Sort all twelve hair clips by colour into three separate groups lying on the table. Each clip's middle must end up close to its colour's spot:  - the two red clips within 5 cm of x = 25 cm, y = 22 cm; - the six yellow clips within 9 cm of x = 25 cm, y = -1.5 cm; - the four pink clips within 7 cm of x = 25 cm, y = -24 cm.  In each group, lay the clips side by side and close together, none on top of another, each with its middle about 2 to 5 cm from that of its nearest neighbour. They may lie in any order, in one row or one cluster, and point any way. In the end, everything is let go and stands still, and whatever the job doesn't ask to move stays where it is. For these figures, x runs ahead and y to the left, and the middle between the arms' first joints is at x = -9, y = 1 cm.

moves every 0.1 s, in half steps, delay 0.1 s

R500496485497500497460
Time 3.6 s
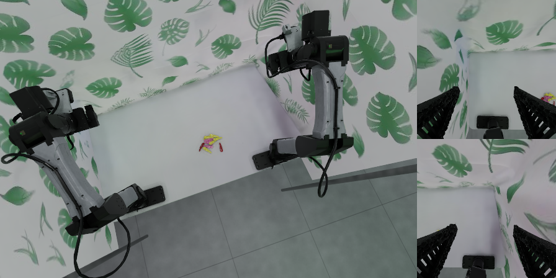C573 R560663372483587547595502530094 L391665317483588544594501534094

R502492469491500496460
R492506444488494489460
R482516425488488482470
R455536426495476478479
R438546430500470475494
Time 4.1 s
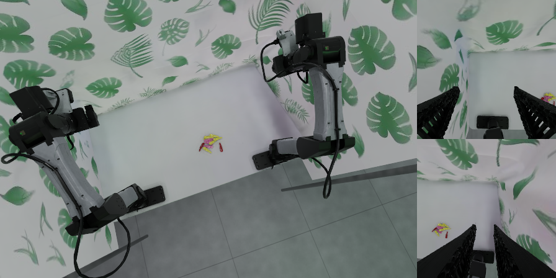C573 R556665366484590541593499537029 L391665317483588544594501534094

R416568425498462475500
R403580427496458476500
R392606422486454474500
R386620423478452472500
R382622420480450474500
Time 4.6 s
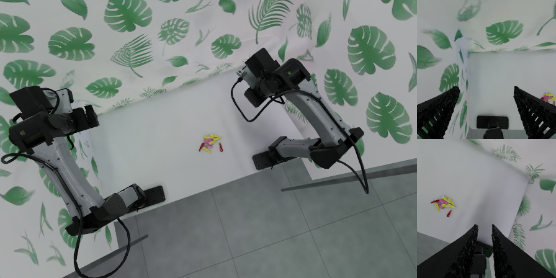C573 R534683346487596524570491571026 L391665317483588544594501534094

R379622417481448477500
R381614411483446485500
R381608409484446492500
R396608417483454495500
R408610424485458496500
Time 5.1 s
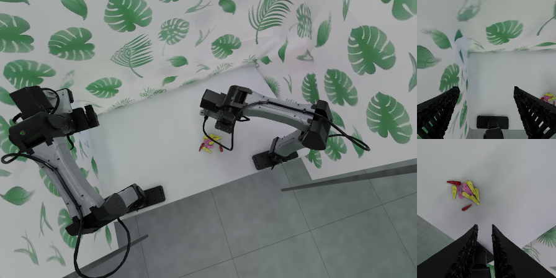C573 R510708327498600507533494594026 L391665317483588544594501534094

R437600447486470498500
R458590462490478497500
R483568479492488498500
R495552486497494497500
R503532488
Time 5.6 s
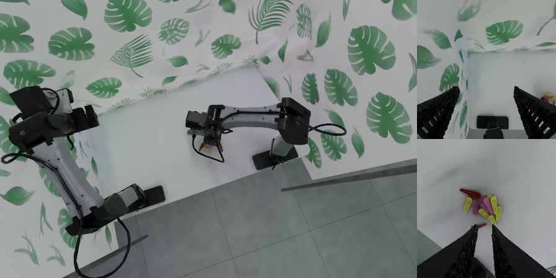C573 R500727319500600501518499598026 L391665317483588544594501534094

R507520489497496495500
R509512490497498495500
R511510490495498495500
R513510491496498493500
R513510491496498493500
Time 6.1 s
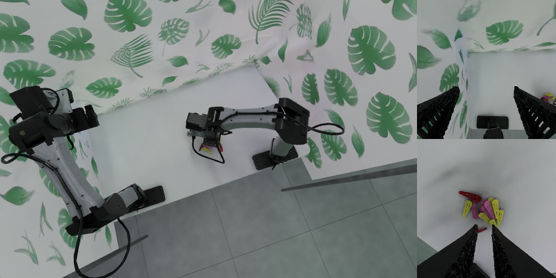C573 R500729319499600501517499599026 L391665317483588544594501534094

R513510491496498493500
R513510491496498493500
R513510491496498493500
R513510491496498493500
R513510491496498493500
R512508493498498493500
R510504492498498493500
R510502494
R507500496
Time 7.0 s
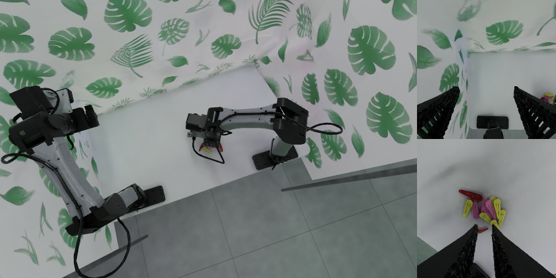C573 R500730318500600500517500599026 L391665317483588544594501534094

R507500496
R507498496
R507498496
R507498496
R507498496
R507498496
R507498496
R507498498
R507498498
R504498499
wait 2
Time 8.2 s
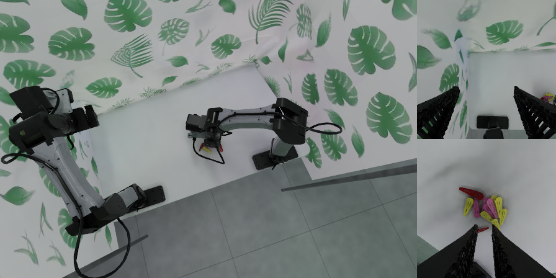C573 R501730318502600499516501599026 L391665317483588544594501534094

hold
hold
hold
hold
hold
hold
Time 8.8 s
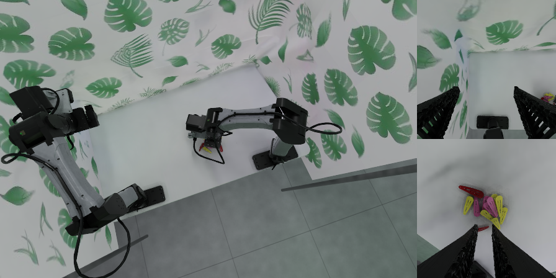C573 R502730318503600499516501599026 L391665317483588544594501534094

R501486513502484507500
R504476526505466514500
R513482537505446514500
R522488543505434514500
R525506540505436512500
R518518536505442512500
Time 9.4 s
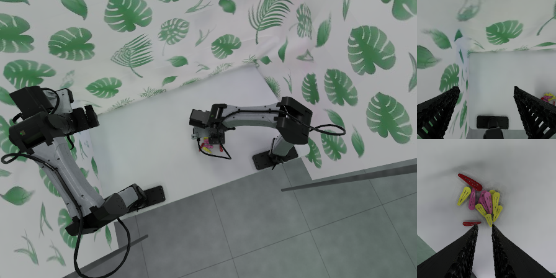C573 R505730321502600499491501600026 L391665317483588544594501534094

R510536519504462507500
R498544506503478505500
R494538500501490504500
R498534501
R498518501
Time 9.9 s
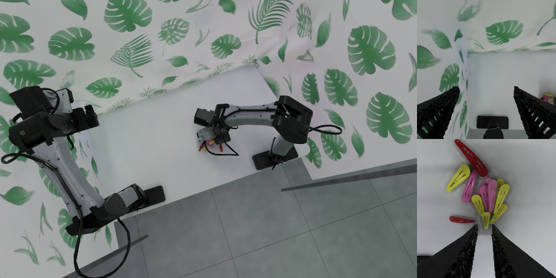C573 R508736323504600499473502596026 L391665317483588544594501534094

R496506501
R493502502
R493502502
R493502502
R493502502
R495502503
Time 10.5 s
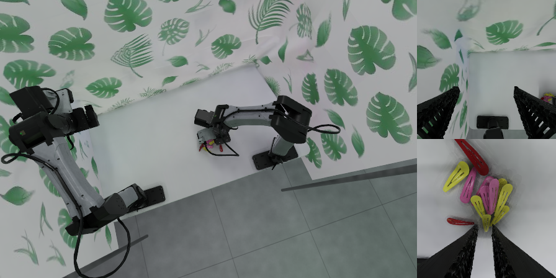C573 R508738323503600499472502596026 L391665317483588544594501534094

hold
hold
hold
R499500502501500502495
R500500500500500500495
R502500501500500500490
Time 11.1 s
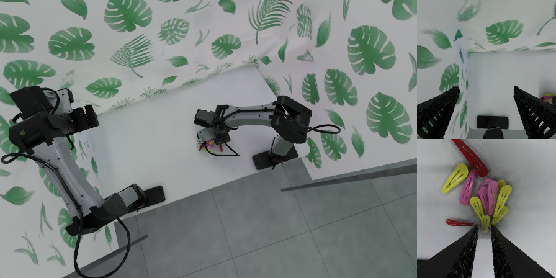C573 R508738323502600499472501596023 L391665317483588544594501534094

R502500501500500500490
R502500499500500500491
R504500499501500498493
R506500500501500498495
R506500500501500498495
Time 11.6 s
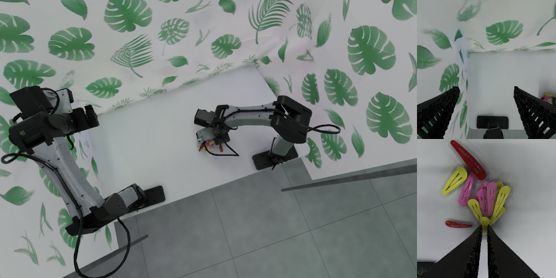C573 R507738324501600500472501596011 L391665317483588544594501534094

R506500500501500498495
R506500500501500498505
R506500500
R506500500
R506500500
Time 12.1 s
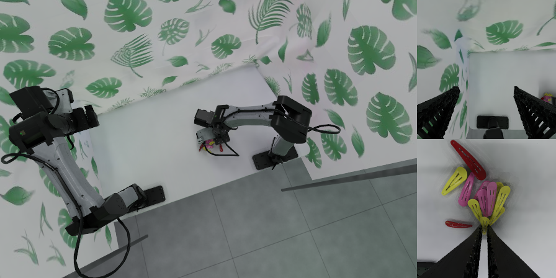C573 R507738324501600500472501596011 L391665317483588544594501534094

R506500500
R506500500
R506500500
R506500500
R504500499
R504500499
R504500499
R504500499
R504500499
R507470498
R509438496
R508418502500508500500
R495404513500514506500
R464426528501540504500
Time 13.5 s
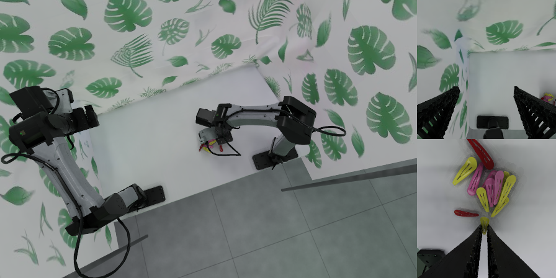C573 R510732322504600498472503596011 L391665317483588544594501534094

R449452538501562498500
R413476558501600496500
R390494573499628496500
R373500583501646496500
R368498588503654497500
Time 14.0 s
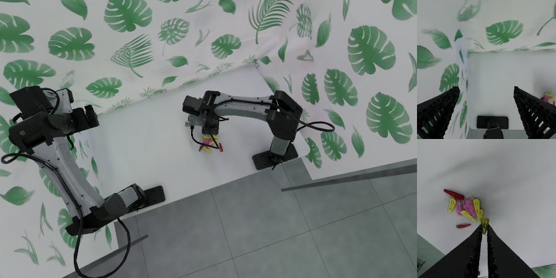C573 R496725331504600498517502599011 L391665317483588544594501534094

R366502587504654499500
R371512584502652499500
R387532578501634498500
R399546571500614500500
R431564550499578502500
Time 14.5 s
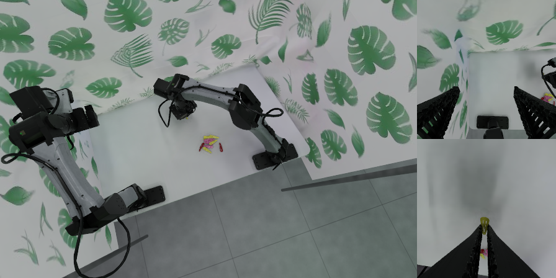C573 R468728348500600499585501553011 L391665317483588544594501534094

R456574536501550504500
R477560510501526502500
R473546501503512505500
R482532497501506502514
R492520500500504500508
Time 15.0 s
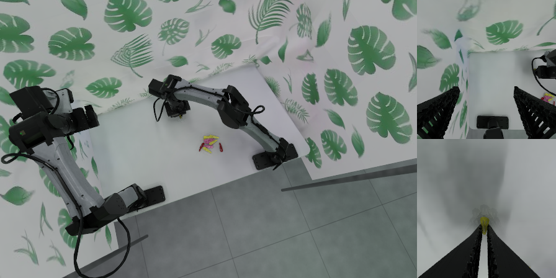C573 R463736352500600498595501531013 L391665317483588544594501534094

R492518500
R490516499
R490516499
R490516499
R490516499
R490516499
R490516499
R490516499
R490516499
R490516499
R490516499
R492516500
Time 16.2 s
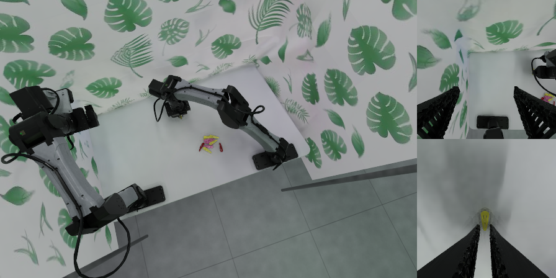C573 R463736352500600498595501531019 L391665317483588544594501534094

R491514502
R491508504
R490504506
R490502506
R490502506
R490502506
R490502506
R490502506
R490502506
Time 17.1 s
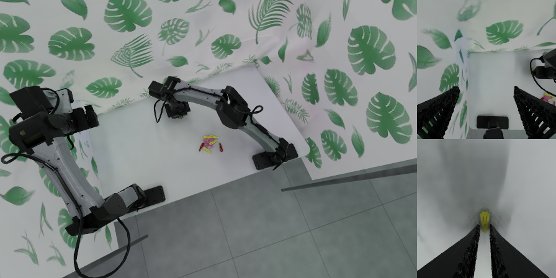C573 R463738351501600498595499530019 L391665317483588544594501534094

R490500506
R491496504
R493494504
R493494504
R498436501503500505500
R504378499504500509500
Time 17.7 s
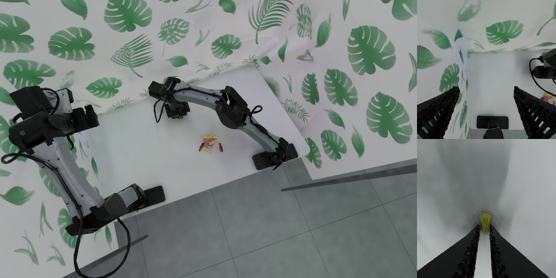C573 R462738351500600498595500530019 L391665317483588544594501534094

R507364496504498509500
R515370489504496507500
R524398473506486510500
R525422459509476515500
R553442423509460515500
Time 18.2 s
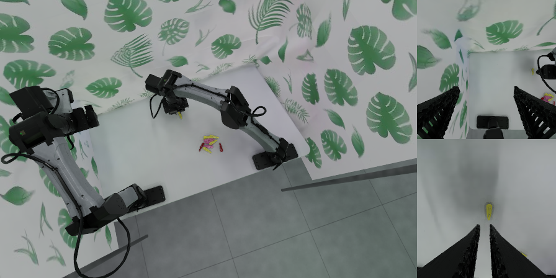C573 R462726350498600499595502532019 L391665317483588544594501534094

R560456404510448517500
R572464389508442517500
R571466386508440519500
R575476387506440518500
R579486386504442516500
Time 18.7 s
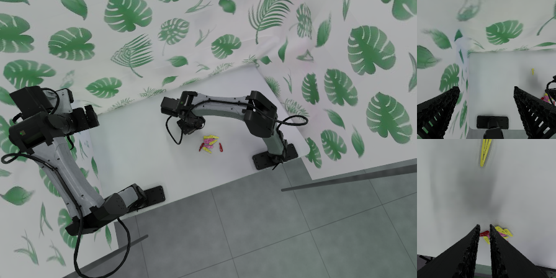C573 R483725325500600499579501562019 L391665317483588544594501534094

R570494398504448516500
R562498411503454513500
R542512443500468506500
R531524469499480498500
R513516489500490500500
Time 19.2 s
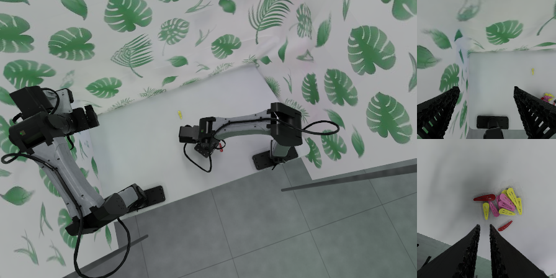C573 R496729308502600499561500580019 L391665317483588544594501534094

R507508498499494502500
R504504499
R506502500
R509502498
R509502498
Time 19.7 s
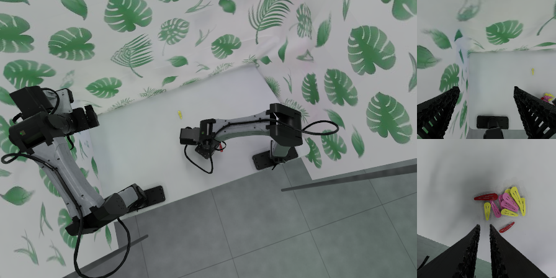C573 R496730307501600499560500580019 L391665317483588544594501534094

R509500498
R509500498
R509500498
R509500498
R509500498
R509500498
R507498498
R502496499
R500494500
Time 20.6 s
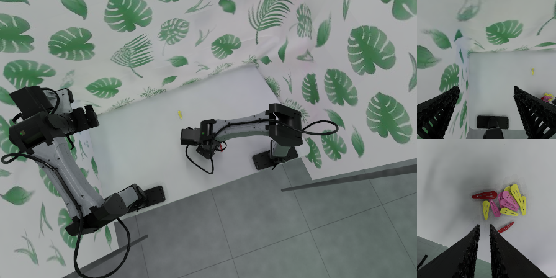C573 R498731307502600499558500581019 L391665317483588544594501534094

R498492499
R492498508
R485504519500502506500
R482518520500504506500
R480532520500504506500
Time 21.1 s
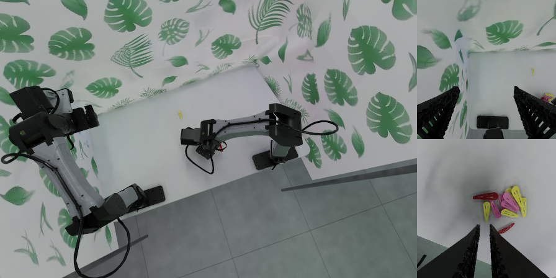C573 R497731308501600499557500582019 L391665317483588544594501534094

R489544510499500502500
R494548498
R497538497500498500500
R498530499500500500500
R498512501
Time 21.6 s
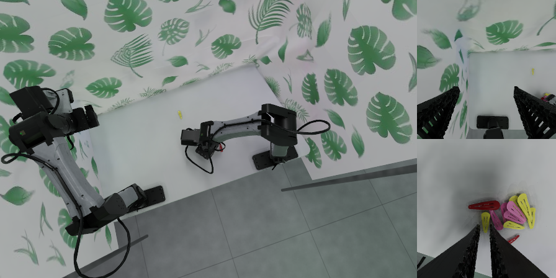C573 R496738309501600499558501582019 L391665317483588544594501534094

R500500500
hold
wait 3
R500498500499500498495
R500498500499500498495
R500498500501500498492
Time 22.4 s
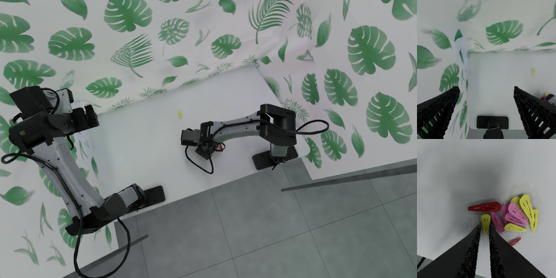C573 R496739309500600499558501582016 L391665317483588544594501534094

R500498500501500498493
R499498502501500498495
R499498502501500498495
R500498500501500498495
R499498502501500498505
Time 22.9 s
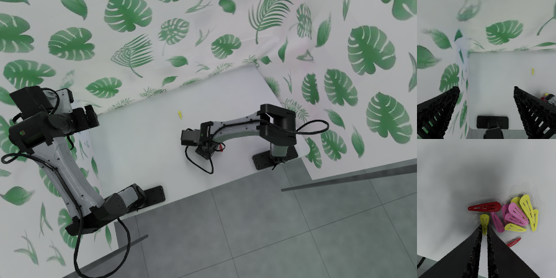C573 R496739308500600499558501582011 L391665317483588544594501534094

R502466501
R504434501500500500500
R504412507500504500500
R504400516499506504500
R494422540501518498500
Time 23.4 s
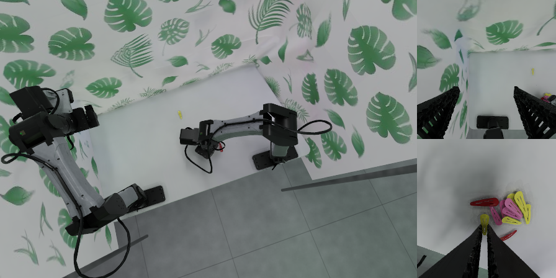C573 R496732308501600499558501582011 L391665317483588544594501534094

R484450560498528491500
R462474600499546489500
R449496623499558489500
R442510636499566489500
R439512639498568491500
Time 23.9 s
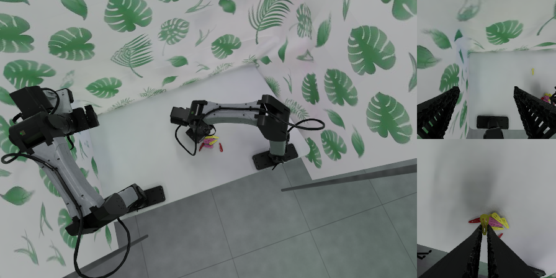C573 R485727328501600498577500564011 L391665317483588544594501534094

R434524636500566494500
R437538632500564494500
R457546602498550493500
R472548575498538493500
R490544530499520496500
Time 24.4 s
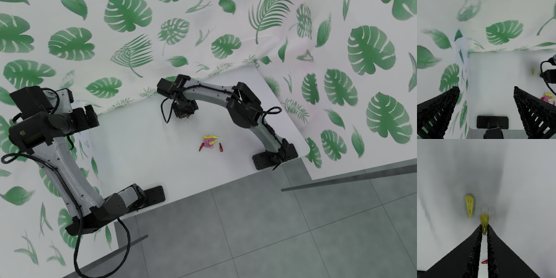C573 R471733351500600498593501536011 L391665317483588544594501534094

R491540504501508498500
R493524496500504500514
R496514501502504501507
R496510501
R498510499
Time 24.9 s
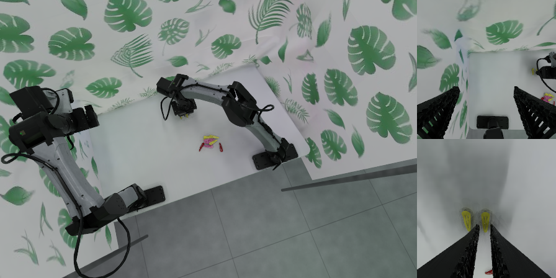C573 R470737354500600498595501531020 L391665317483588544594501534094

R500510500
R500510500
R502510501
R502510501
R502510501
R502510501
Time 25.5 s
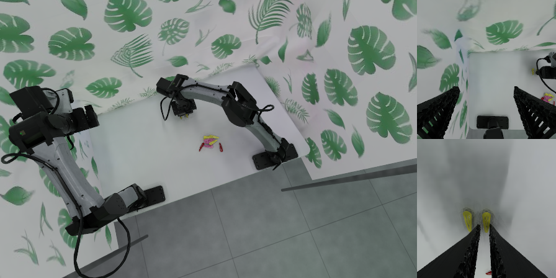C573 R469737353499600498595501531018 L391665317483588544594501534094

R502510501
R502510501
R502510501
R502510501
R502510501
R504454499502502501500
R509398498503502505500
R510380494504506507500
R508368494506510510500
R526394472507520514500
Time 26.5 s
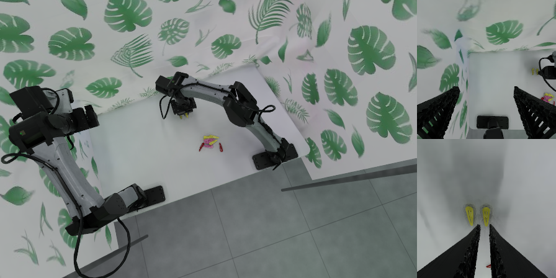C573 R470732353499600498596501529018 L391665317483588544594501534094

R542426449508528519500
R573462418505536514540
R578480407504542516540
R573492409504542516521
R574498414504540516500
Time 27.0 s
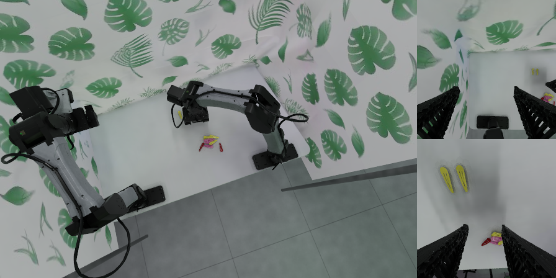C573 R486726337500600498599501514057 L391665317483588544594501534094

R555512440502528507500
R539528461501518498500
R509518488500512500500
R501506498501508502500
R495498503501506504500
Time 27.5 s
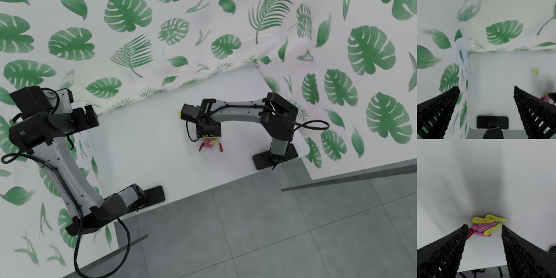C573 R497731325502600498600498502057 L391665317483588544594501534094

R498496501
hold
R500496500
R502496501
R502496501
R502496501
R502496501
R500494500
R500494500
R500494500
R500462500503492505495
R498430499504482509495
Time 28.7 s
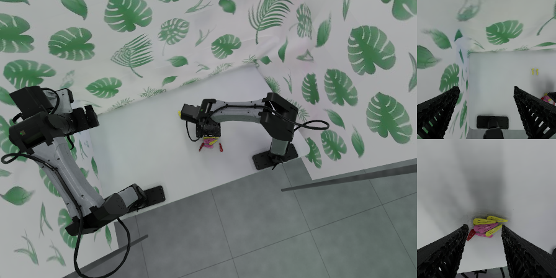C573 R497732326501600498600499500056 L391665317483588544594501534094

R501426498504454509490
R498428499504426509490
R517458492502390501490
R535486486500364492490
R517490490504348499490
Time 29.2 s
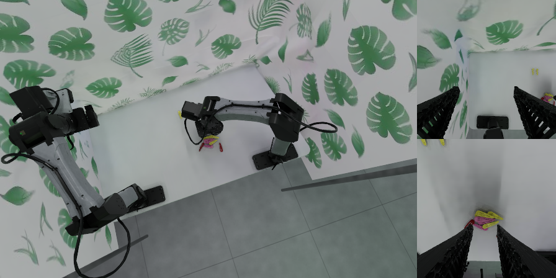C573 R497726326498600499594502534040 L391665317483588544594501534094

R499490496509340506490
R492484498510336511490
R490482499510334511493
R492482498510340511500
R494486498508346508500
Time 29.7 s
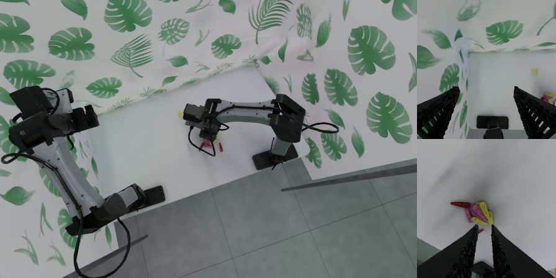C573 R498727324500600499529501596024 L391665317483588544594501534094

R496488499508372508500
R497488497506396508500
R499504496502432501500
R499518496499458496500
R499516498499476496500
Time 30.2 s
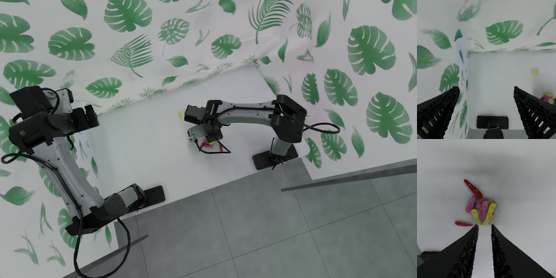C573 R498728323500600499466501594024 L391665317483588544594501534094

R500516500499486496500
R500510500501490498500
R498506501500494500500
R500506500
R500506500
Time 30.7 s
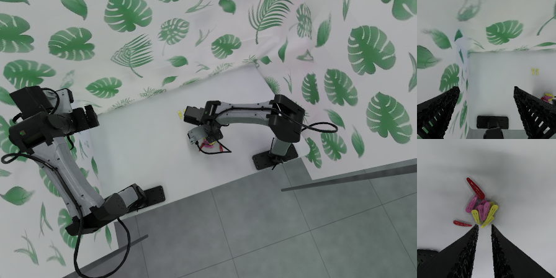C573 R498729323502600499461502592024 L391665317483588544594501534094

R500504500
R499504502
R499504502
hold
R499504502
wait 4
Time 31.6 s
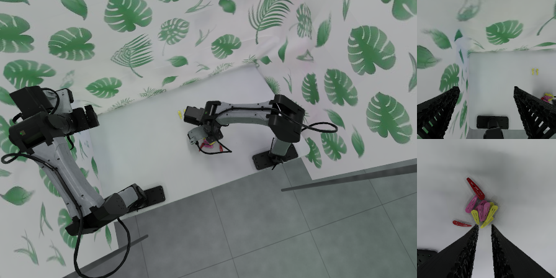C573 R498730323501600499459501591024 L391665317483588544594501534094

hold
hold
hold
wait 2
R501492504501486498532
R503482511499470496532
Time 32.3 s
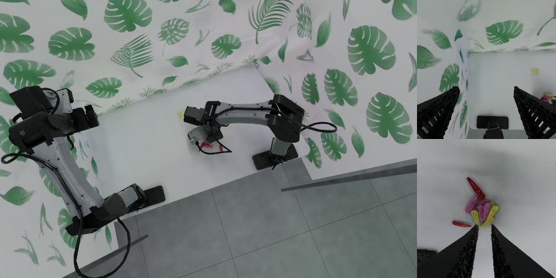C573 R498730323502600499458502591031 L391665317483588544594501534094

R501482513499444498517
R497482512499422498500
R493482511498404499500
R492484508498392499500
R489484510498388499500
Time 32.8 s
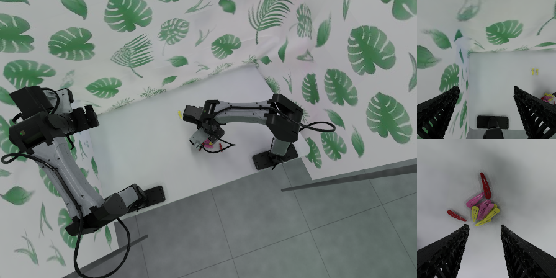C573 R498730324503600499427503568055 L391665317483588544594501534094

R489484512500388500500
R489498512502400501500
R489512512503412503500
R487520511501438504500
R489526512501458504500
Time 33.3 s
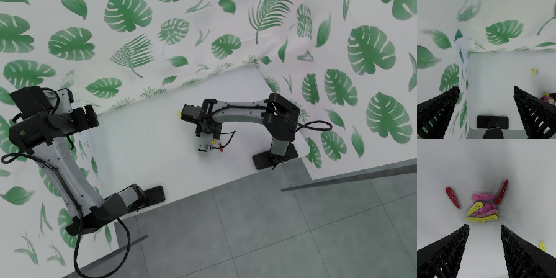C573 R496731324502600500401502513055 L391665317483588544594501534094

R493530502501476502500
R495530495502486501500
R500524494501492498500
R501518496
R502510494
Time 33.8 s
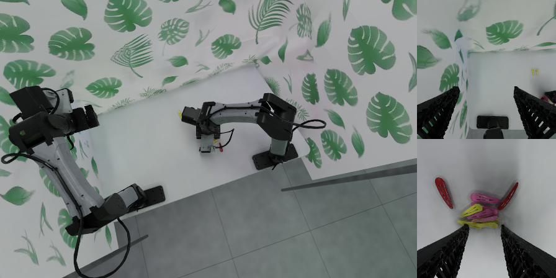C573 R495737325501600500400501500055 L391665317483588544594501534094

R502504494
R501500496
R501500496
R501500496
R503500497
R503500497
R503500495
R503500495
R503500495
R503500495
R503500495
R503500497
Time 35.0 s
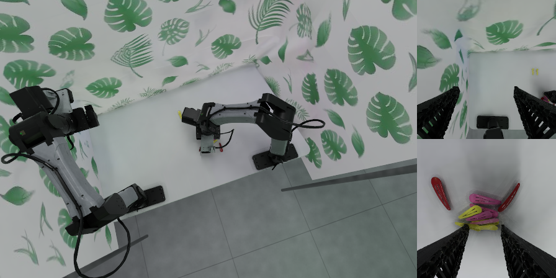C573 R495737324501600501400501499055 L391665317483588544594501534094

R505500497
R504500499
R504500499
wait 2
R502498499501500498495
R502498499501500498495
R502498499501500498490
R502498499501502498490
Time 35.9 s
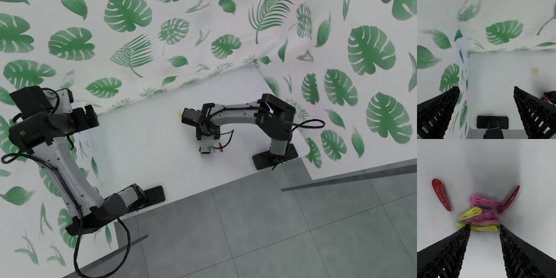C573 R495738324501600501400501499049 L391665317483588544594501534094

R504498501501502498490
R504498501501502498490
R504498501501502498495
R504498501501502498495
R504498501501502498495
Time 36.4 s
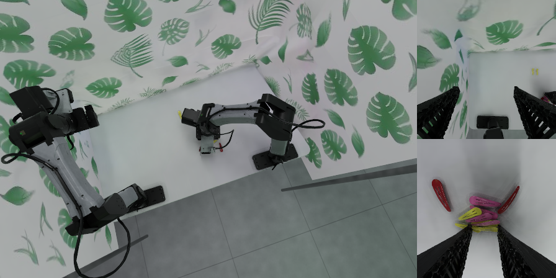C573 R495738324501600501400501498044 L391665317483588544594501534094

R504498501501502498505
hold
hold
hold
hold
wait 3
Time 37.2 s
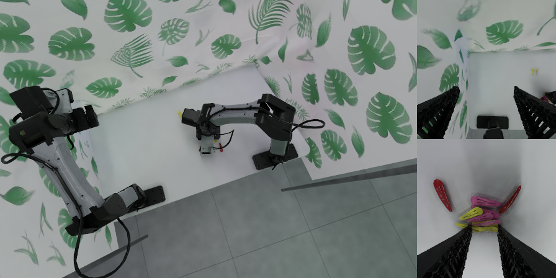C573 R495738324502600501400502499044 L391665317483588544594501534094

hold
hold
R498468499
R500436500499500504500
R500418506501506504500
R500408515500514508500
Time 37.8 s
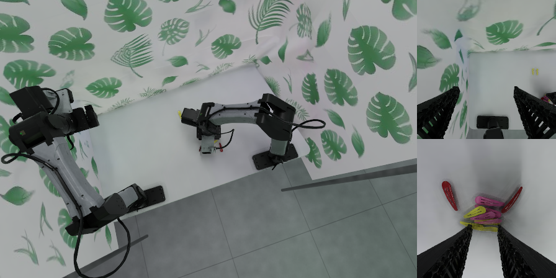C573 R496735323504600500400504499044 L391665317483588544594501534094

R491430533501540502500
R483458549499566498500
R463480577499600496500
R453500593500622494500
R444512605499634496500
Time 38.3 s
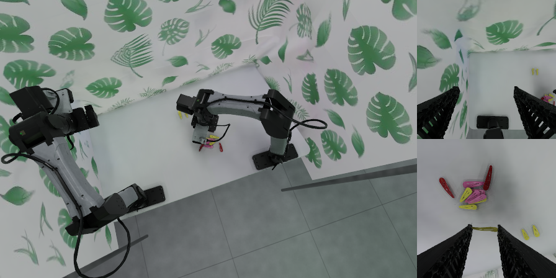C573 R490726335505600499408505540044 L391665317483588544594501534094

R441512609502640499500
R442524605504630501500
R443538599504620501500
R449548578504584507500
R451548562505554512500
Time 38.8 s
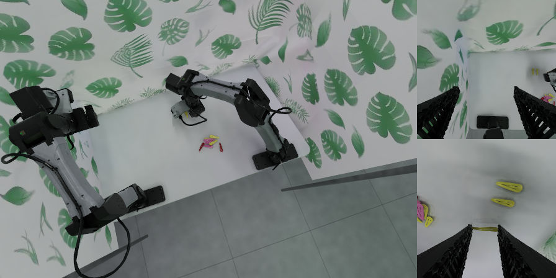C573 R479731354504600498456504590044 L391665317483588544594501534094

R471544525504526507500
R476538504504508507500
R479522501504502507514
R484514504502500507508
R484508506504500507500
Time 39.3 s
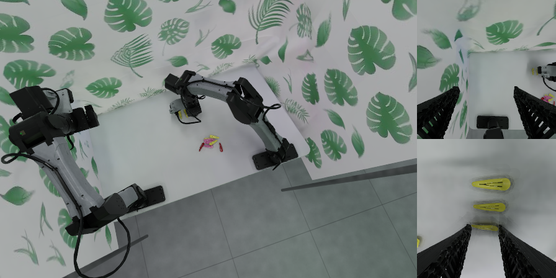C573 R478738356505600497471504595051 L391665317483588544594501534094

R482506506504500507500
R482506506504500507500
R484506506502500507500
R484508506502498507500
R484506506502498507500
R484506506502498507500
R484506506502498507500
R484506506502498507500
R484506506502498507500
R484506504502498507500
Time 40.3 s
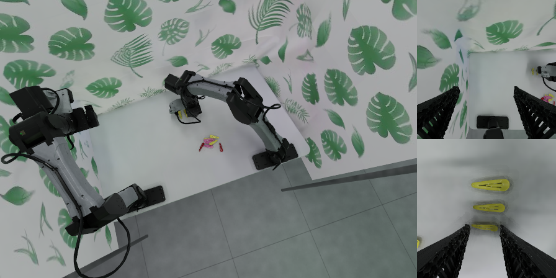C573 R477738357504600498471504596052 L391665317483588544594501534094

R489506503
R494506500
R498506499
R499506498
R501506498
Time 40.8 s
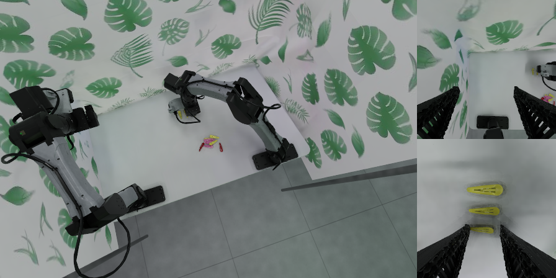C573 R475738358502600499471501596052 L391665317483588544594501534094

R501506496
R501506496
R501506496
R501506496
R501506496
R501506498
R501506498
R503450495501500502500
R506394493503498505500
R509372490504498507500
R505356489506496510500
R516382469507492514500
R526418449509486515500
R554454413505480512495
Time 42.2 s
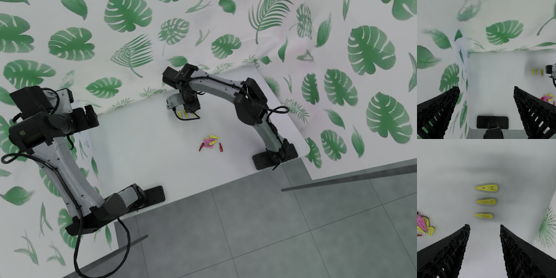C573 R478723354499600500469499595052 L391665317483588544594501534094

R563474392505474512495
R565484387507472514490
R562486388506474516490
R555490399506476516490
R553496406505478514490
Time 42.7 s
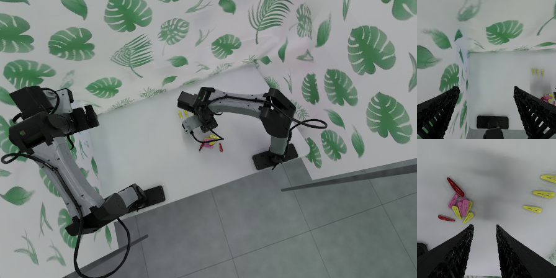C573 R494725331502600500454501589038 L391665317483588544594501534094

R537510435502484507490
R527524460498492499491
R505516487500500500495
R497504497
R496498499
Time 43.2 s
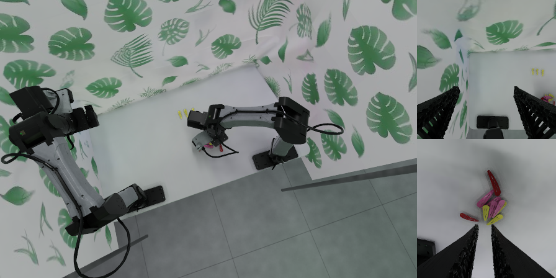C573 R502729319504600499445502583024 L391665317483588544594501534094

hold
hold
hold
R489490512500484506534
R479482524502468509534
R482482530502438509519
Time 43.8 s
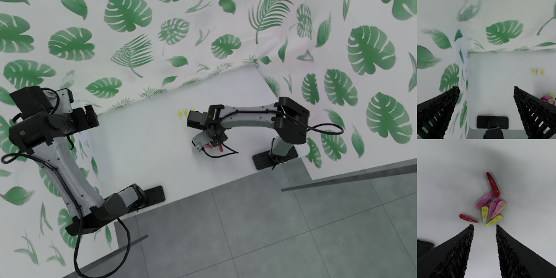C573 R502729319503600500443502582048 L391665317483588544594501534094

R481482534504418509500
R480484536504404507500
R480488538504398507500
R490506532503410505500
R501526527502424501500
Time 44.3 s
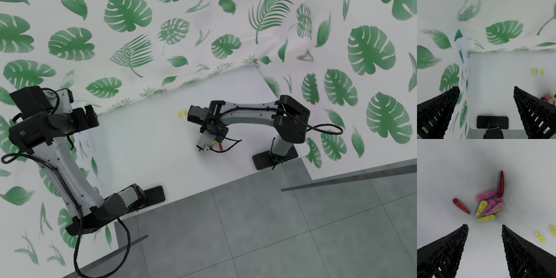C573 R501729324501600501412500547058 L391665317483588544594501534094

R501538519500450500500
R505548514501472498500
R501548504500484500500
R497542497500488500500
R499532498500492500500
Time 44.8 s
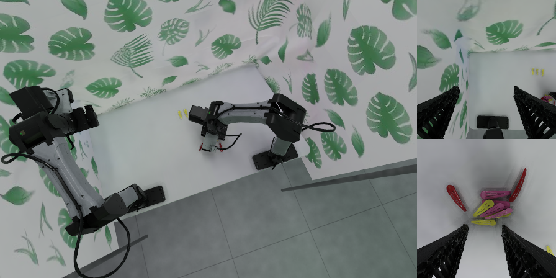C573 R502736325501600501403501524058 L391665317483588544594501534094

R502526501
R502510501500496500495
R502498499499496498495
R502498499499496498490
R502498499499496498490
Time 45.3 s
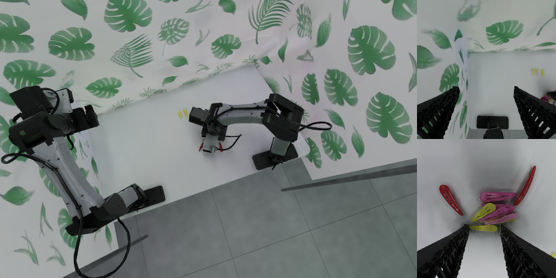C573 R502739325501600501403501523051 L391665317483588544594501534094

R502498499499496498490
R502500499499496498490
R502500499499496498490
R502500499499498498495
R504468499500498500495
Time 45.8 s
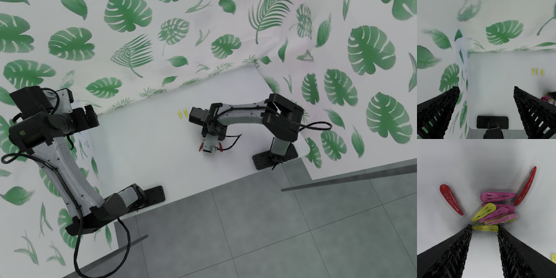C573 R502739325501600501403501522044 L391665317483588544594501534094

R507436498500498500495
R509418504500506500505
R507402514501514502500
R495424542501542498500
R487452567498570493500
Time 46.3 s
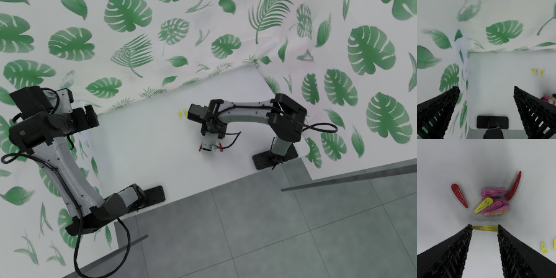C573 R501731326501600501403501524044 L391665317483588544594501534094

R469482604498602491500
R458508621496622491500
R452526628498628493500
R448532629499626498500
R449534611501600502500
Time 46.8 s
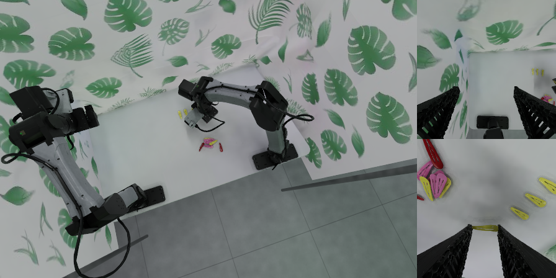C573 R490730348503600499435503576044 L391665317483588544594501534094

R451536593504576509500
R475536541501542502500
R490534506500520500500
R494516498500508500514
R498506501501506502508
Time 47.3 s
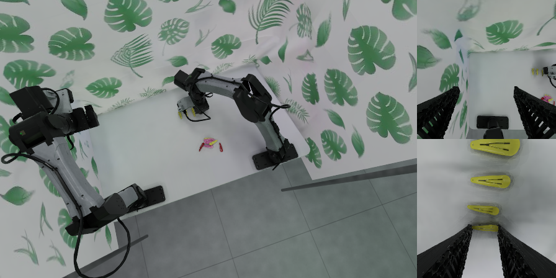C573 R485738360503600498465502594046 L391665317483588544594501534094

R498504501
R498504501
hold
hold
hold
hold
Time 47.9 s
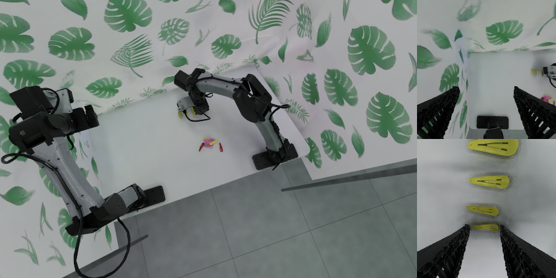C573 R485738360503600499466502594052 L391665317483588544594501534094

hold
hold
hold
hold
hold
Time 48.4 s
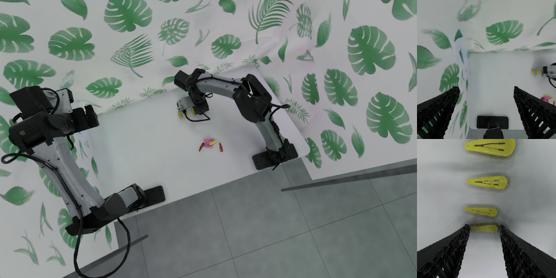C573 R485739360502600499467502594052 L391665317483588544594501534094

hold
R505446497501500502500
R507394496503500505500
R508370492505508505500
R504350493506514508500
R516378471505544505500
R533418445498572499500
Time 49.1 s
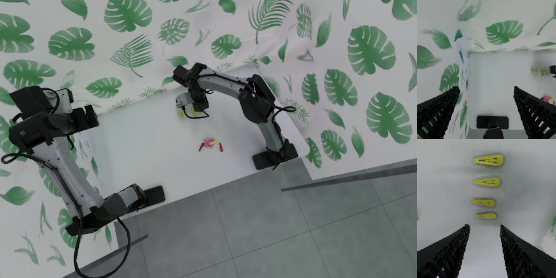C573 R484727360500600500472500596052 L391665317483588544594501534094

R531454421497608505500
R519472412498636514500
R513476404500652516500
R504472404503662519500
R506476404501662519500
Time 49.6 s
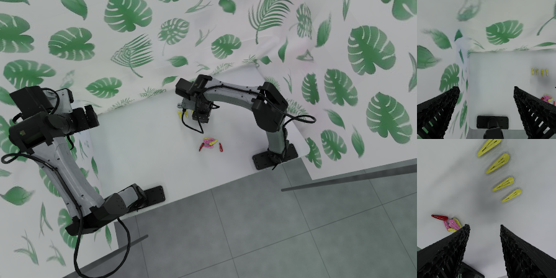C573 R491724342502600498536501593052 L391665317483588544594501534094

R511484402499660518500
R511492412498640516500
R509494424498620514500
R504508452498580506500
R505522472499548498500
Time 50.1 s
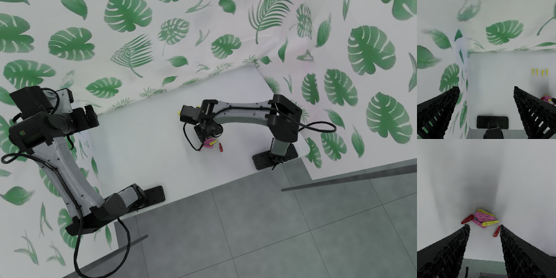C573 R497727322500600499592500539052 L391665317483588544594501534094

R500514492498526499500
R498508499500514500500
R498504499500506500500
hold
hold
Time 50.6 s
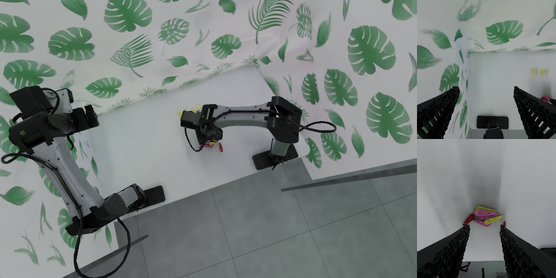C573 R497729320500600499597500524052 L391665317483588544594501534094

hold
R499506512500504500506
R495512526499508502506
R491522533499510502500
R489530536501510504500
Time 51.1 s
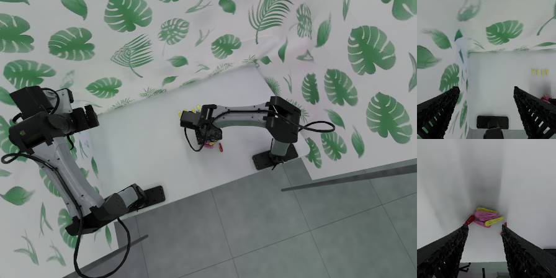C573 R497730320500600499597500523058 L391665317483588544594501534094

R491534520499504502500
R493534502499498502500
R496528499
R500522500500498500500
R498512501
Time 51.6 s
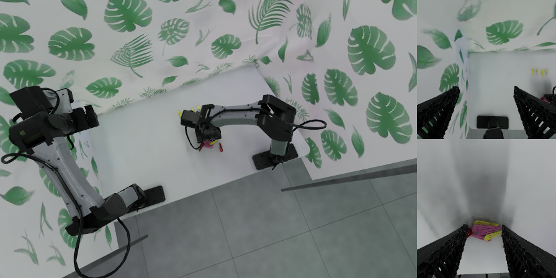C573 R496736323501600499598500520058 L391665317483588544594501534094

R496504501
hold
hold
hold
R499500502500498500495
R499500502500498500495
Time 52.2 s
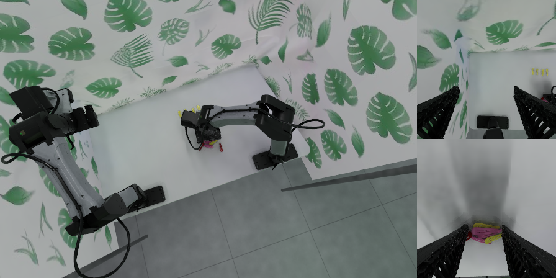C573 R496737323501600499598500520057 L391665317483588544594501534094

R500500500500498500490
R499500502500498500490
R499500502500498500490
R500498500500498500490
R499500502500498500490
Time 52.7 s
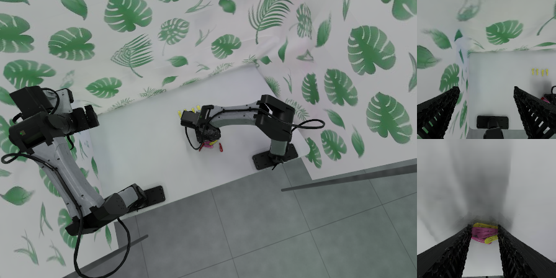C573 R496737323501600499598500520044 L391665317483588544594501534094

R499500502500498500495
R499500502500498500495
R500500500500498500495
R499500502500498500505
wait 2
R502466501
R504434499499498502500
R509414506499504502500
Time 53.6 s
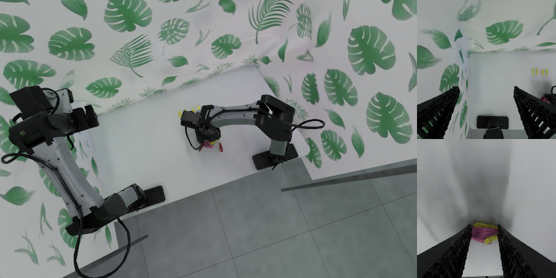C573 R497737323502600498598498520044 L391665317483588544594501534094

R509398515500510506500
R519402538502534509500
R531414558502556507500
R553448597502592507500
R567472623502616507500
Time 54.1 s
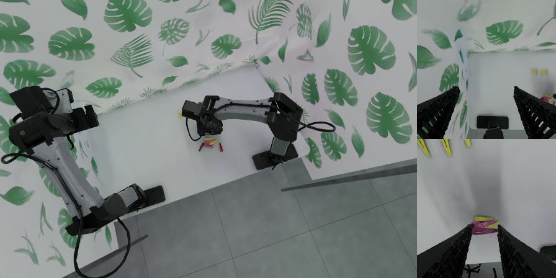C573 R498726329499600499600501504044 L391665317483588544594501534094

R582484639499634502500
R592490640495640495500
R577494648499638502500
R562500659504634507500
R547518636506612508500
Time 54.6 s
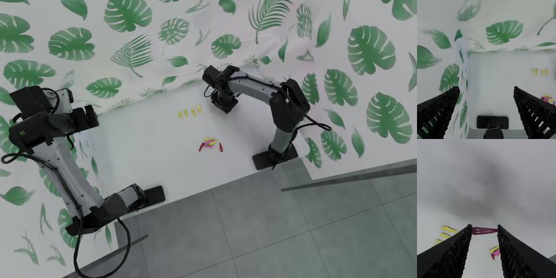C573 R515726357499600499570500428044 L391665317483588544594501534094

R535530619508590508500
R525546564503556503500
R518554527500530500500
R504542501500512500500
R499534487498504499500
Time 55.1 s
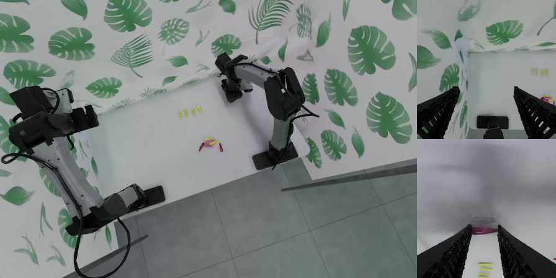C573 R523737372499600500531501405044 L391665317483588544594501534094

R496516493500502500514
R495506497500502500508
hold
hold
hold
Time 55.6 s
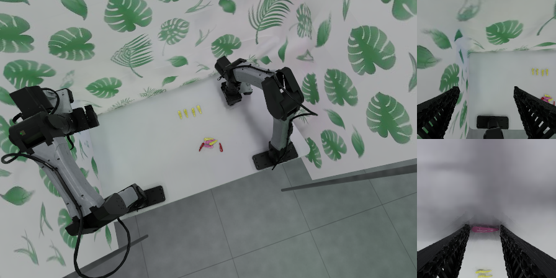C573 R522738371499600500531501405052 L391665317483588544594501534094

hold
hold
hold
hold
hold
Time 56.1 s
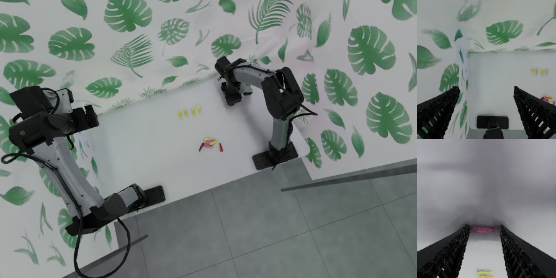C573 R522739371499600500530500405052 L391665317483588544594501534094

R503464495 L513494491496502499460
R504428493500498500500 L527488482493502496460
R514402493500494500500 L542496467490500497460
R519378499501488502500 L553506456490496497470
R536366495503458503500 L567526456486490496480
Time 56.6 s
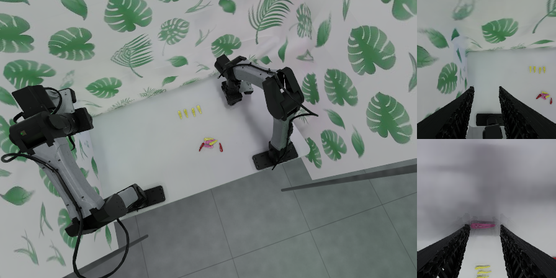C573 R523734370501600498531498405052 L395664316485589543595501531037

R551364488503428503500 L579538457485484496494
R580386477499392502500 L599554468481484495500
R601406470498364499500 L608566472479480494500
R606432472498348499500 L631584497479480494500
R606454474500340500500 L645594521483480495500
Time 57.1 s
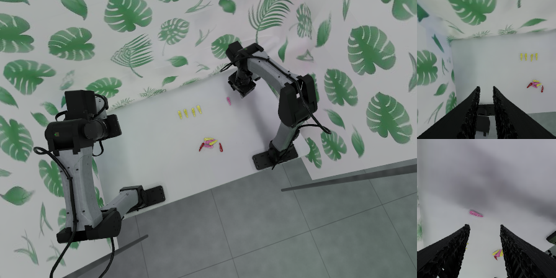C573 R535715370499600499578500437052 L422674312491594534597500526024

R599474484504342499500 L656596520483480495500
R593480499512344501500 L660596519483480495500
R580480502514368502500 L668578515488482491500
R569478504516392502500 L676562515493486488500
R538488506510426503500 L679566509491488487500
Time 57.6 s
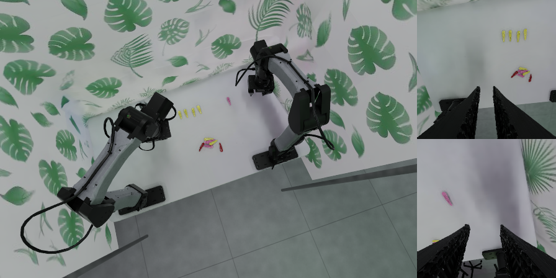C573 R551714368500600496600501505052 L454691313495598520598500522024

R514498508504454501500 L685570505487490486500
R502498509504474501500 L684576498485492488500
R502498509504486501500 L681582493482494489500
R502498509506492502500 L666582489482496489500
R502496509506494502500 L651580490484496490500
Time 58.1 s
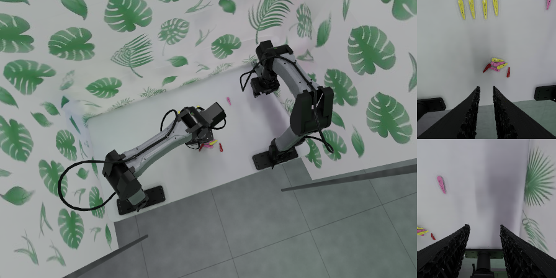C573 R554714367500600496596501527052 L491707313499599510598499519024

R502496509506494502500 L620574490486496492500
R502496509506496502500 L599570493487498493500
R502496509506496502500 L553572487487498501500
R504496509506496502500 L520578480486498507500
R504496509506496502500 L503562482489498510500
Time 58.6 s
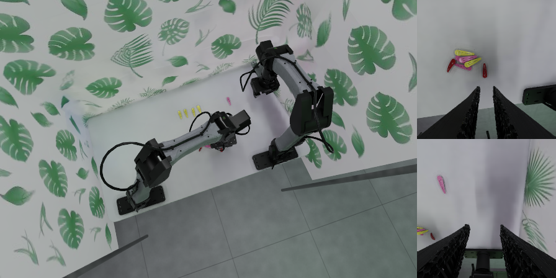C573 R554714367500600496596501528052 L511722312503600503598497518024

R502496509506496502500 L494552482491498510500
R502496509506496502500 L484540492492494508500
R502496509506496502500 L475534500492492508500
R504496509506496502500 L477530500492492508500
R502496509506496502500 L482524497492494508500
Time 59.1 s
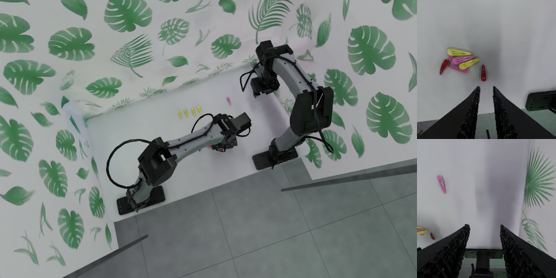C573 R554714367500600496596502528052 L512727312502600501598498519024

R502496509506496502500 L482524497492494508500
R502496509506496502500 L483524495492494508500
R504496509506498502500 L483524495492494508500
R504496509506498502500 L483524495494494509500
R502496507506498502500 L483524495494494509500
R500496506 L483524495494494509500
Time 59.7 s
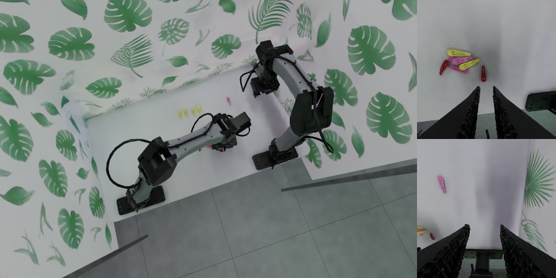C573 R554714368500600496596502529052 L512727312502600501598498519024

R500496506 L481524495494494509500
R500496506 L481524495491496510500
R502496507 L483522495494496509500
R503496505 L485518496494496509500
R501496504 L485514494494496507500
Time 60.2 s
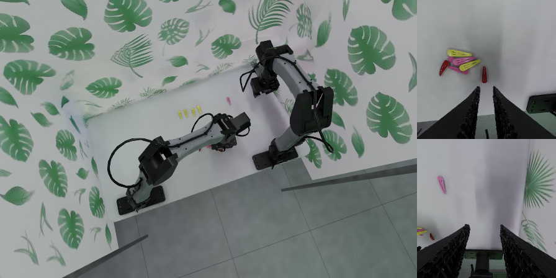C573 R554715368500600496596501529052 L511728312501600501598499520024

R501496504 L485514494494496507500
R500494506 L485514494494498507500
R502494507 L485514494494498507500
R502494507 L485514494494498507500
R500494506 L485514494494498507500
R500494506 L485514494494498507500
R500494506 L485514494494498507500
R502494507 L487512493494498507500
R502494507 L489506493497498505500
R501494504 L491500494
R501494504 L493498494
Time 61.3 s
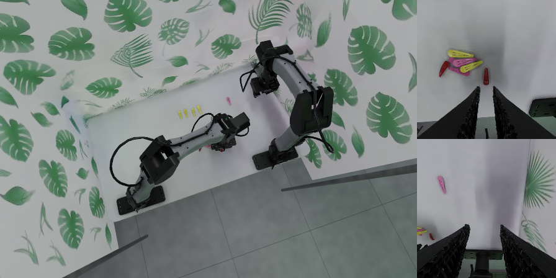C573 R554715368500600496596502529052 L511730312500600499598501521024

R501494504 L493498494
R501494504 L493498494
R501494504 L493498494
R501494504 L493498494
R501494502 L493498494
R501494502 L493498494
R502494501 L495496495
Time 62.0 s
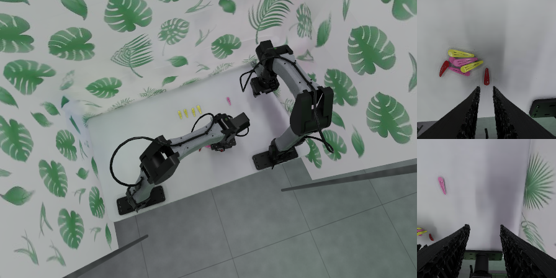C573 R554715368499600497595501530052 L510730312499600499598501522024

R502494501 L495496497
R502494501 L497496497
R502494501 L497496497
R502494501 L499496498
R502494501 L499496498
R502496501 L499496498
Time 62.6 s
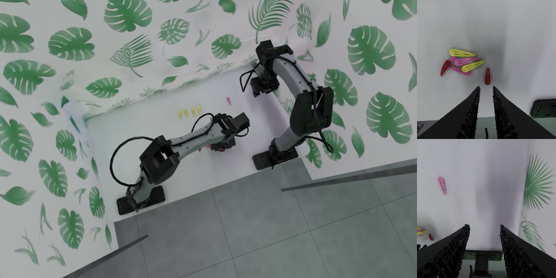C573 R554715368499600497595501530052 L510730312499600499598502522024

L499496498
L499496498
L499496498
L500496500
L500496500
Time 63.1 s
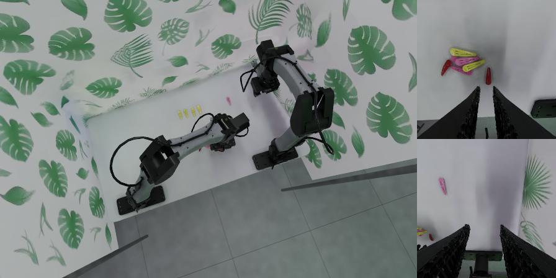C573 R554714368499600498595501530052 L510730311498600498598502522024

L502496501
L502496501
L505502503
L511508507503500497500
L512522509
L514536510
L514548510
L514550510
L512540509503500495500
L514530510503500495500
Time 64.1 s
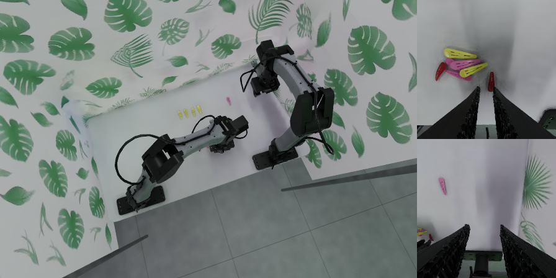C573 R554714368499600498595501530052 L508737310496600496597505522024

L513512512503500495500
L513506512503500495500
L513506512503500495500
L513506512503500495500
L513506512503500495500
L513506512503500495500
L513506512503500495500
L513506512503500495500
L512504509
L510504509
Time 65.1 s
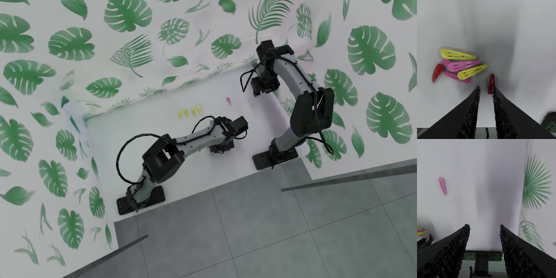C573 R554714368499600498595501530052 L509737311496600497597504522024

L509504506
L505504505
L501496502
L501496502
L501496502
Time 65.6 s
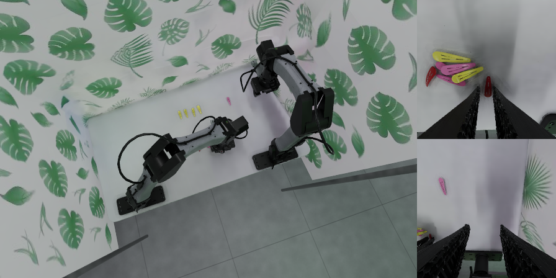C573 R554714368499600498595501530052 L510739311498600498598503522024

L501496502
L501496502
L501496502
L501496502
L501498502
L501498502
L501498502
L501496502502502499495
L501498502502502499495
L500498500500502500490
L497498497499502502490
L495498497499502502492
L495496497499502502494
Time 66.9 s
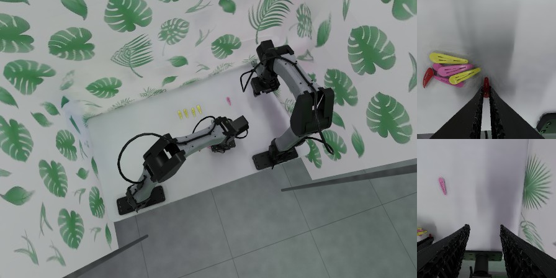C573 R554714368499600498595501530052 L511739312499600498598501522012

L497496497499502502495
L495496497499502502495
L493454494500502500505
L489412493
L487390493
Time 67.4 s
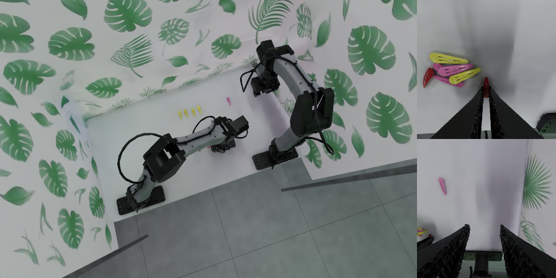C573 R554714368499600498595501530052 L511738312499600498598501522011

L486376492501502498500
L459394489
L437416488499504502500
L413440508502506499500
L395462524505508495500
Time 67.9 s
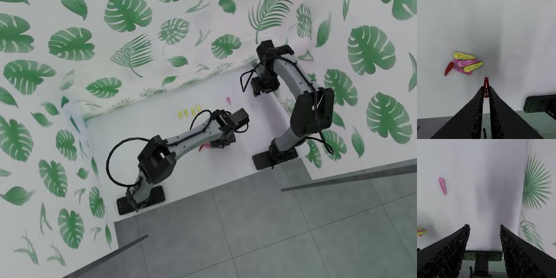C573 R554714368499600498595501530052 L508725314501600500597499523011

L360474536507508496500
L343474546508508494500
L331472547510510494500
L326472548509512496500
L325476543509514498500
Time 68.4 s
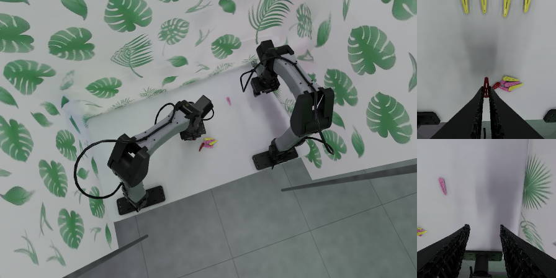C573 R554714368499600498595501530052 L476725323499600499596501529011

L326478542508516500500
L327482536502516501500
L328486532496514501500
L346492543504512501500
L366498554510512501500
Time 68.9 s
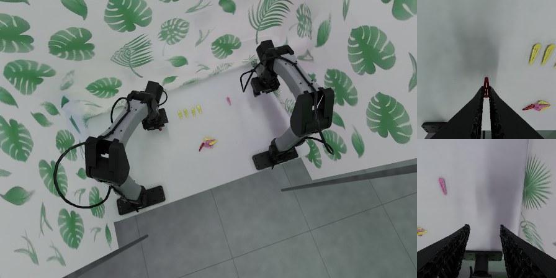C573 R554714368499600498595501530052 L438724333500600499594501534011

L408526536508512502500
L439552521504512501500
L472560505501512502500
L489564495498510501500
L498546493498508501500
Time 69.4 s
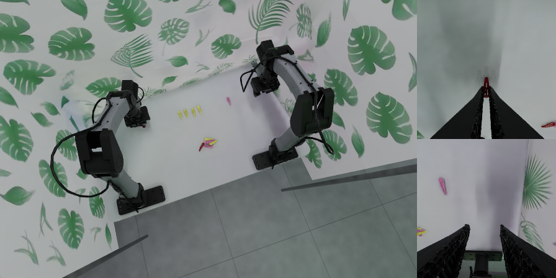C573 R554714368499600498595501530052 L421733338500600499594501535011

L499530496500506500500
L500514494500506500514
L499508489498506501507
L501506488
L501504488
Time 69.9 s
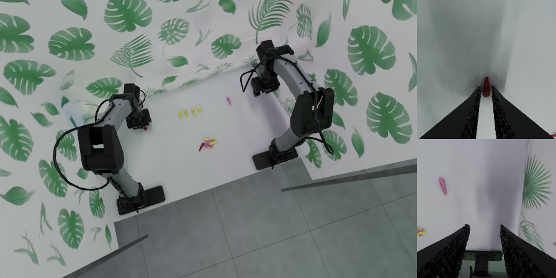C573 R554714368499600498595501530052 L421738338500600499594501534020

L501504488
L501502488
L501502488
L501502488
L501502488
L501502488
L501500488
L501500490
L501500490
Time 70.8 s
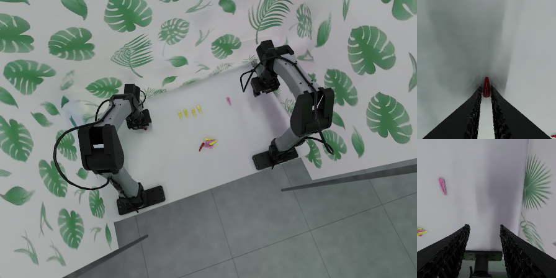C573 R554714368499600498595501530052 L421738338500600498594501533018

L503500490
L503500490
L503500490
L503500490
L503500490
L503500490
L503500490
L501500490
L501500490
L500500492
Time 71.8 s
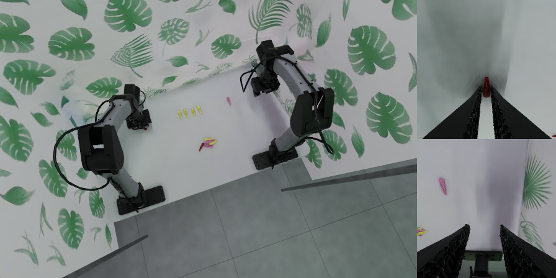C573 R554714368499600498595501530052 L421738338500600499595501532018

L500500492
L500500492
L501458490500498500500
L499416487502498501500
L509394488502504501500
L521380499508508500500
L540408490506516500500
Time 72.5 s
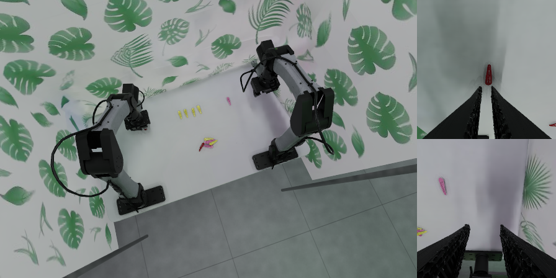C573 R554714368499600498595501530052 L421732334500600496595501531018

L559442464498524499500
L596464465504540499505
L624476476513550497505
L648478470515562498500
L659476469516564496500
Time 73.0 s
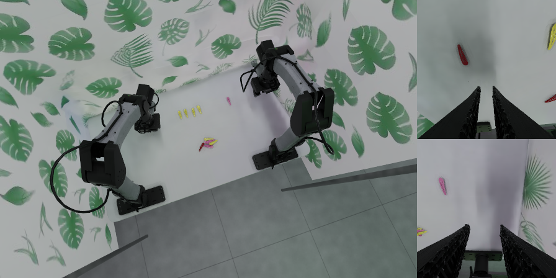C573 R554714368499600498595501530052 L441725327499600496600501503023

L659482461507566498500
L656488456498566499500
L665494469505564497500
L678498484513562491500
L656502487513552489500
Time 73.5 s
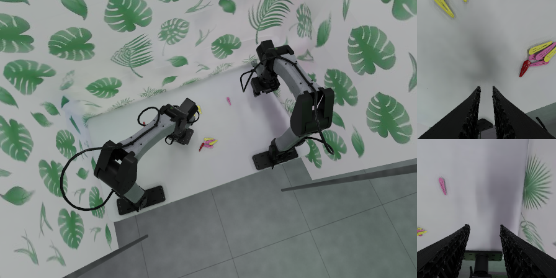C573 R554714368499600498595501530052 L473727315497600497590502456023

L636502494513544489500
L578510504506524493500
L529520508501508498500
L507512514
L506504516
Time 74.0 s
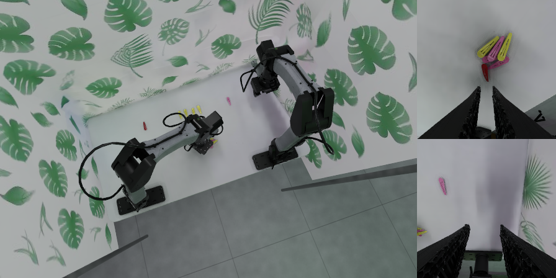C573 R554714368499600498595501530052 L486731310496600497579501439023

L508500517
L510500517
L509498515
L509498513
L509498513
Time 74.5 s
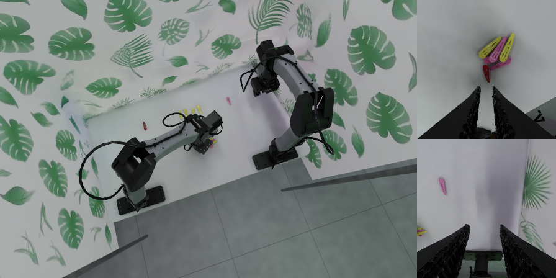C573 R554714368499600498595501530052 L486731310496600497580501440023

L509498513
L509498513
L509498513
L509498513
L509496513
L510494511
L510492511
L510492509
L508492508
L517496505505490495500
L523502500505478495500
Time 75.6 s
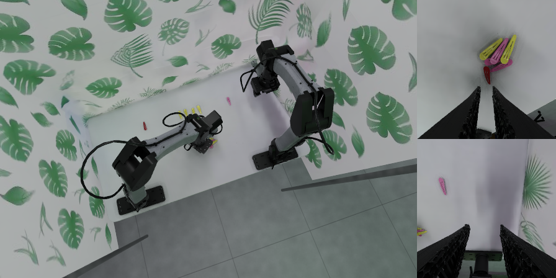C573 R554714368499600498595501530052 L486732311497600498580501440023

L523514500505472495500
L519526497503466497500
L509536498501474498500
L499542498500482500500
L497534497500490500500
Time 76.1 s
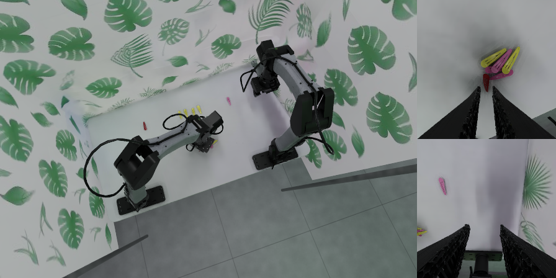C573 R554714368499600498595501530052 L488735312499600499587501451023

L497526495499492502500
L501510496
L499500496
L500498494
L500498494
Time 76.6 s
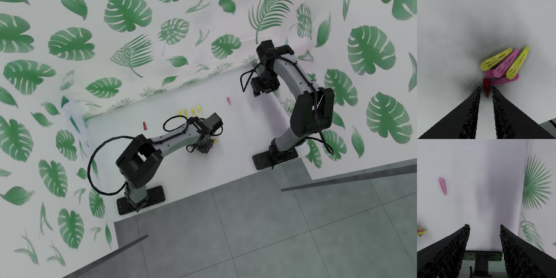C573 R554714368499600498595501530052 L487738312498600499588501452023

L500498494
L500498494
L500498494
L497498495
L497498497
L495498497
L495498497
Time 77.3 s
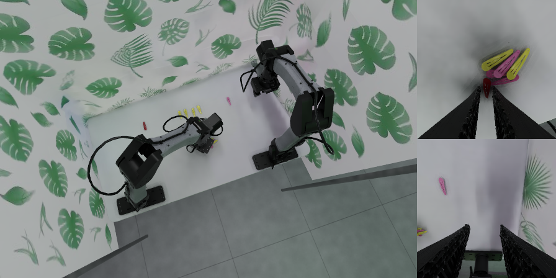C573 R554714368499600498595501530052 L487738312499600499589501455023

L495498497
L497498497
L497498495
L497498495
L495498497499500502495
L495498497499500502495
L495498497499500502490
L495498497499500502490
L495498497499502502492
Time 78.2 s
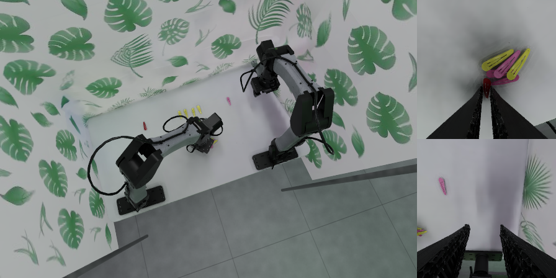C573 R554714368499600498595501530052 L487738312499600499589501455013

L495498497499502502494
L495498497499502502495
L495498497499500502495
L493462496500502500505
L491428496
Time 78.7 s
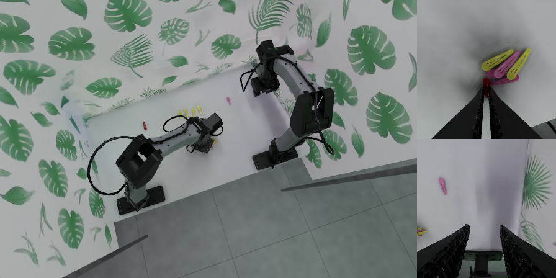C573 R554714368499600498595501530052 L487738312498600499589501455010

L491406496501500498500
L499390504505500495500
L475412508503492495500
L447442507500484500500
L409466538502466499500
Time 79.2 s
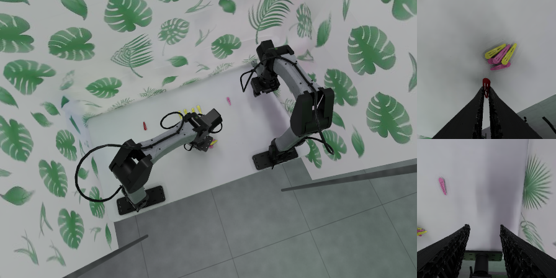C573 R554714368499600498595501530052 L485727312498600499590501456010

L387480568508452494500
L361486580508442494500
L354486584510440494500
L356494595512440495500
L357504605512440495500
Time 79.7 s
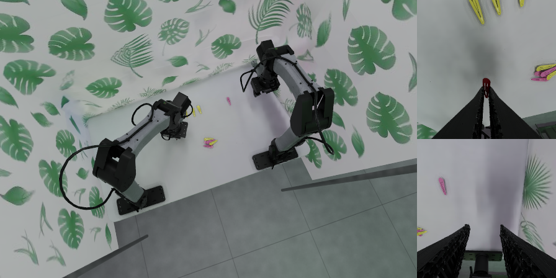C573 R554714368499600498595501530052 L459725324498600497600502491010

L364522603512444495500
L371540601511448497500
L406556568507464498500
L436562541504474499500
L471544525504488499500
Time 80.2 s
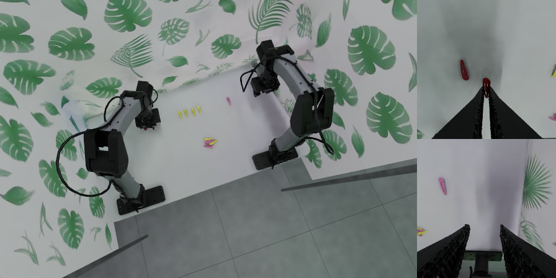C573 R554714368499600498595501530052 L431733337499600497596502528010

L488536513502494499500
L497522512502498499514
L499516512504498499510
L499512510502498501505
L497510510
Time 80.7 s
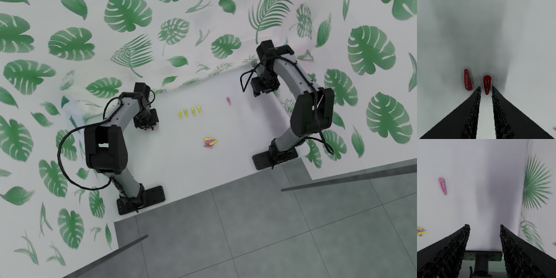C573 R554714368499600498595501530052 L429737338500600497595501531021

L498510508
L497508510
L497508510
L497508510
L497508510
L497508510
L499508510
L499506510
L497502510
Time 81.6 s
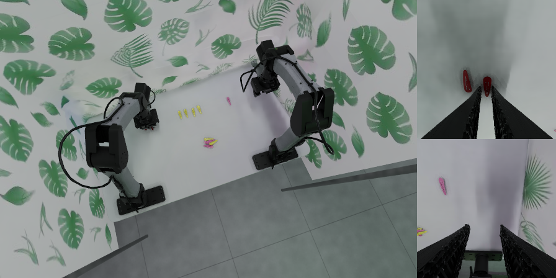C573 R554714368499600498595501530052 L429738337500600496595502532020

L497498510
L497498510
L498500508
L498500508
L498498508
L498498508
L498500508
L498498508
L498498508
R497486497506502502500 L499464504504500499500
R493472496512506503500 L498428501
R471478478512516503500 L494400492504502499500
R452492461509526504500 L489378487506504500500
R417516429501534504500 L462378447502506499500
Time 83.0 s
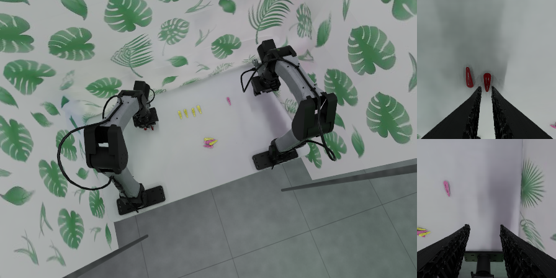C573 R552711367498600503596502527052 L429733338499600496595502532020

R397526413498542506500 L434390411494508498500
R379530402500546506500 L413404391492508498500
R371528398502550509500 L408418385492510498500
R370542396499552504500 L427444398494510498500
R370556394494554498500 L443464419496510499500
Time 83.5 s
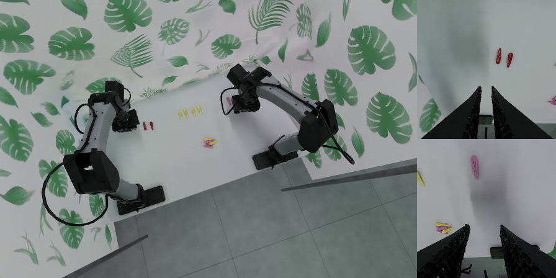C573 R530716346497600501599503514052 L413715325499600498594501535020

R359546399496554501500 L468490457498510499500
R344534402497552505500 L484508490501510498500
R351522412499546510500 L496508501502510499500
R360518420501538513500 L498504506502508499500
R402526439500530508500 L497502505502506499500
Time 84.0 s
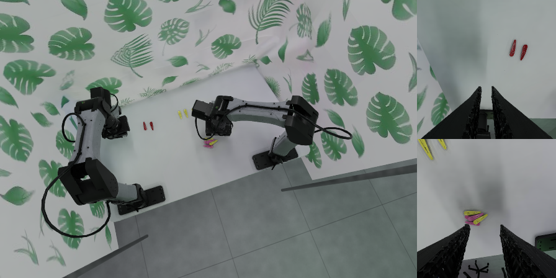C573 R504723323496600500600504496052 L408713319500600497594501534020

R433532454499520502500 L497502503
R476540473499514496500 L497500503
R504544485499508489500 L499498504502506499500
R510538492499506489500 L499498504
R514534493499504489500 L499498504
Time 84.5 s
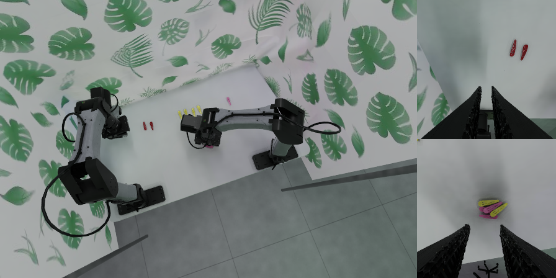C573 R496727316495600500599505488052 L408714319500600496594501534020

R508528494498502491500 L499498504
R505524495500502492500 L499498504
R505522495500502492500 L499498504
R505522495498502491500 L499498504
R505522495498502491500 L499498504
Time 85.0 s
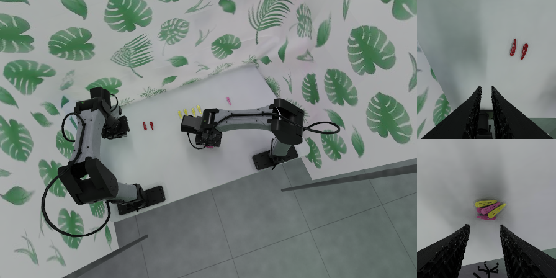C573 R496728316496600499599503487052 L407714319500600496595501532020

R505522495498502491500 L499498504
R505522495500502494500 L501498504
R505522495500502494500
R505518495500502494500
R503516495
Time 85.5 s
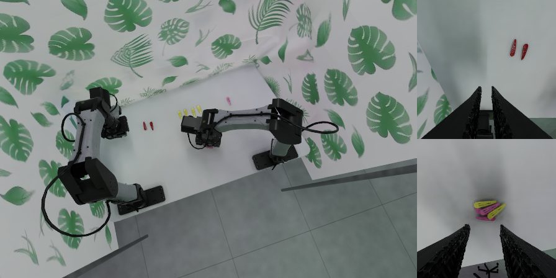C573 R497729316497600499599502487052 L407714319500600497595501531020

R503516495
R503514495
R503514495
R503512495
R503512495
R503512495
R503512495
R503512495
R503512497
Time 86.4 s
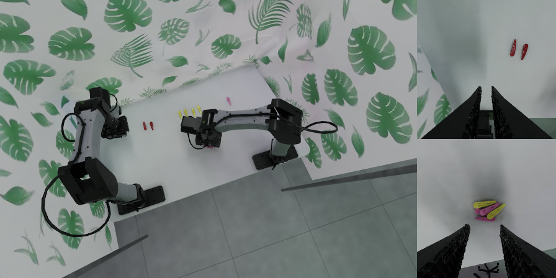C573 R497730315499600499599501486052 L407714319500600497595501531020

R502508499
R502504501
hold
hold
R497508497500500500506
R491514496501498502506
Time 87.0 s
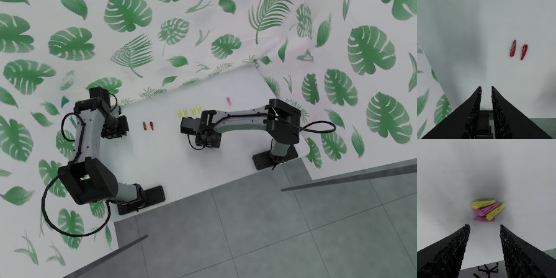C573 R497731315500600499599500486053 L407714320500600497595501531020

R489526495
R489532495
R492536498
R494538500
R498530501
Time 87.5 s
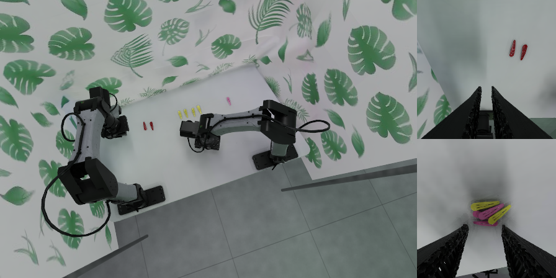C573 R496736314500600499599500487057 L407714320500600497595501531020

R500524500500500500500
R498508501
R498498501
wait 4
R498500501500500500495
R498500501500500500495
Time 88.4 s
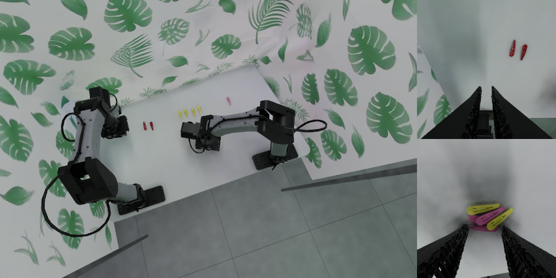C573 R497739314500600499599500487057 L407714320500600497595501531020

R498500501500500500490
R498500499500500500490
R500500500500500500490
R500498500500500500490
R500498500500500500490
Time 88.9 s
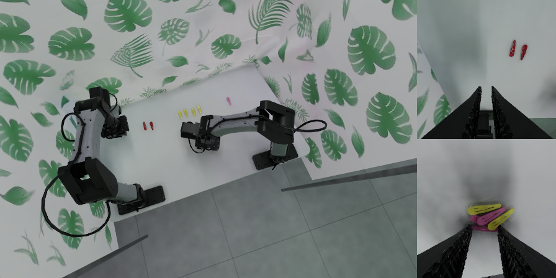C573 R496739314500600499599500487044 L407714320500600497595501531020

R500500500500500500495
R500500500500500500495
R500498500500500500495
R500498500500500500505
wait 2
R502466501
R506432500
R509410506500504500500
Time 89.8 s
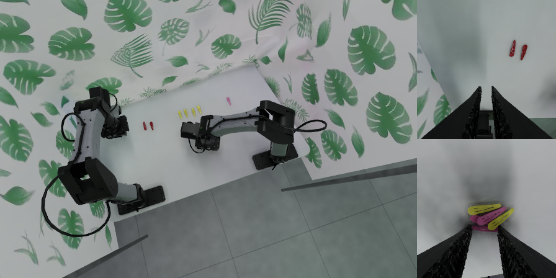C573 R497738314501600499599499487044 L407714320500600497595501531020

R507394514501506504500
R516402535502518507500
R528418551500528506500
R553452592501550504500
R566476620502566507500
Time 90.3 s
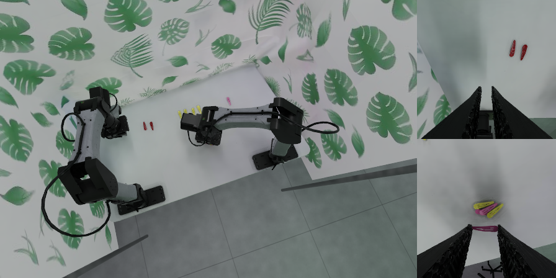C573 R498727319499600499598501478044 L407714320500600497595501531020

R574488645502578507500
R577494656501584502500
R582488654500584500500
R592486646499586498500
R581492651501582502500
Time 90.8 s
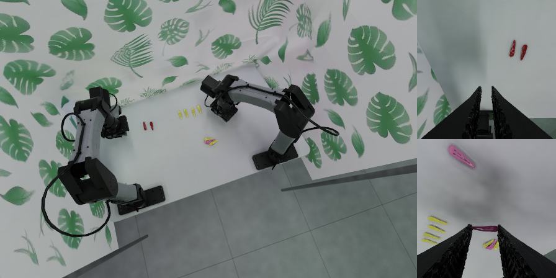C573 R516726351499600500567501426044 L407714320500600497595501531020

R568500658507578506500
R549518630509560506500
R532532608509546506500
R521546555503526503500
R513554522500514500500
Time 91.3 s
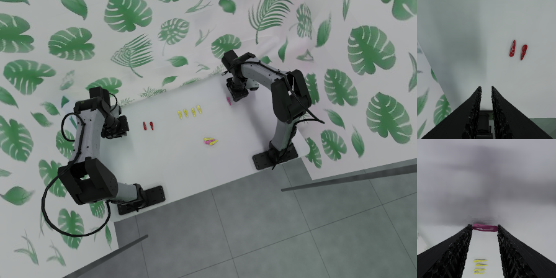C573 R528732372499600500534501406044 L407714320500600497595501531020

R501542502500504500500
R498534491498500499500
R495518495500498500514
R498508499502500501508
R498504499
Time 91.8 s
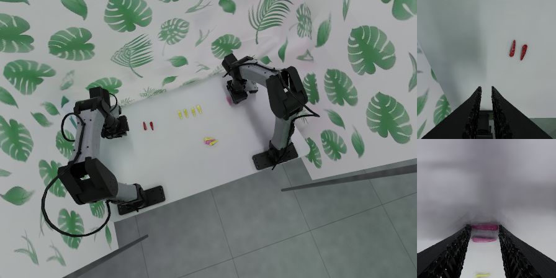C573 R529738373499600499531500405051 L407714320500600497595501531020

hold
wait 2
R501458496502500501500
R501416496503498503500
R500396492503496503500
R497380495507492504500
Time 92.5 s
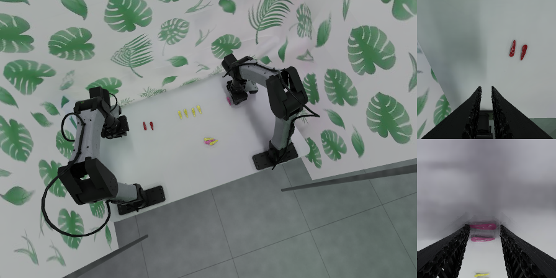C573 R529736372500600498531499405052 L407714320500600497595501531020

R496406466503470503500
R499440432497450497500
R474466410502416499509
R450480404510390503509
R437482391511370505506
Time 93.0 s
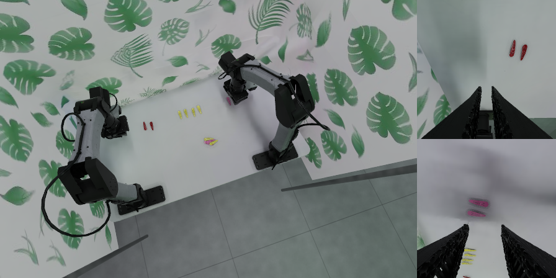C573 R524726361499600499561500421060 L407714320500600497595501531020

R430480389513362507500
R431480383511360507500
R432480381510360509500
R436502382505364503500
R439522383501368498500
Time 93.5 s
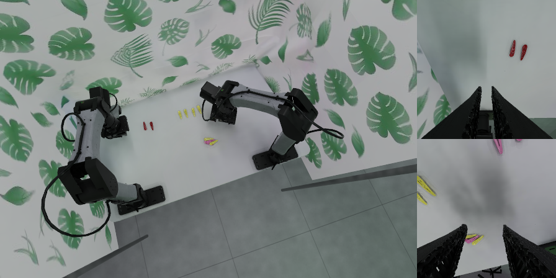C573 R511726337499600499599501489061 L407714320500600497595501531020

R448524400501388498500
R455526418500406500500
R473518454501440502500
R483510477501464502500
R491506494501482502500
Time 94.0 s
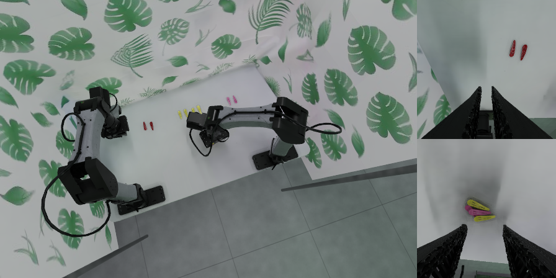C573 R502731319501600498587500549061 L407714320500600497595501531020

R494504500499490502500
R495502503501494502500
R495500503
R497500503
hold
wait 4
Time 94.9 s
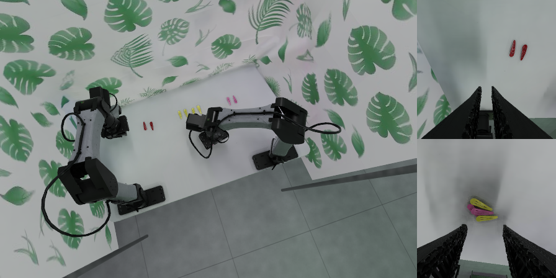C573 R502731318501600498585500552061 L407714320500600497595501531020

hold
hold
hold
hold
R500504508
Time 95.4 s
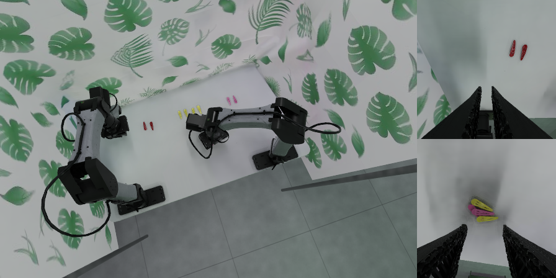C573 R501731318500600498584501554061 L407714320500600497595501531020

R498508516499500502500
R498518514
R496526514501498502500
R498532501500496500500
R495534495
R496528493
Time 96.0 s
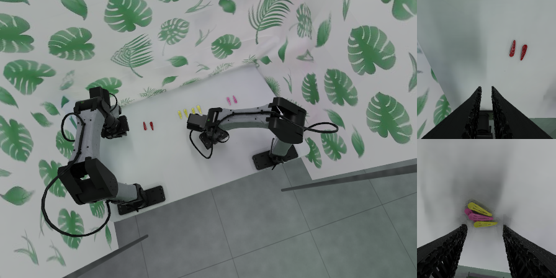C573 R502735319500600498583501555061 L407714320500600497595501531020

R499522496500498500500
R497512497
R495506497
R497504497
R497502497
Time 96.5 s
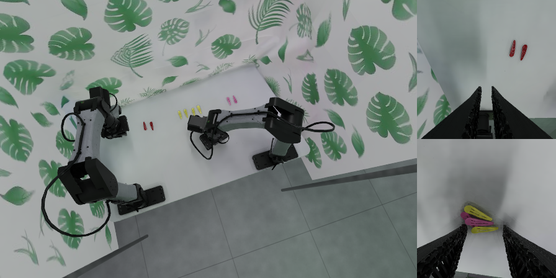C573 R502738319500600499583501556061 L407714320500600497595501531020

R499504498
R499504496
R499504496
R499502496
R499502496
R499502496
R499502496
R499502496
R501502498
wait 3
R500500500500502500495
R500500500500502500495
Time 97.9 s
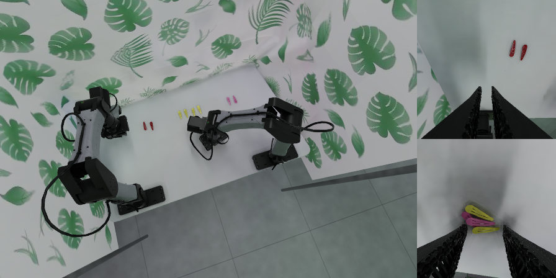C573 R502738319500600499583501556060 L407714320500600497595501531020

R500500500500500500490
R500500500500500500490
R500500500500500500490
R500500500500500500490
R500500500500500500490
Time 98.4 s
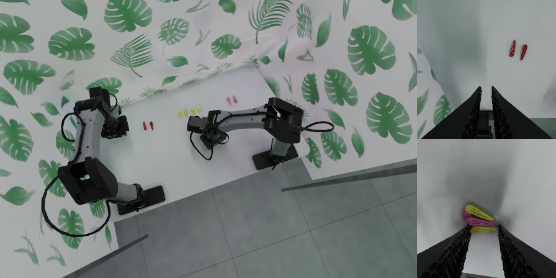C573 R502738319500600499583501556045 L407714320500600497595501531020

R500500500500500500490
R500500500500502500495
R500500500500502500495
R500500500500500500495
R500500500500500500505
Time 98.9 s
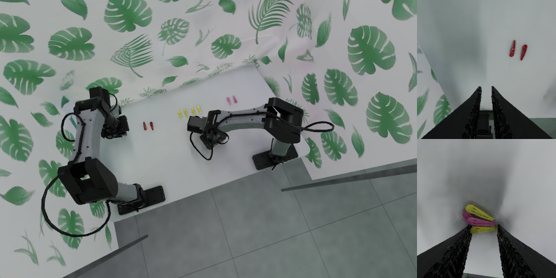C573 R502738319500600499583501556043 L407714320500600497595501531020

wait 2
R502470501
R502438499
R507418506500494500500
R504404516501490502500
R502424542498458499500
R499448566497430495500
R489470605497396495500
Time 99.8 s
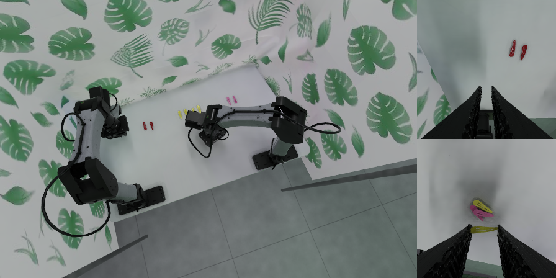C573 R500729321500600498576501565043 L407714320500600497595501531020

R484488626495370495500
R478500641497358495500
R474502646496354499500
R463514643503366505500
R453526641508378508500
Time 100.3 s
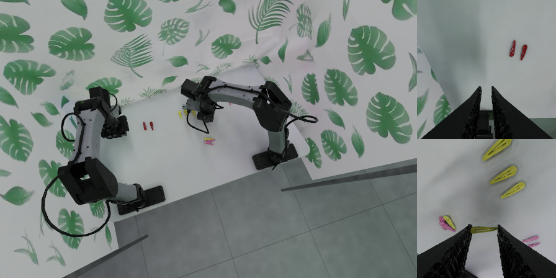C573 R494729349502600498517502599043 L407714320500600497595501531020

R466536601506416508500
R472536567506448508500
R489532520501470502500
R495530495498482499500
R498518491498490499514
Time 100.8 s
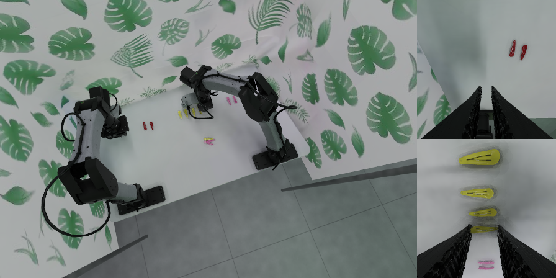C573 R490737363501600499475501597043 L407714320500600497595501531020

R502514492498496499508
R500508494
R499504496
R499504498
hold
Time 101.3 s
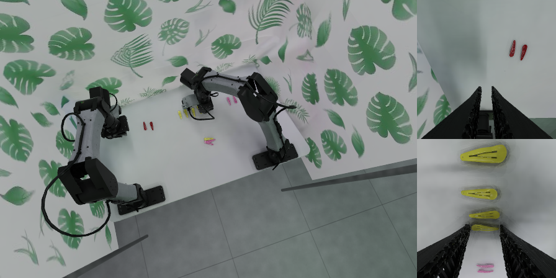C573 R490738362502600499473501596052 L407714320500600497595501531020

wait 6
R501502496
hold
hold
hold
hold
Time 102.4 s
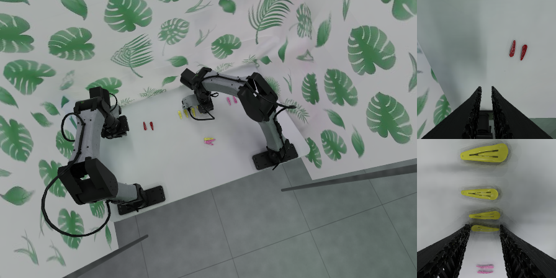C573 R490739362502600499473501596052 L407714320500600497595501531020

R501450498501500502500
R501400496503500505500
R502380494503500505500
R498366493506500510500
R515394458505500505500
R533428422500500500500
R526458393501498504495
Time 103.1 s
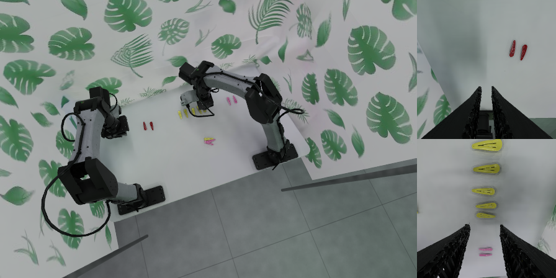C573 R490726360500600500471500596052 L407714320500600497595501531020

R511476385505498512495
R504482383506500516490
R497484385508502519490
R499486392506502516490
R502490397504502516490
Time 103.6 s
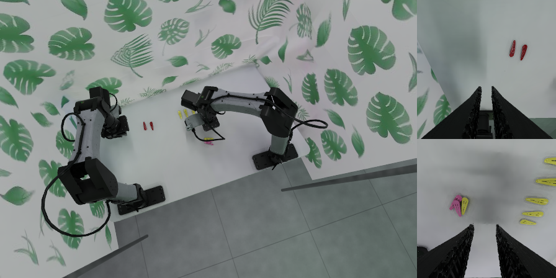C573 R496728333502600499463501593038 L407714320500600497595501531020

R504506429500504506490
R507520458498504499492
R497512487500508500500
R496506499499508502500
R495500503501508502500
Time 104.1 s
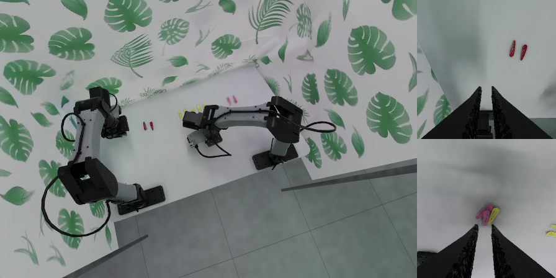C573 R498731320503600499460502591025 L407714320500600497595501531020

R497498503499506502500
R498498501499506502500
R499498502500506500500
R497502503501508502500
R495506503501510502500
R495516503501512502500
R496522501499510502500
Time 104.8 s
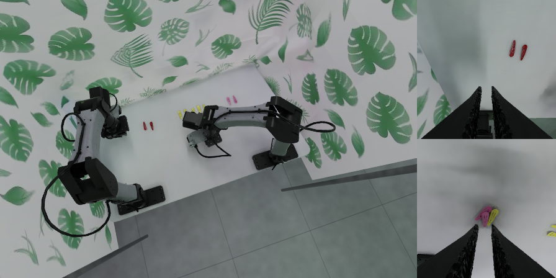C573 R497732320502600500461501592025 L407714320500600497595501531020

R496526501499508502500
R496526501499506502500
R496520501499506502500
R498516499499506502500
R498508501499506502500
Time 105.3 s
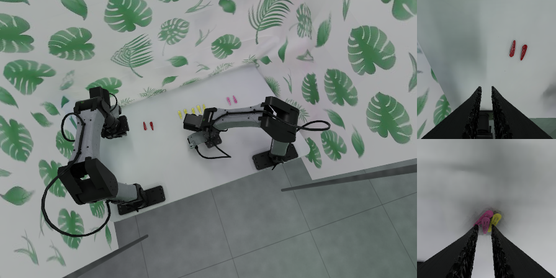C573 R498737320503600500462502593025 L407714320500600497595501531020

R498502501499506502500
R496500501499506502500
hold
R498500501499506502495
R498500501499506502495
R500500500499506502490
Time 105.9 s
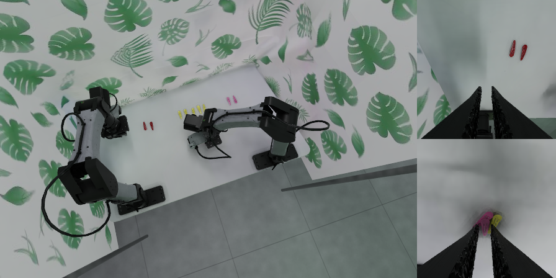C573 R498738320502600500462501593021 L407714320500600497595501531020

R500500500500506500490
R500500500500506500492
R500500500500506500494
R500500500500504500495
R500500500500504500495
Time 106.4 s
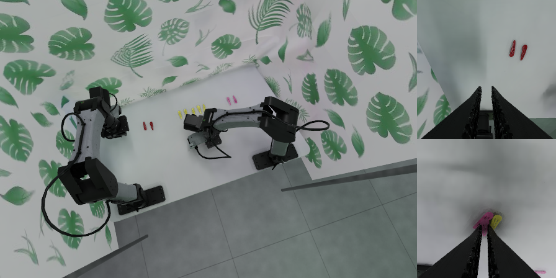C573 R498738320502600500463501593012 L407714320500600497595501531020

R500500500500504500505
hold
hold
hold
R502466499
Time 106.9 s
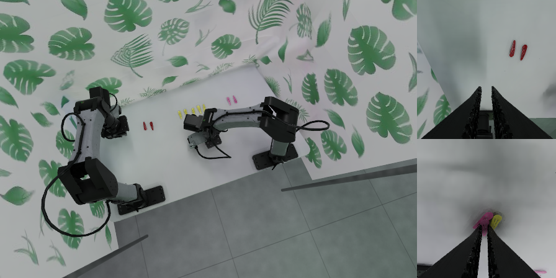C573 R498738320502600500464501593012 L407714320500600497595501531020

R504434499499502502500
R509412504499506502500
R507394514500510506500
R514398533502528509500
R526412550502546509500
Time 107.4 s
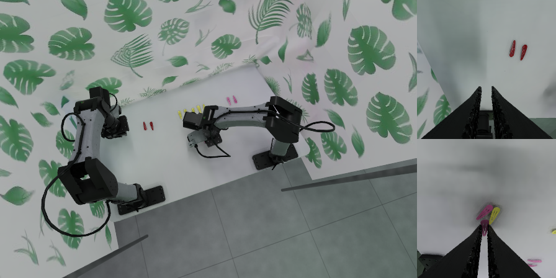C573 R498730320503600499466502594012 L407714320500600497595501531020

R554448588502578507500
R571472616502602509500
R583484641502620507500
R586488653501628504500
R592484646501630502500
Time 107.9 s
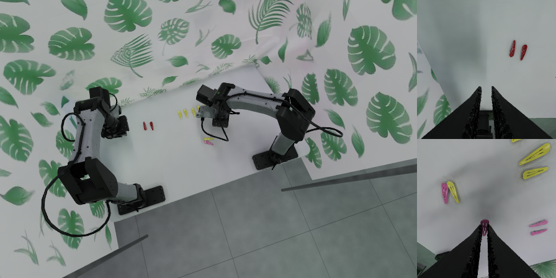C573 R511726341502600499522501598012 L407714320500600497595501531020

R601484636499632498500
R588488645501626502500
R575494656508620508500
R553512630510592509500
R537526603510568509500
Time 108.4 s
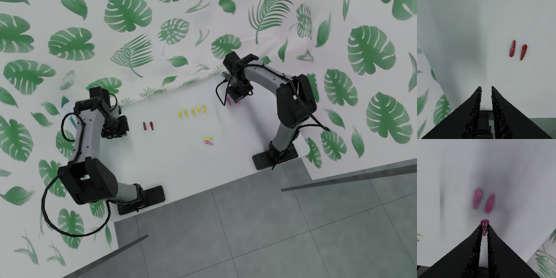C573 R531727370500600498587501549012 L407714320500600497595501531020

R521542553505538505500
R511550521501520502500
R499538504501508502500
R495530495500502500500
R491512502501500502514
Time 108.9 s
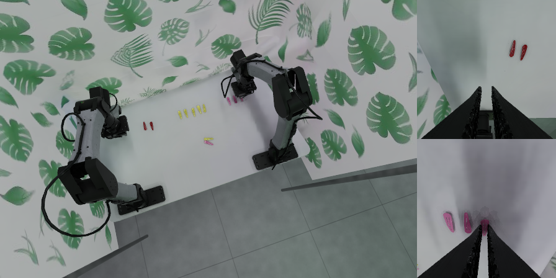C573 R536737376501600497595500530012 L407714320500600497595501531020

R494502507501500502508
R495500505
R495498503
R495498503
R495498503
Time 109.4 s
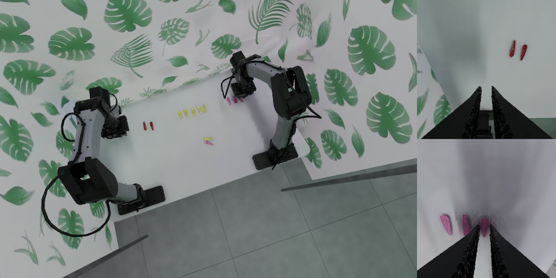C573 R536738376501600497595500530020 L407714320500600497595501531020

R495498503
R495498503
R495496503
R495498503
R497498503
R497496503
R497498503
R497498503
R497498503
R497456503503500503500
R498414501507500504500
R497394497507496504500
R495382495509494504500
R484408457503472503500
R478442418494452498500
R439466391500422500500
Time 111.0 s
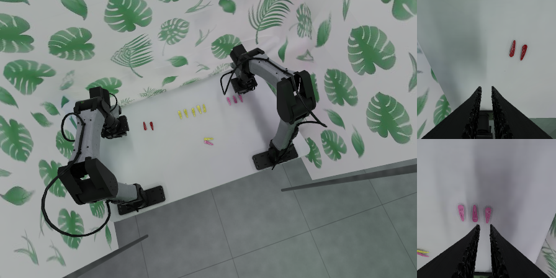C573 R534726375499600500594501535020 L407714320500600497595501531020

R413480382509402504500
R399482371511390507500
R393478371512386509500
R381486376510388511500
R372496380506388508500
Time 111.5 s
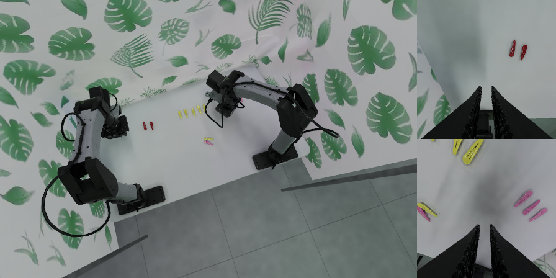C573 R514726347500600499552501585020 L407714320500600497595501531020

R388504390504402507500
R403508405505414505500
R448514437501444502500
R483518461501466498500
R497510487501484498500
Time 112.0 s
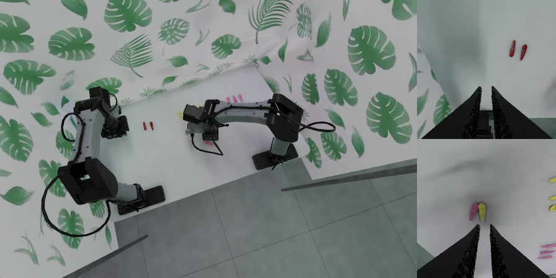C573 R497730324501600499497501600020 L407714320500600497595501531020

R502506501501492498500
R503502503
R503500503
hold
hold
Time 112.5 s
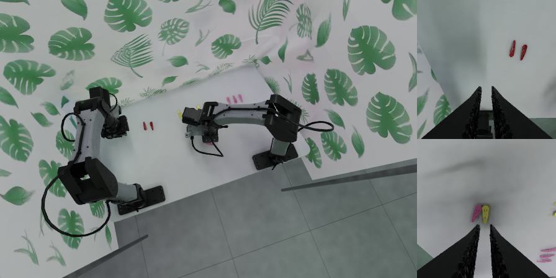C573 R497731323502600499494501600020 L407714320500600497595501531020

hold
R501500502
hold
hold
hold
hold
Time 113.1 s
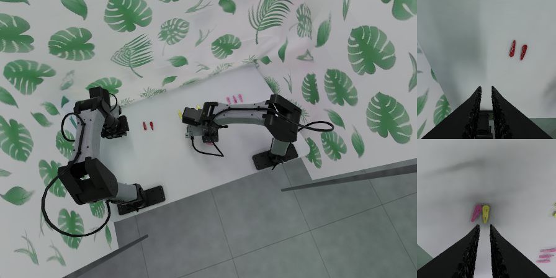C573 R497731323502600499493501600020 L407714320500600497595501531020

hold
R499504510499504502500
R497510518501506504500
R496522515501506504500
R495532513501506504500
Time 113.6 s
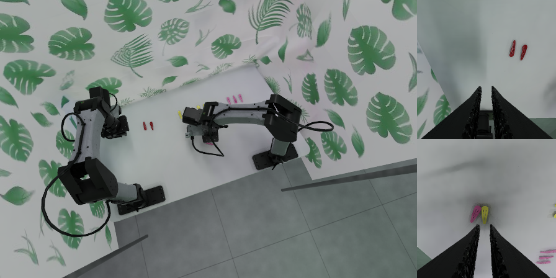C573 R497732324501600499493501600020 L407714320500600497595501531020

R493536502499502502500
R491538494500498500500
R493532494
R497524495
R497508497500500500495
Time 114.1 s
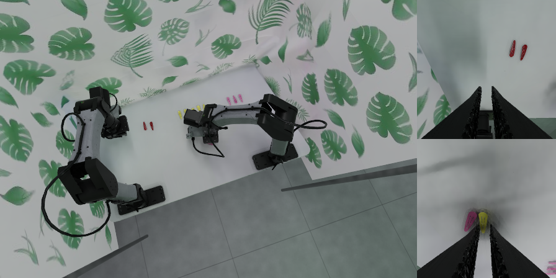C573 R498739324502600499494501600020 L407714320500600497595501531020

R497498497500500500495
R499498496500500500491
R497498497500500500493
R497498497500500500494
R497498497500500500495
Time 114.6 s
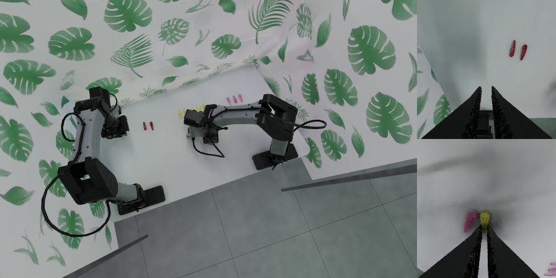C573 R498739324502600499494501600011 L407714320500600497595501531020

R497498497500500500495
R497498497500500500495
R497498497500500500505
R497498497
R497498497
R497498497
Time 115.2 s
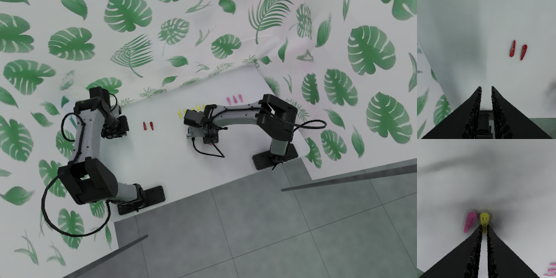C573 R498739324502600500493501600011 L407714320500600497595501531020

hold
hold
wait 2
R501466502
R502434501499502502500
R506418508499508502500
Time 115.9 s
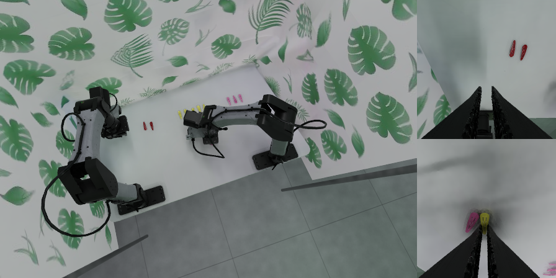C573 R497738324502600500493501600011 L407714320500600497595501531020

R513410514499514502500
R518430534500540500500
R519454553499564496500
R519472587499600496500
R515484609499622496500
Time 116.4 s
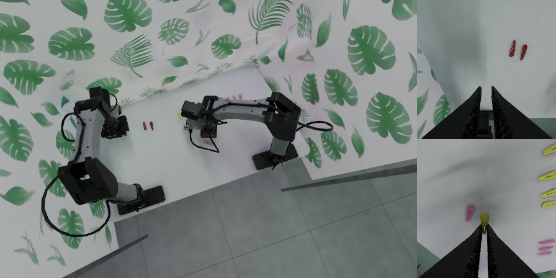C573 R497728329502600499512501599011 L407714320500600497595501531020

R511500623499636496500
R511510623499640498500
R500524626501634504500
R487532629504626509500
R486538602506594510500
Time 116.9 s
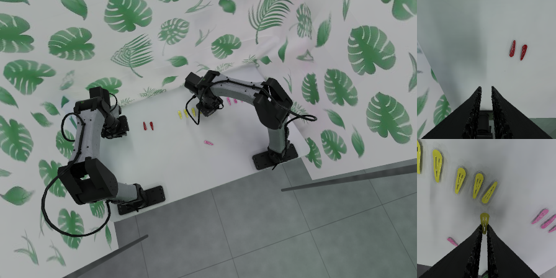C573 R498730354501600498581500559011 L407714320500600497595501531020

R487540575506564510500
R495536526501532504500
R501536498498512499500
R503524490498504499514
R506518491498502499508
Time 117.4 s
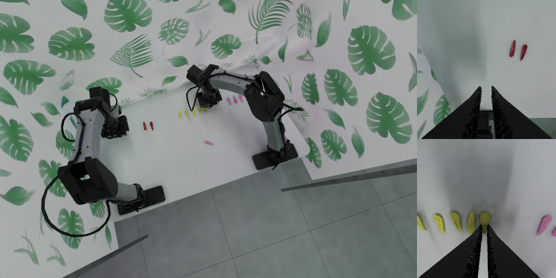C573 R497737364500600499595501531012 L407714320500600497595501531020

R506512493
R503510495
R505510495
R505510495
R505510495
R505510495
R505510495
R505510495
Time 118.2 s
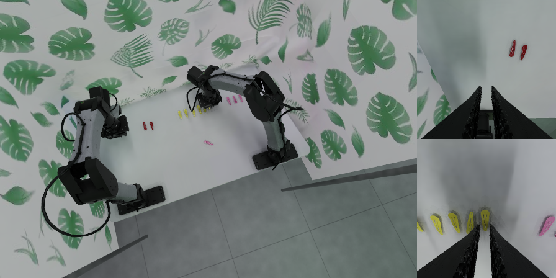C573 R497737363499600499595501530019 L407714320500600497595501531020

R505508495
R502502499
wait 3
R502452501503500503500
R502404499505500505500
R503384495505496505500
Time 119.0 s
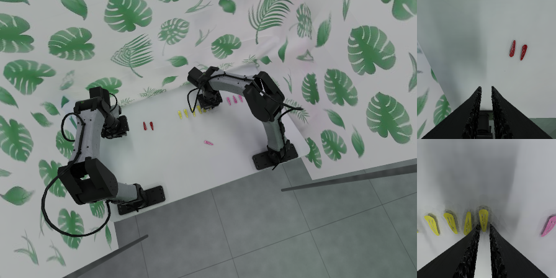C573 R498738362501600497595500530019 L407714320500600497595501531020

R500368494506492508500
R507398456505472503500
R522436417499452498500
R507466386502428501507
R489478377509414506507
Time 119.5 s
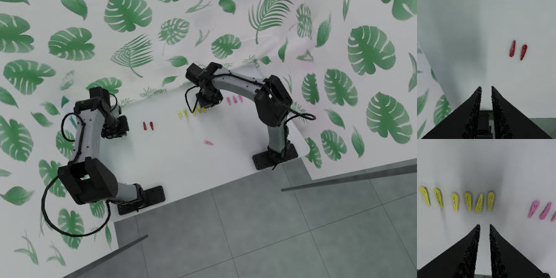C573 R497725355498600499591502542020 L407714320500600497595501531020

R479484373510408511500
R473486373511406515500
R479490381509414515500
R483494390507422512500
R492508428503446505500
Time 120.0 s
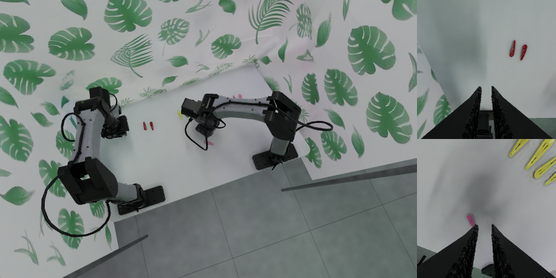C573 R496728326500600498554501584025 L407714320500600497595501531020

R498522458501466498500
R499516487501484498500
R500510500501492498500
R499504504
R499502504
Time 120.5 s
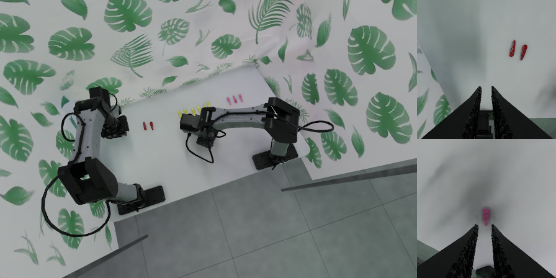C573 R496731318501600498538501593025 L407714320500600497595501531020

R499500504
R499500504
R499500504
R499500504
R499500504
R499500504
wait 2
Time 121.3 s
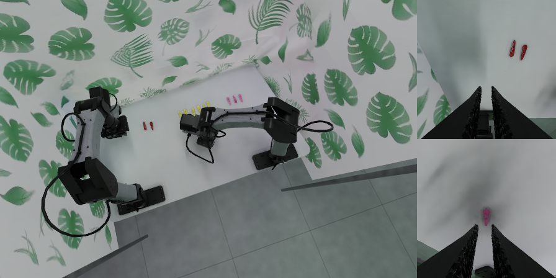C573 R496731318502600498536501593025 L407714320500600497595501531020

hold
R497504510501502502500
R496510515501506504500
R498522514501506504500
R501534513
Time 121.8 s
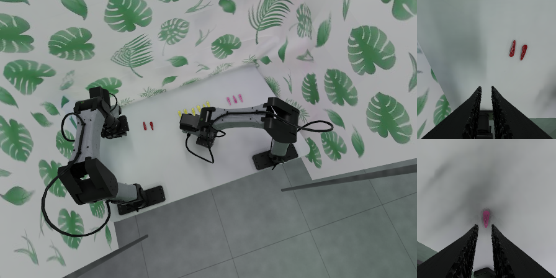C573 R495732319500600498536501593025 L407714320500600497595501531020

R502542501500502500500
R498542493500498500500
R500534492
R503526495501500498500
R503510495500500500495
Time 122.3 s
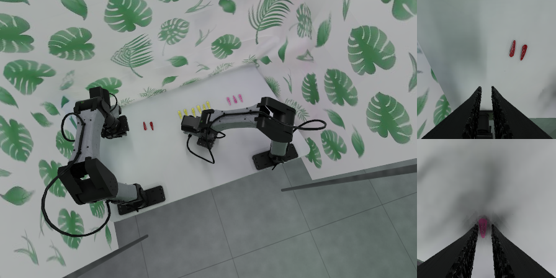C573 R496739319501600498537501593025 L407714320500600497595501531020

R503500495501500498495
R503500495501500498490
R503500495501500498490
R503500495501500498492
R503500495501500498494
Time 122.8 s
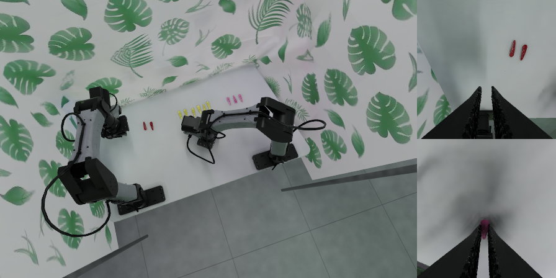C573 R496739319501600499537501593013 L407714320500600497595501531020

R503500495501500498494
R503500495501500498495
R504500499501500498505
R504500501
R504500501
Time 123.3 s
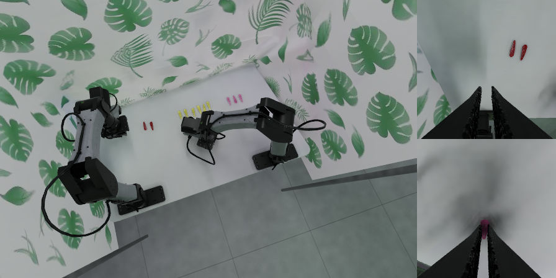C573 R495739319501600499536501593012 L407714320500600497595501531020

R504500501
R506500502
R504500501
R506500502
R508466500
R510432501
R513408507500504500500
R509392515501506504500
R519398532502514509500
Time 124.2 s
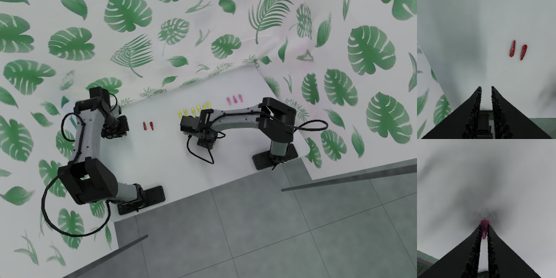C573 R496734318503600498536501593012 L407714320500600497595501531020

R530414545502518507500
R558450579502532507500
R574476604504542507500
R599486627504552507500
R611490638505556505500
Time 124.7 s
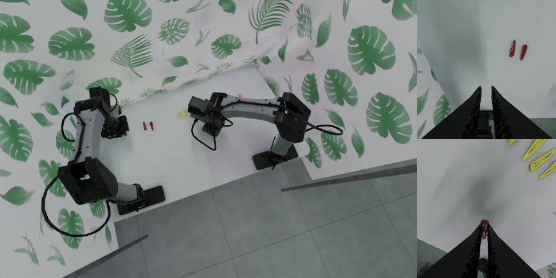C573 R505725331500600498553501585012 L407714320500600497595501531020

R610486642501556502500
R610486642498556499500
R601492652505556503500
R591498666511556507500
R583518652511550507500
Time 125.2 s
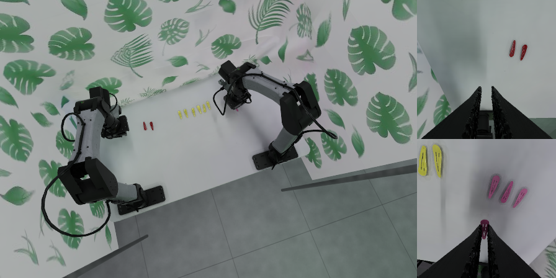C573 R529726361500600497585501553012 L407714320500600497595501531020

R575532641513544505500
R557548591507530504500
R542556552502520501500
R515540522502508501500
R498530506502500501500
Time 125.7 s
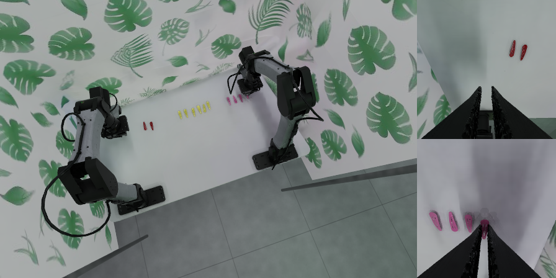C573 R543736380500600497596501529012 L407714320500600497595501531020

R496516499502498501514
R498508499502498501508
R499504502
R500504500
R500504500
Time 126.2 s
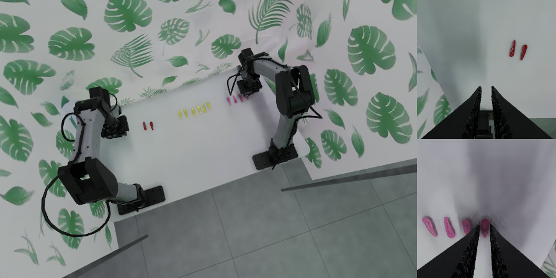C573 R543738380500600498596501529020 L407714320500600497595501531020

R500504500
R501504498
R502504499
R502504499
R502504499
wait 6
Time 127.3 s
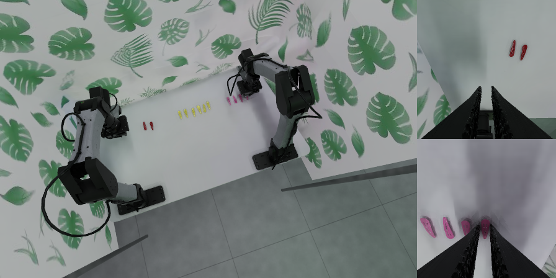C573 R543739379500600498596501530020 L407714320500600497595501531020

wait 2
R501464498
R502430494
R505400487
R505376487500500500500
R511360472502500501531
R518358455502500501531
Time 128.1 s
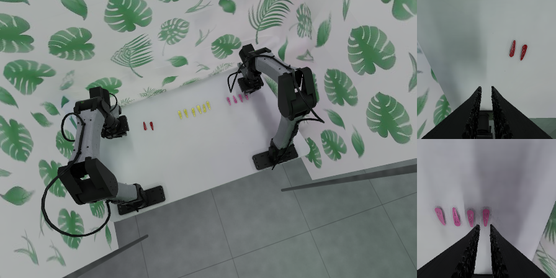C573 R543729379500600497595501530027 L407714320500600497595501531020

R528368431500500500517
R531374421
R535404414
R536434410497500497500
R524470440
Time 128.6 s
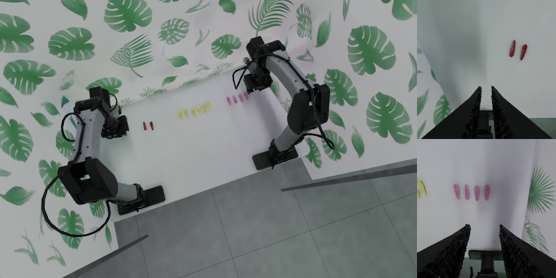C573 R546710369499600499595502530050 L407714320500600497595501531020

R515500467497502497500
R507506489
R505502495
R501494502
R503492503
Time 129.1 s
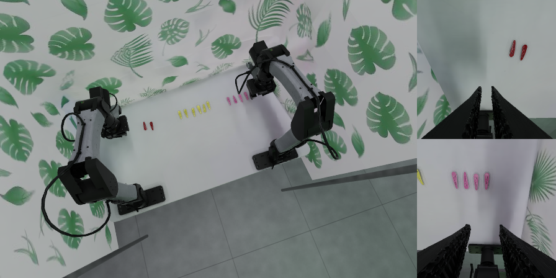C573 R549709363499600497595501530050 L407714320500600497595501531020

R503492503
R503492503
R501492502
R501492502
R503492503
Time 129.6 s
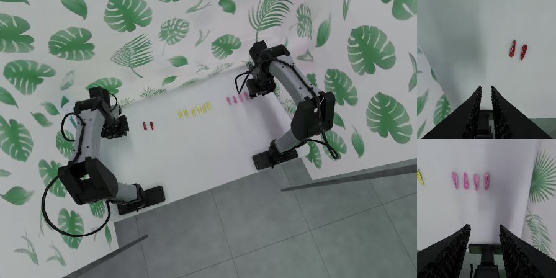C573 R548709363499600497595501530050 L407714320500600497595501531020

R503492503
R503492503
R501492502
R501492502
R501492502
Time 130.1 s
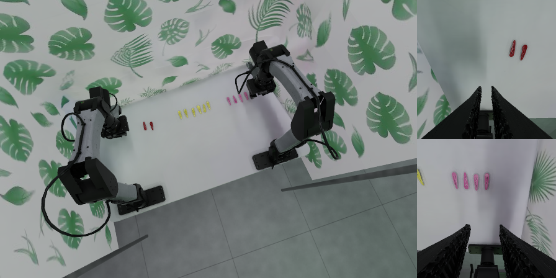C573 R548709363499600497595501530050 L407714320500600497595501531020

R503492503
R503492503
R501492502
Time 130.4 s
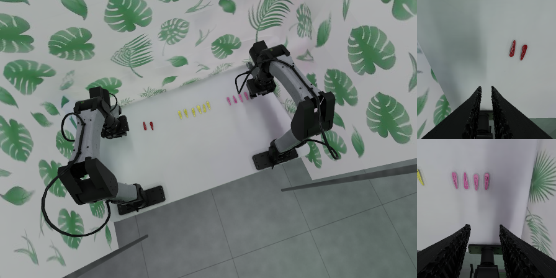C573 R549709363500600497595501530050 L407714320500600497595501531020

R501492502
R501492502
R501492502
R501492502
R502492501
R501492502
done
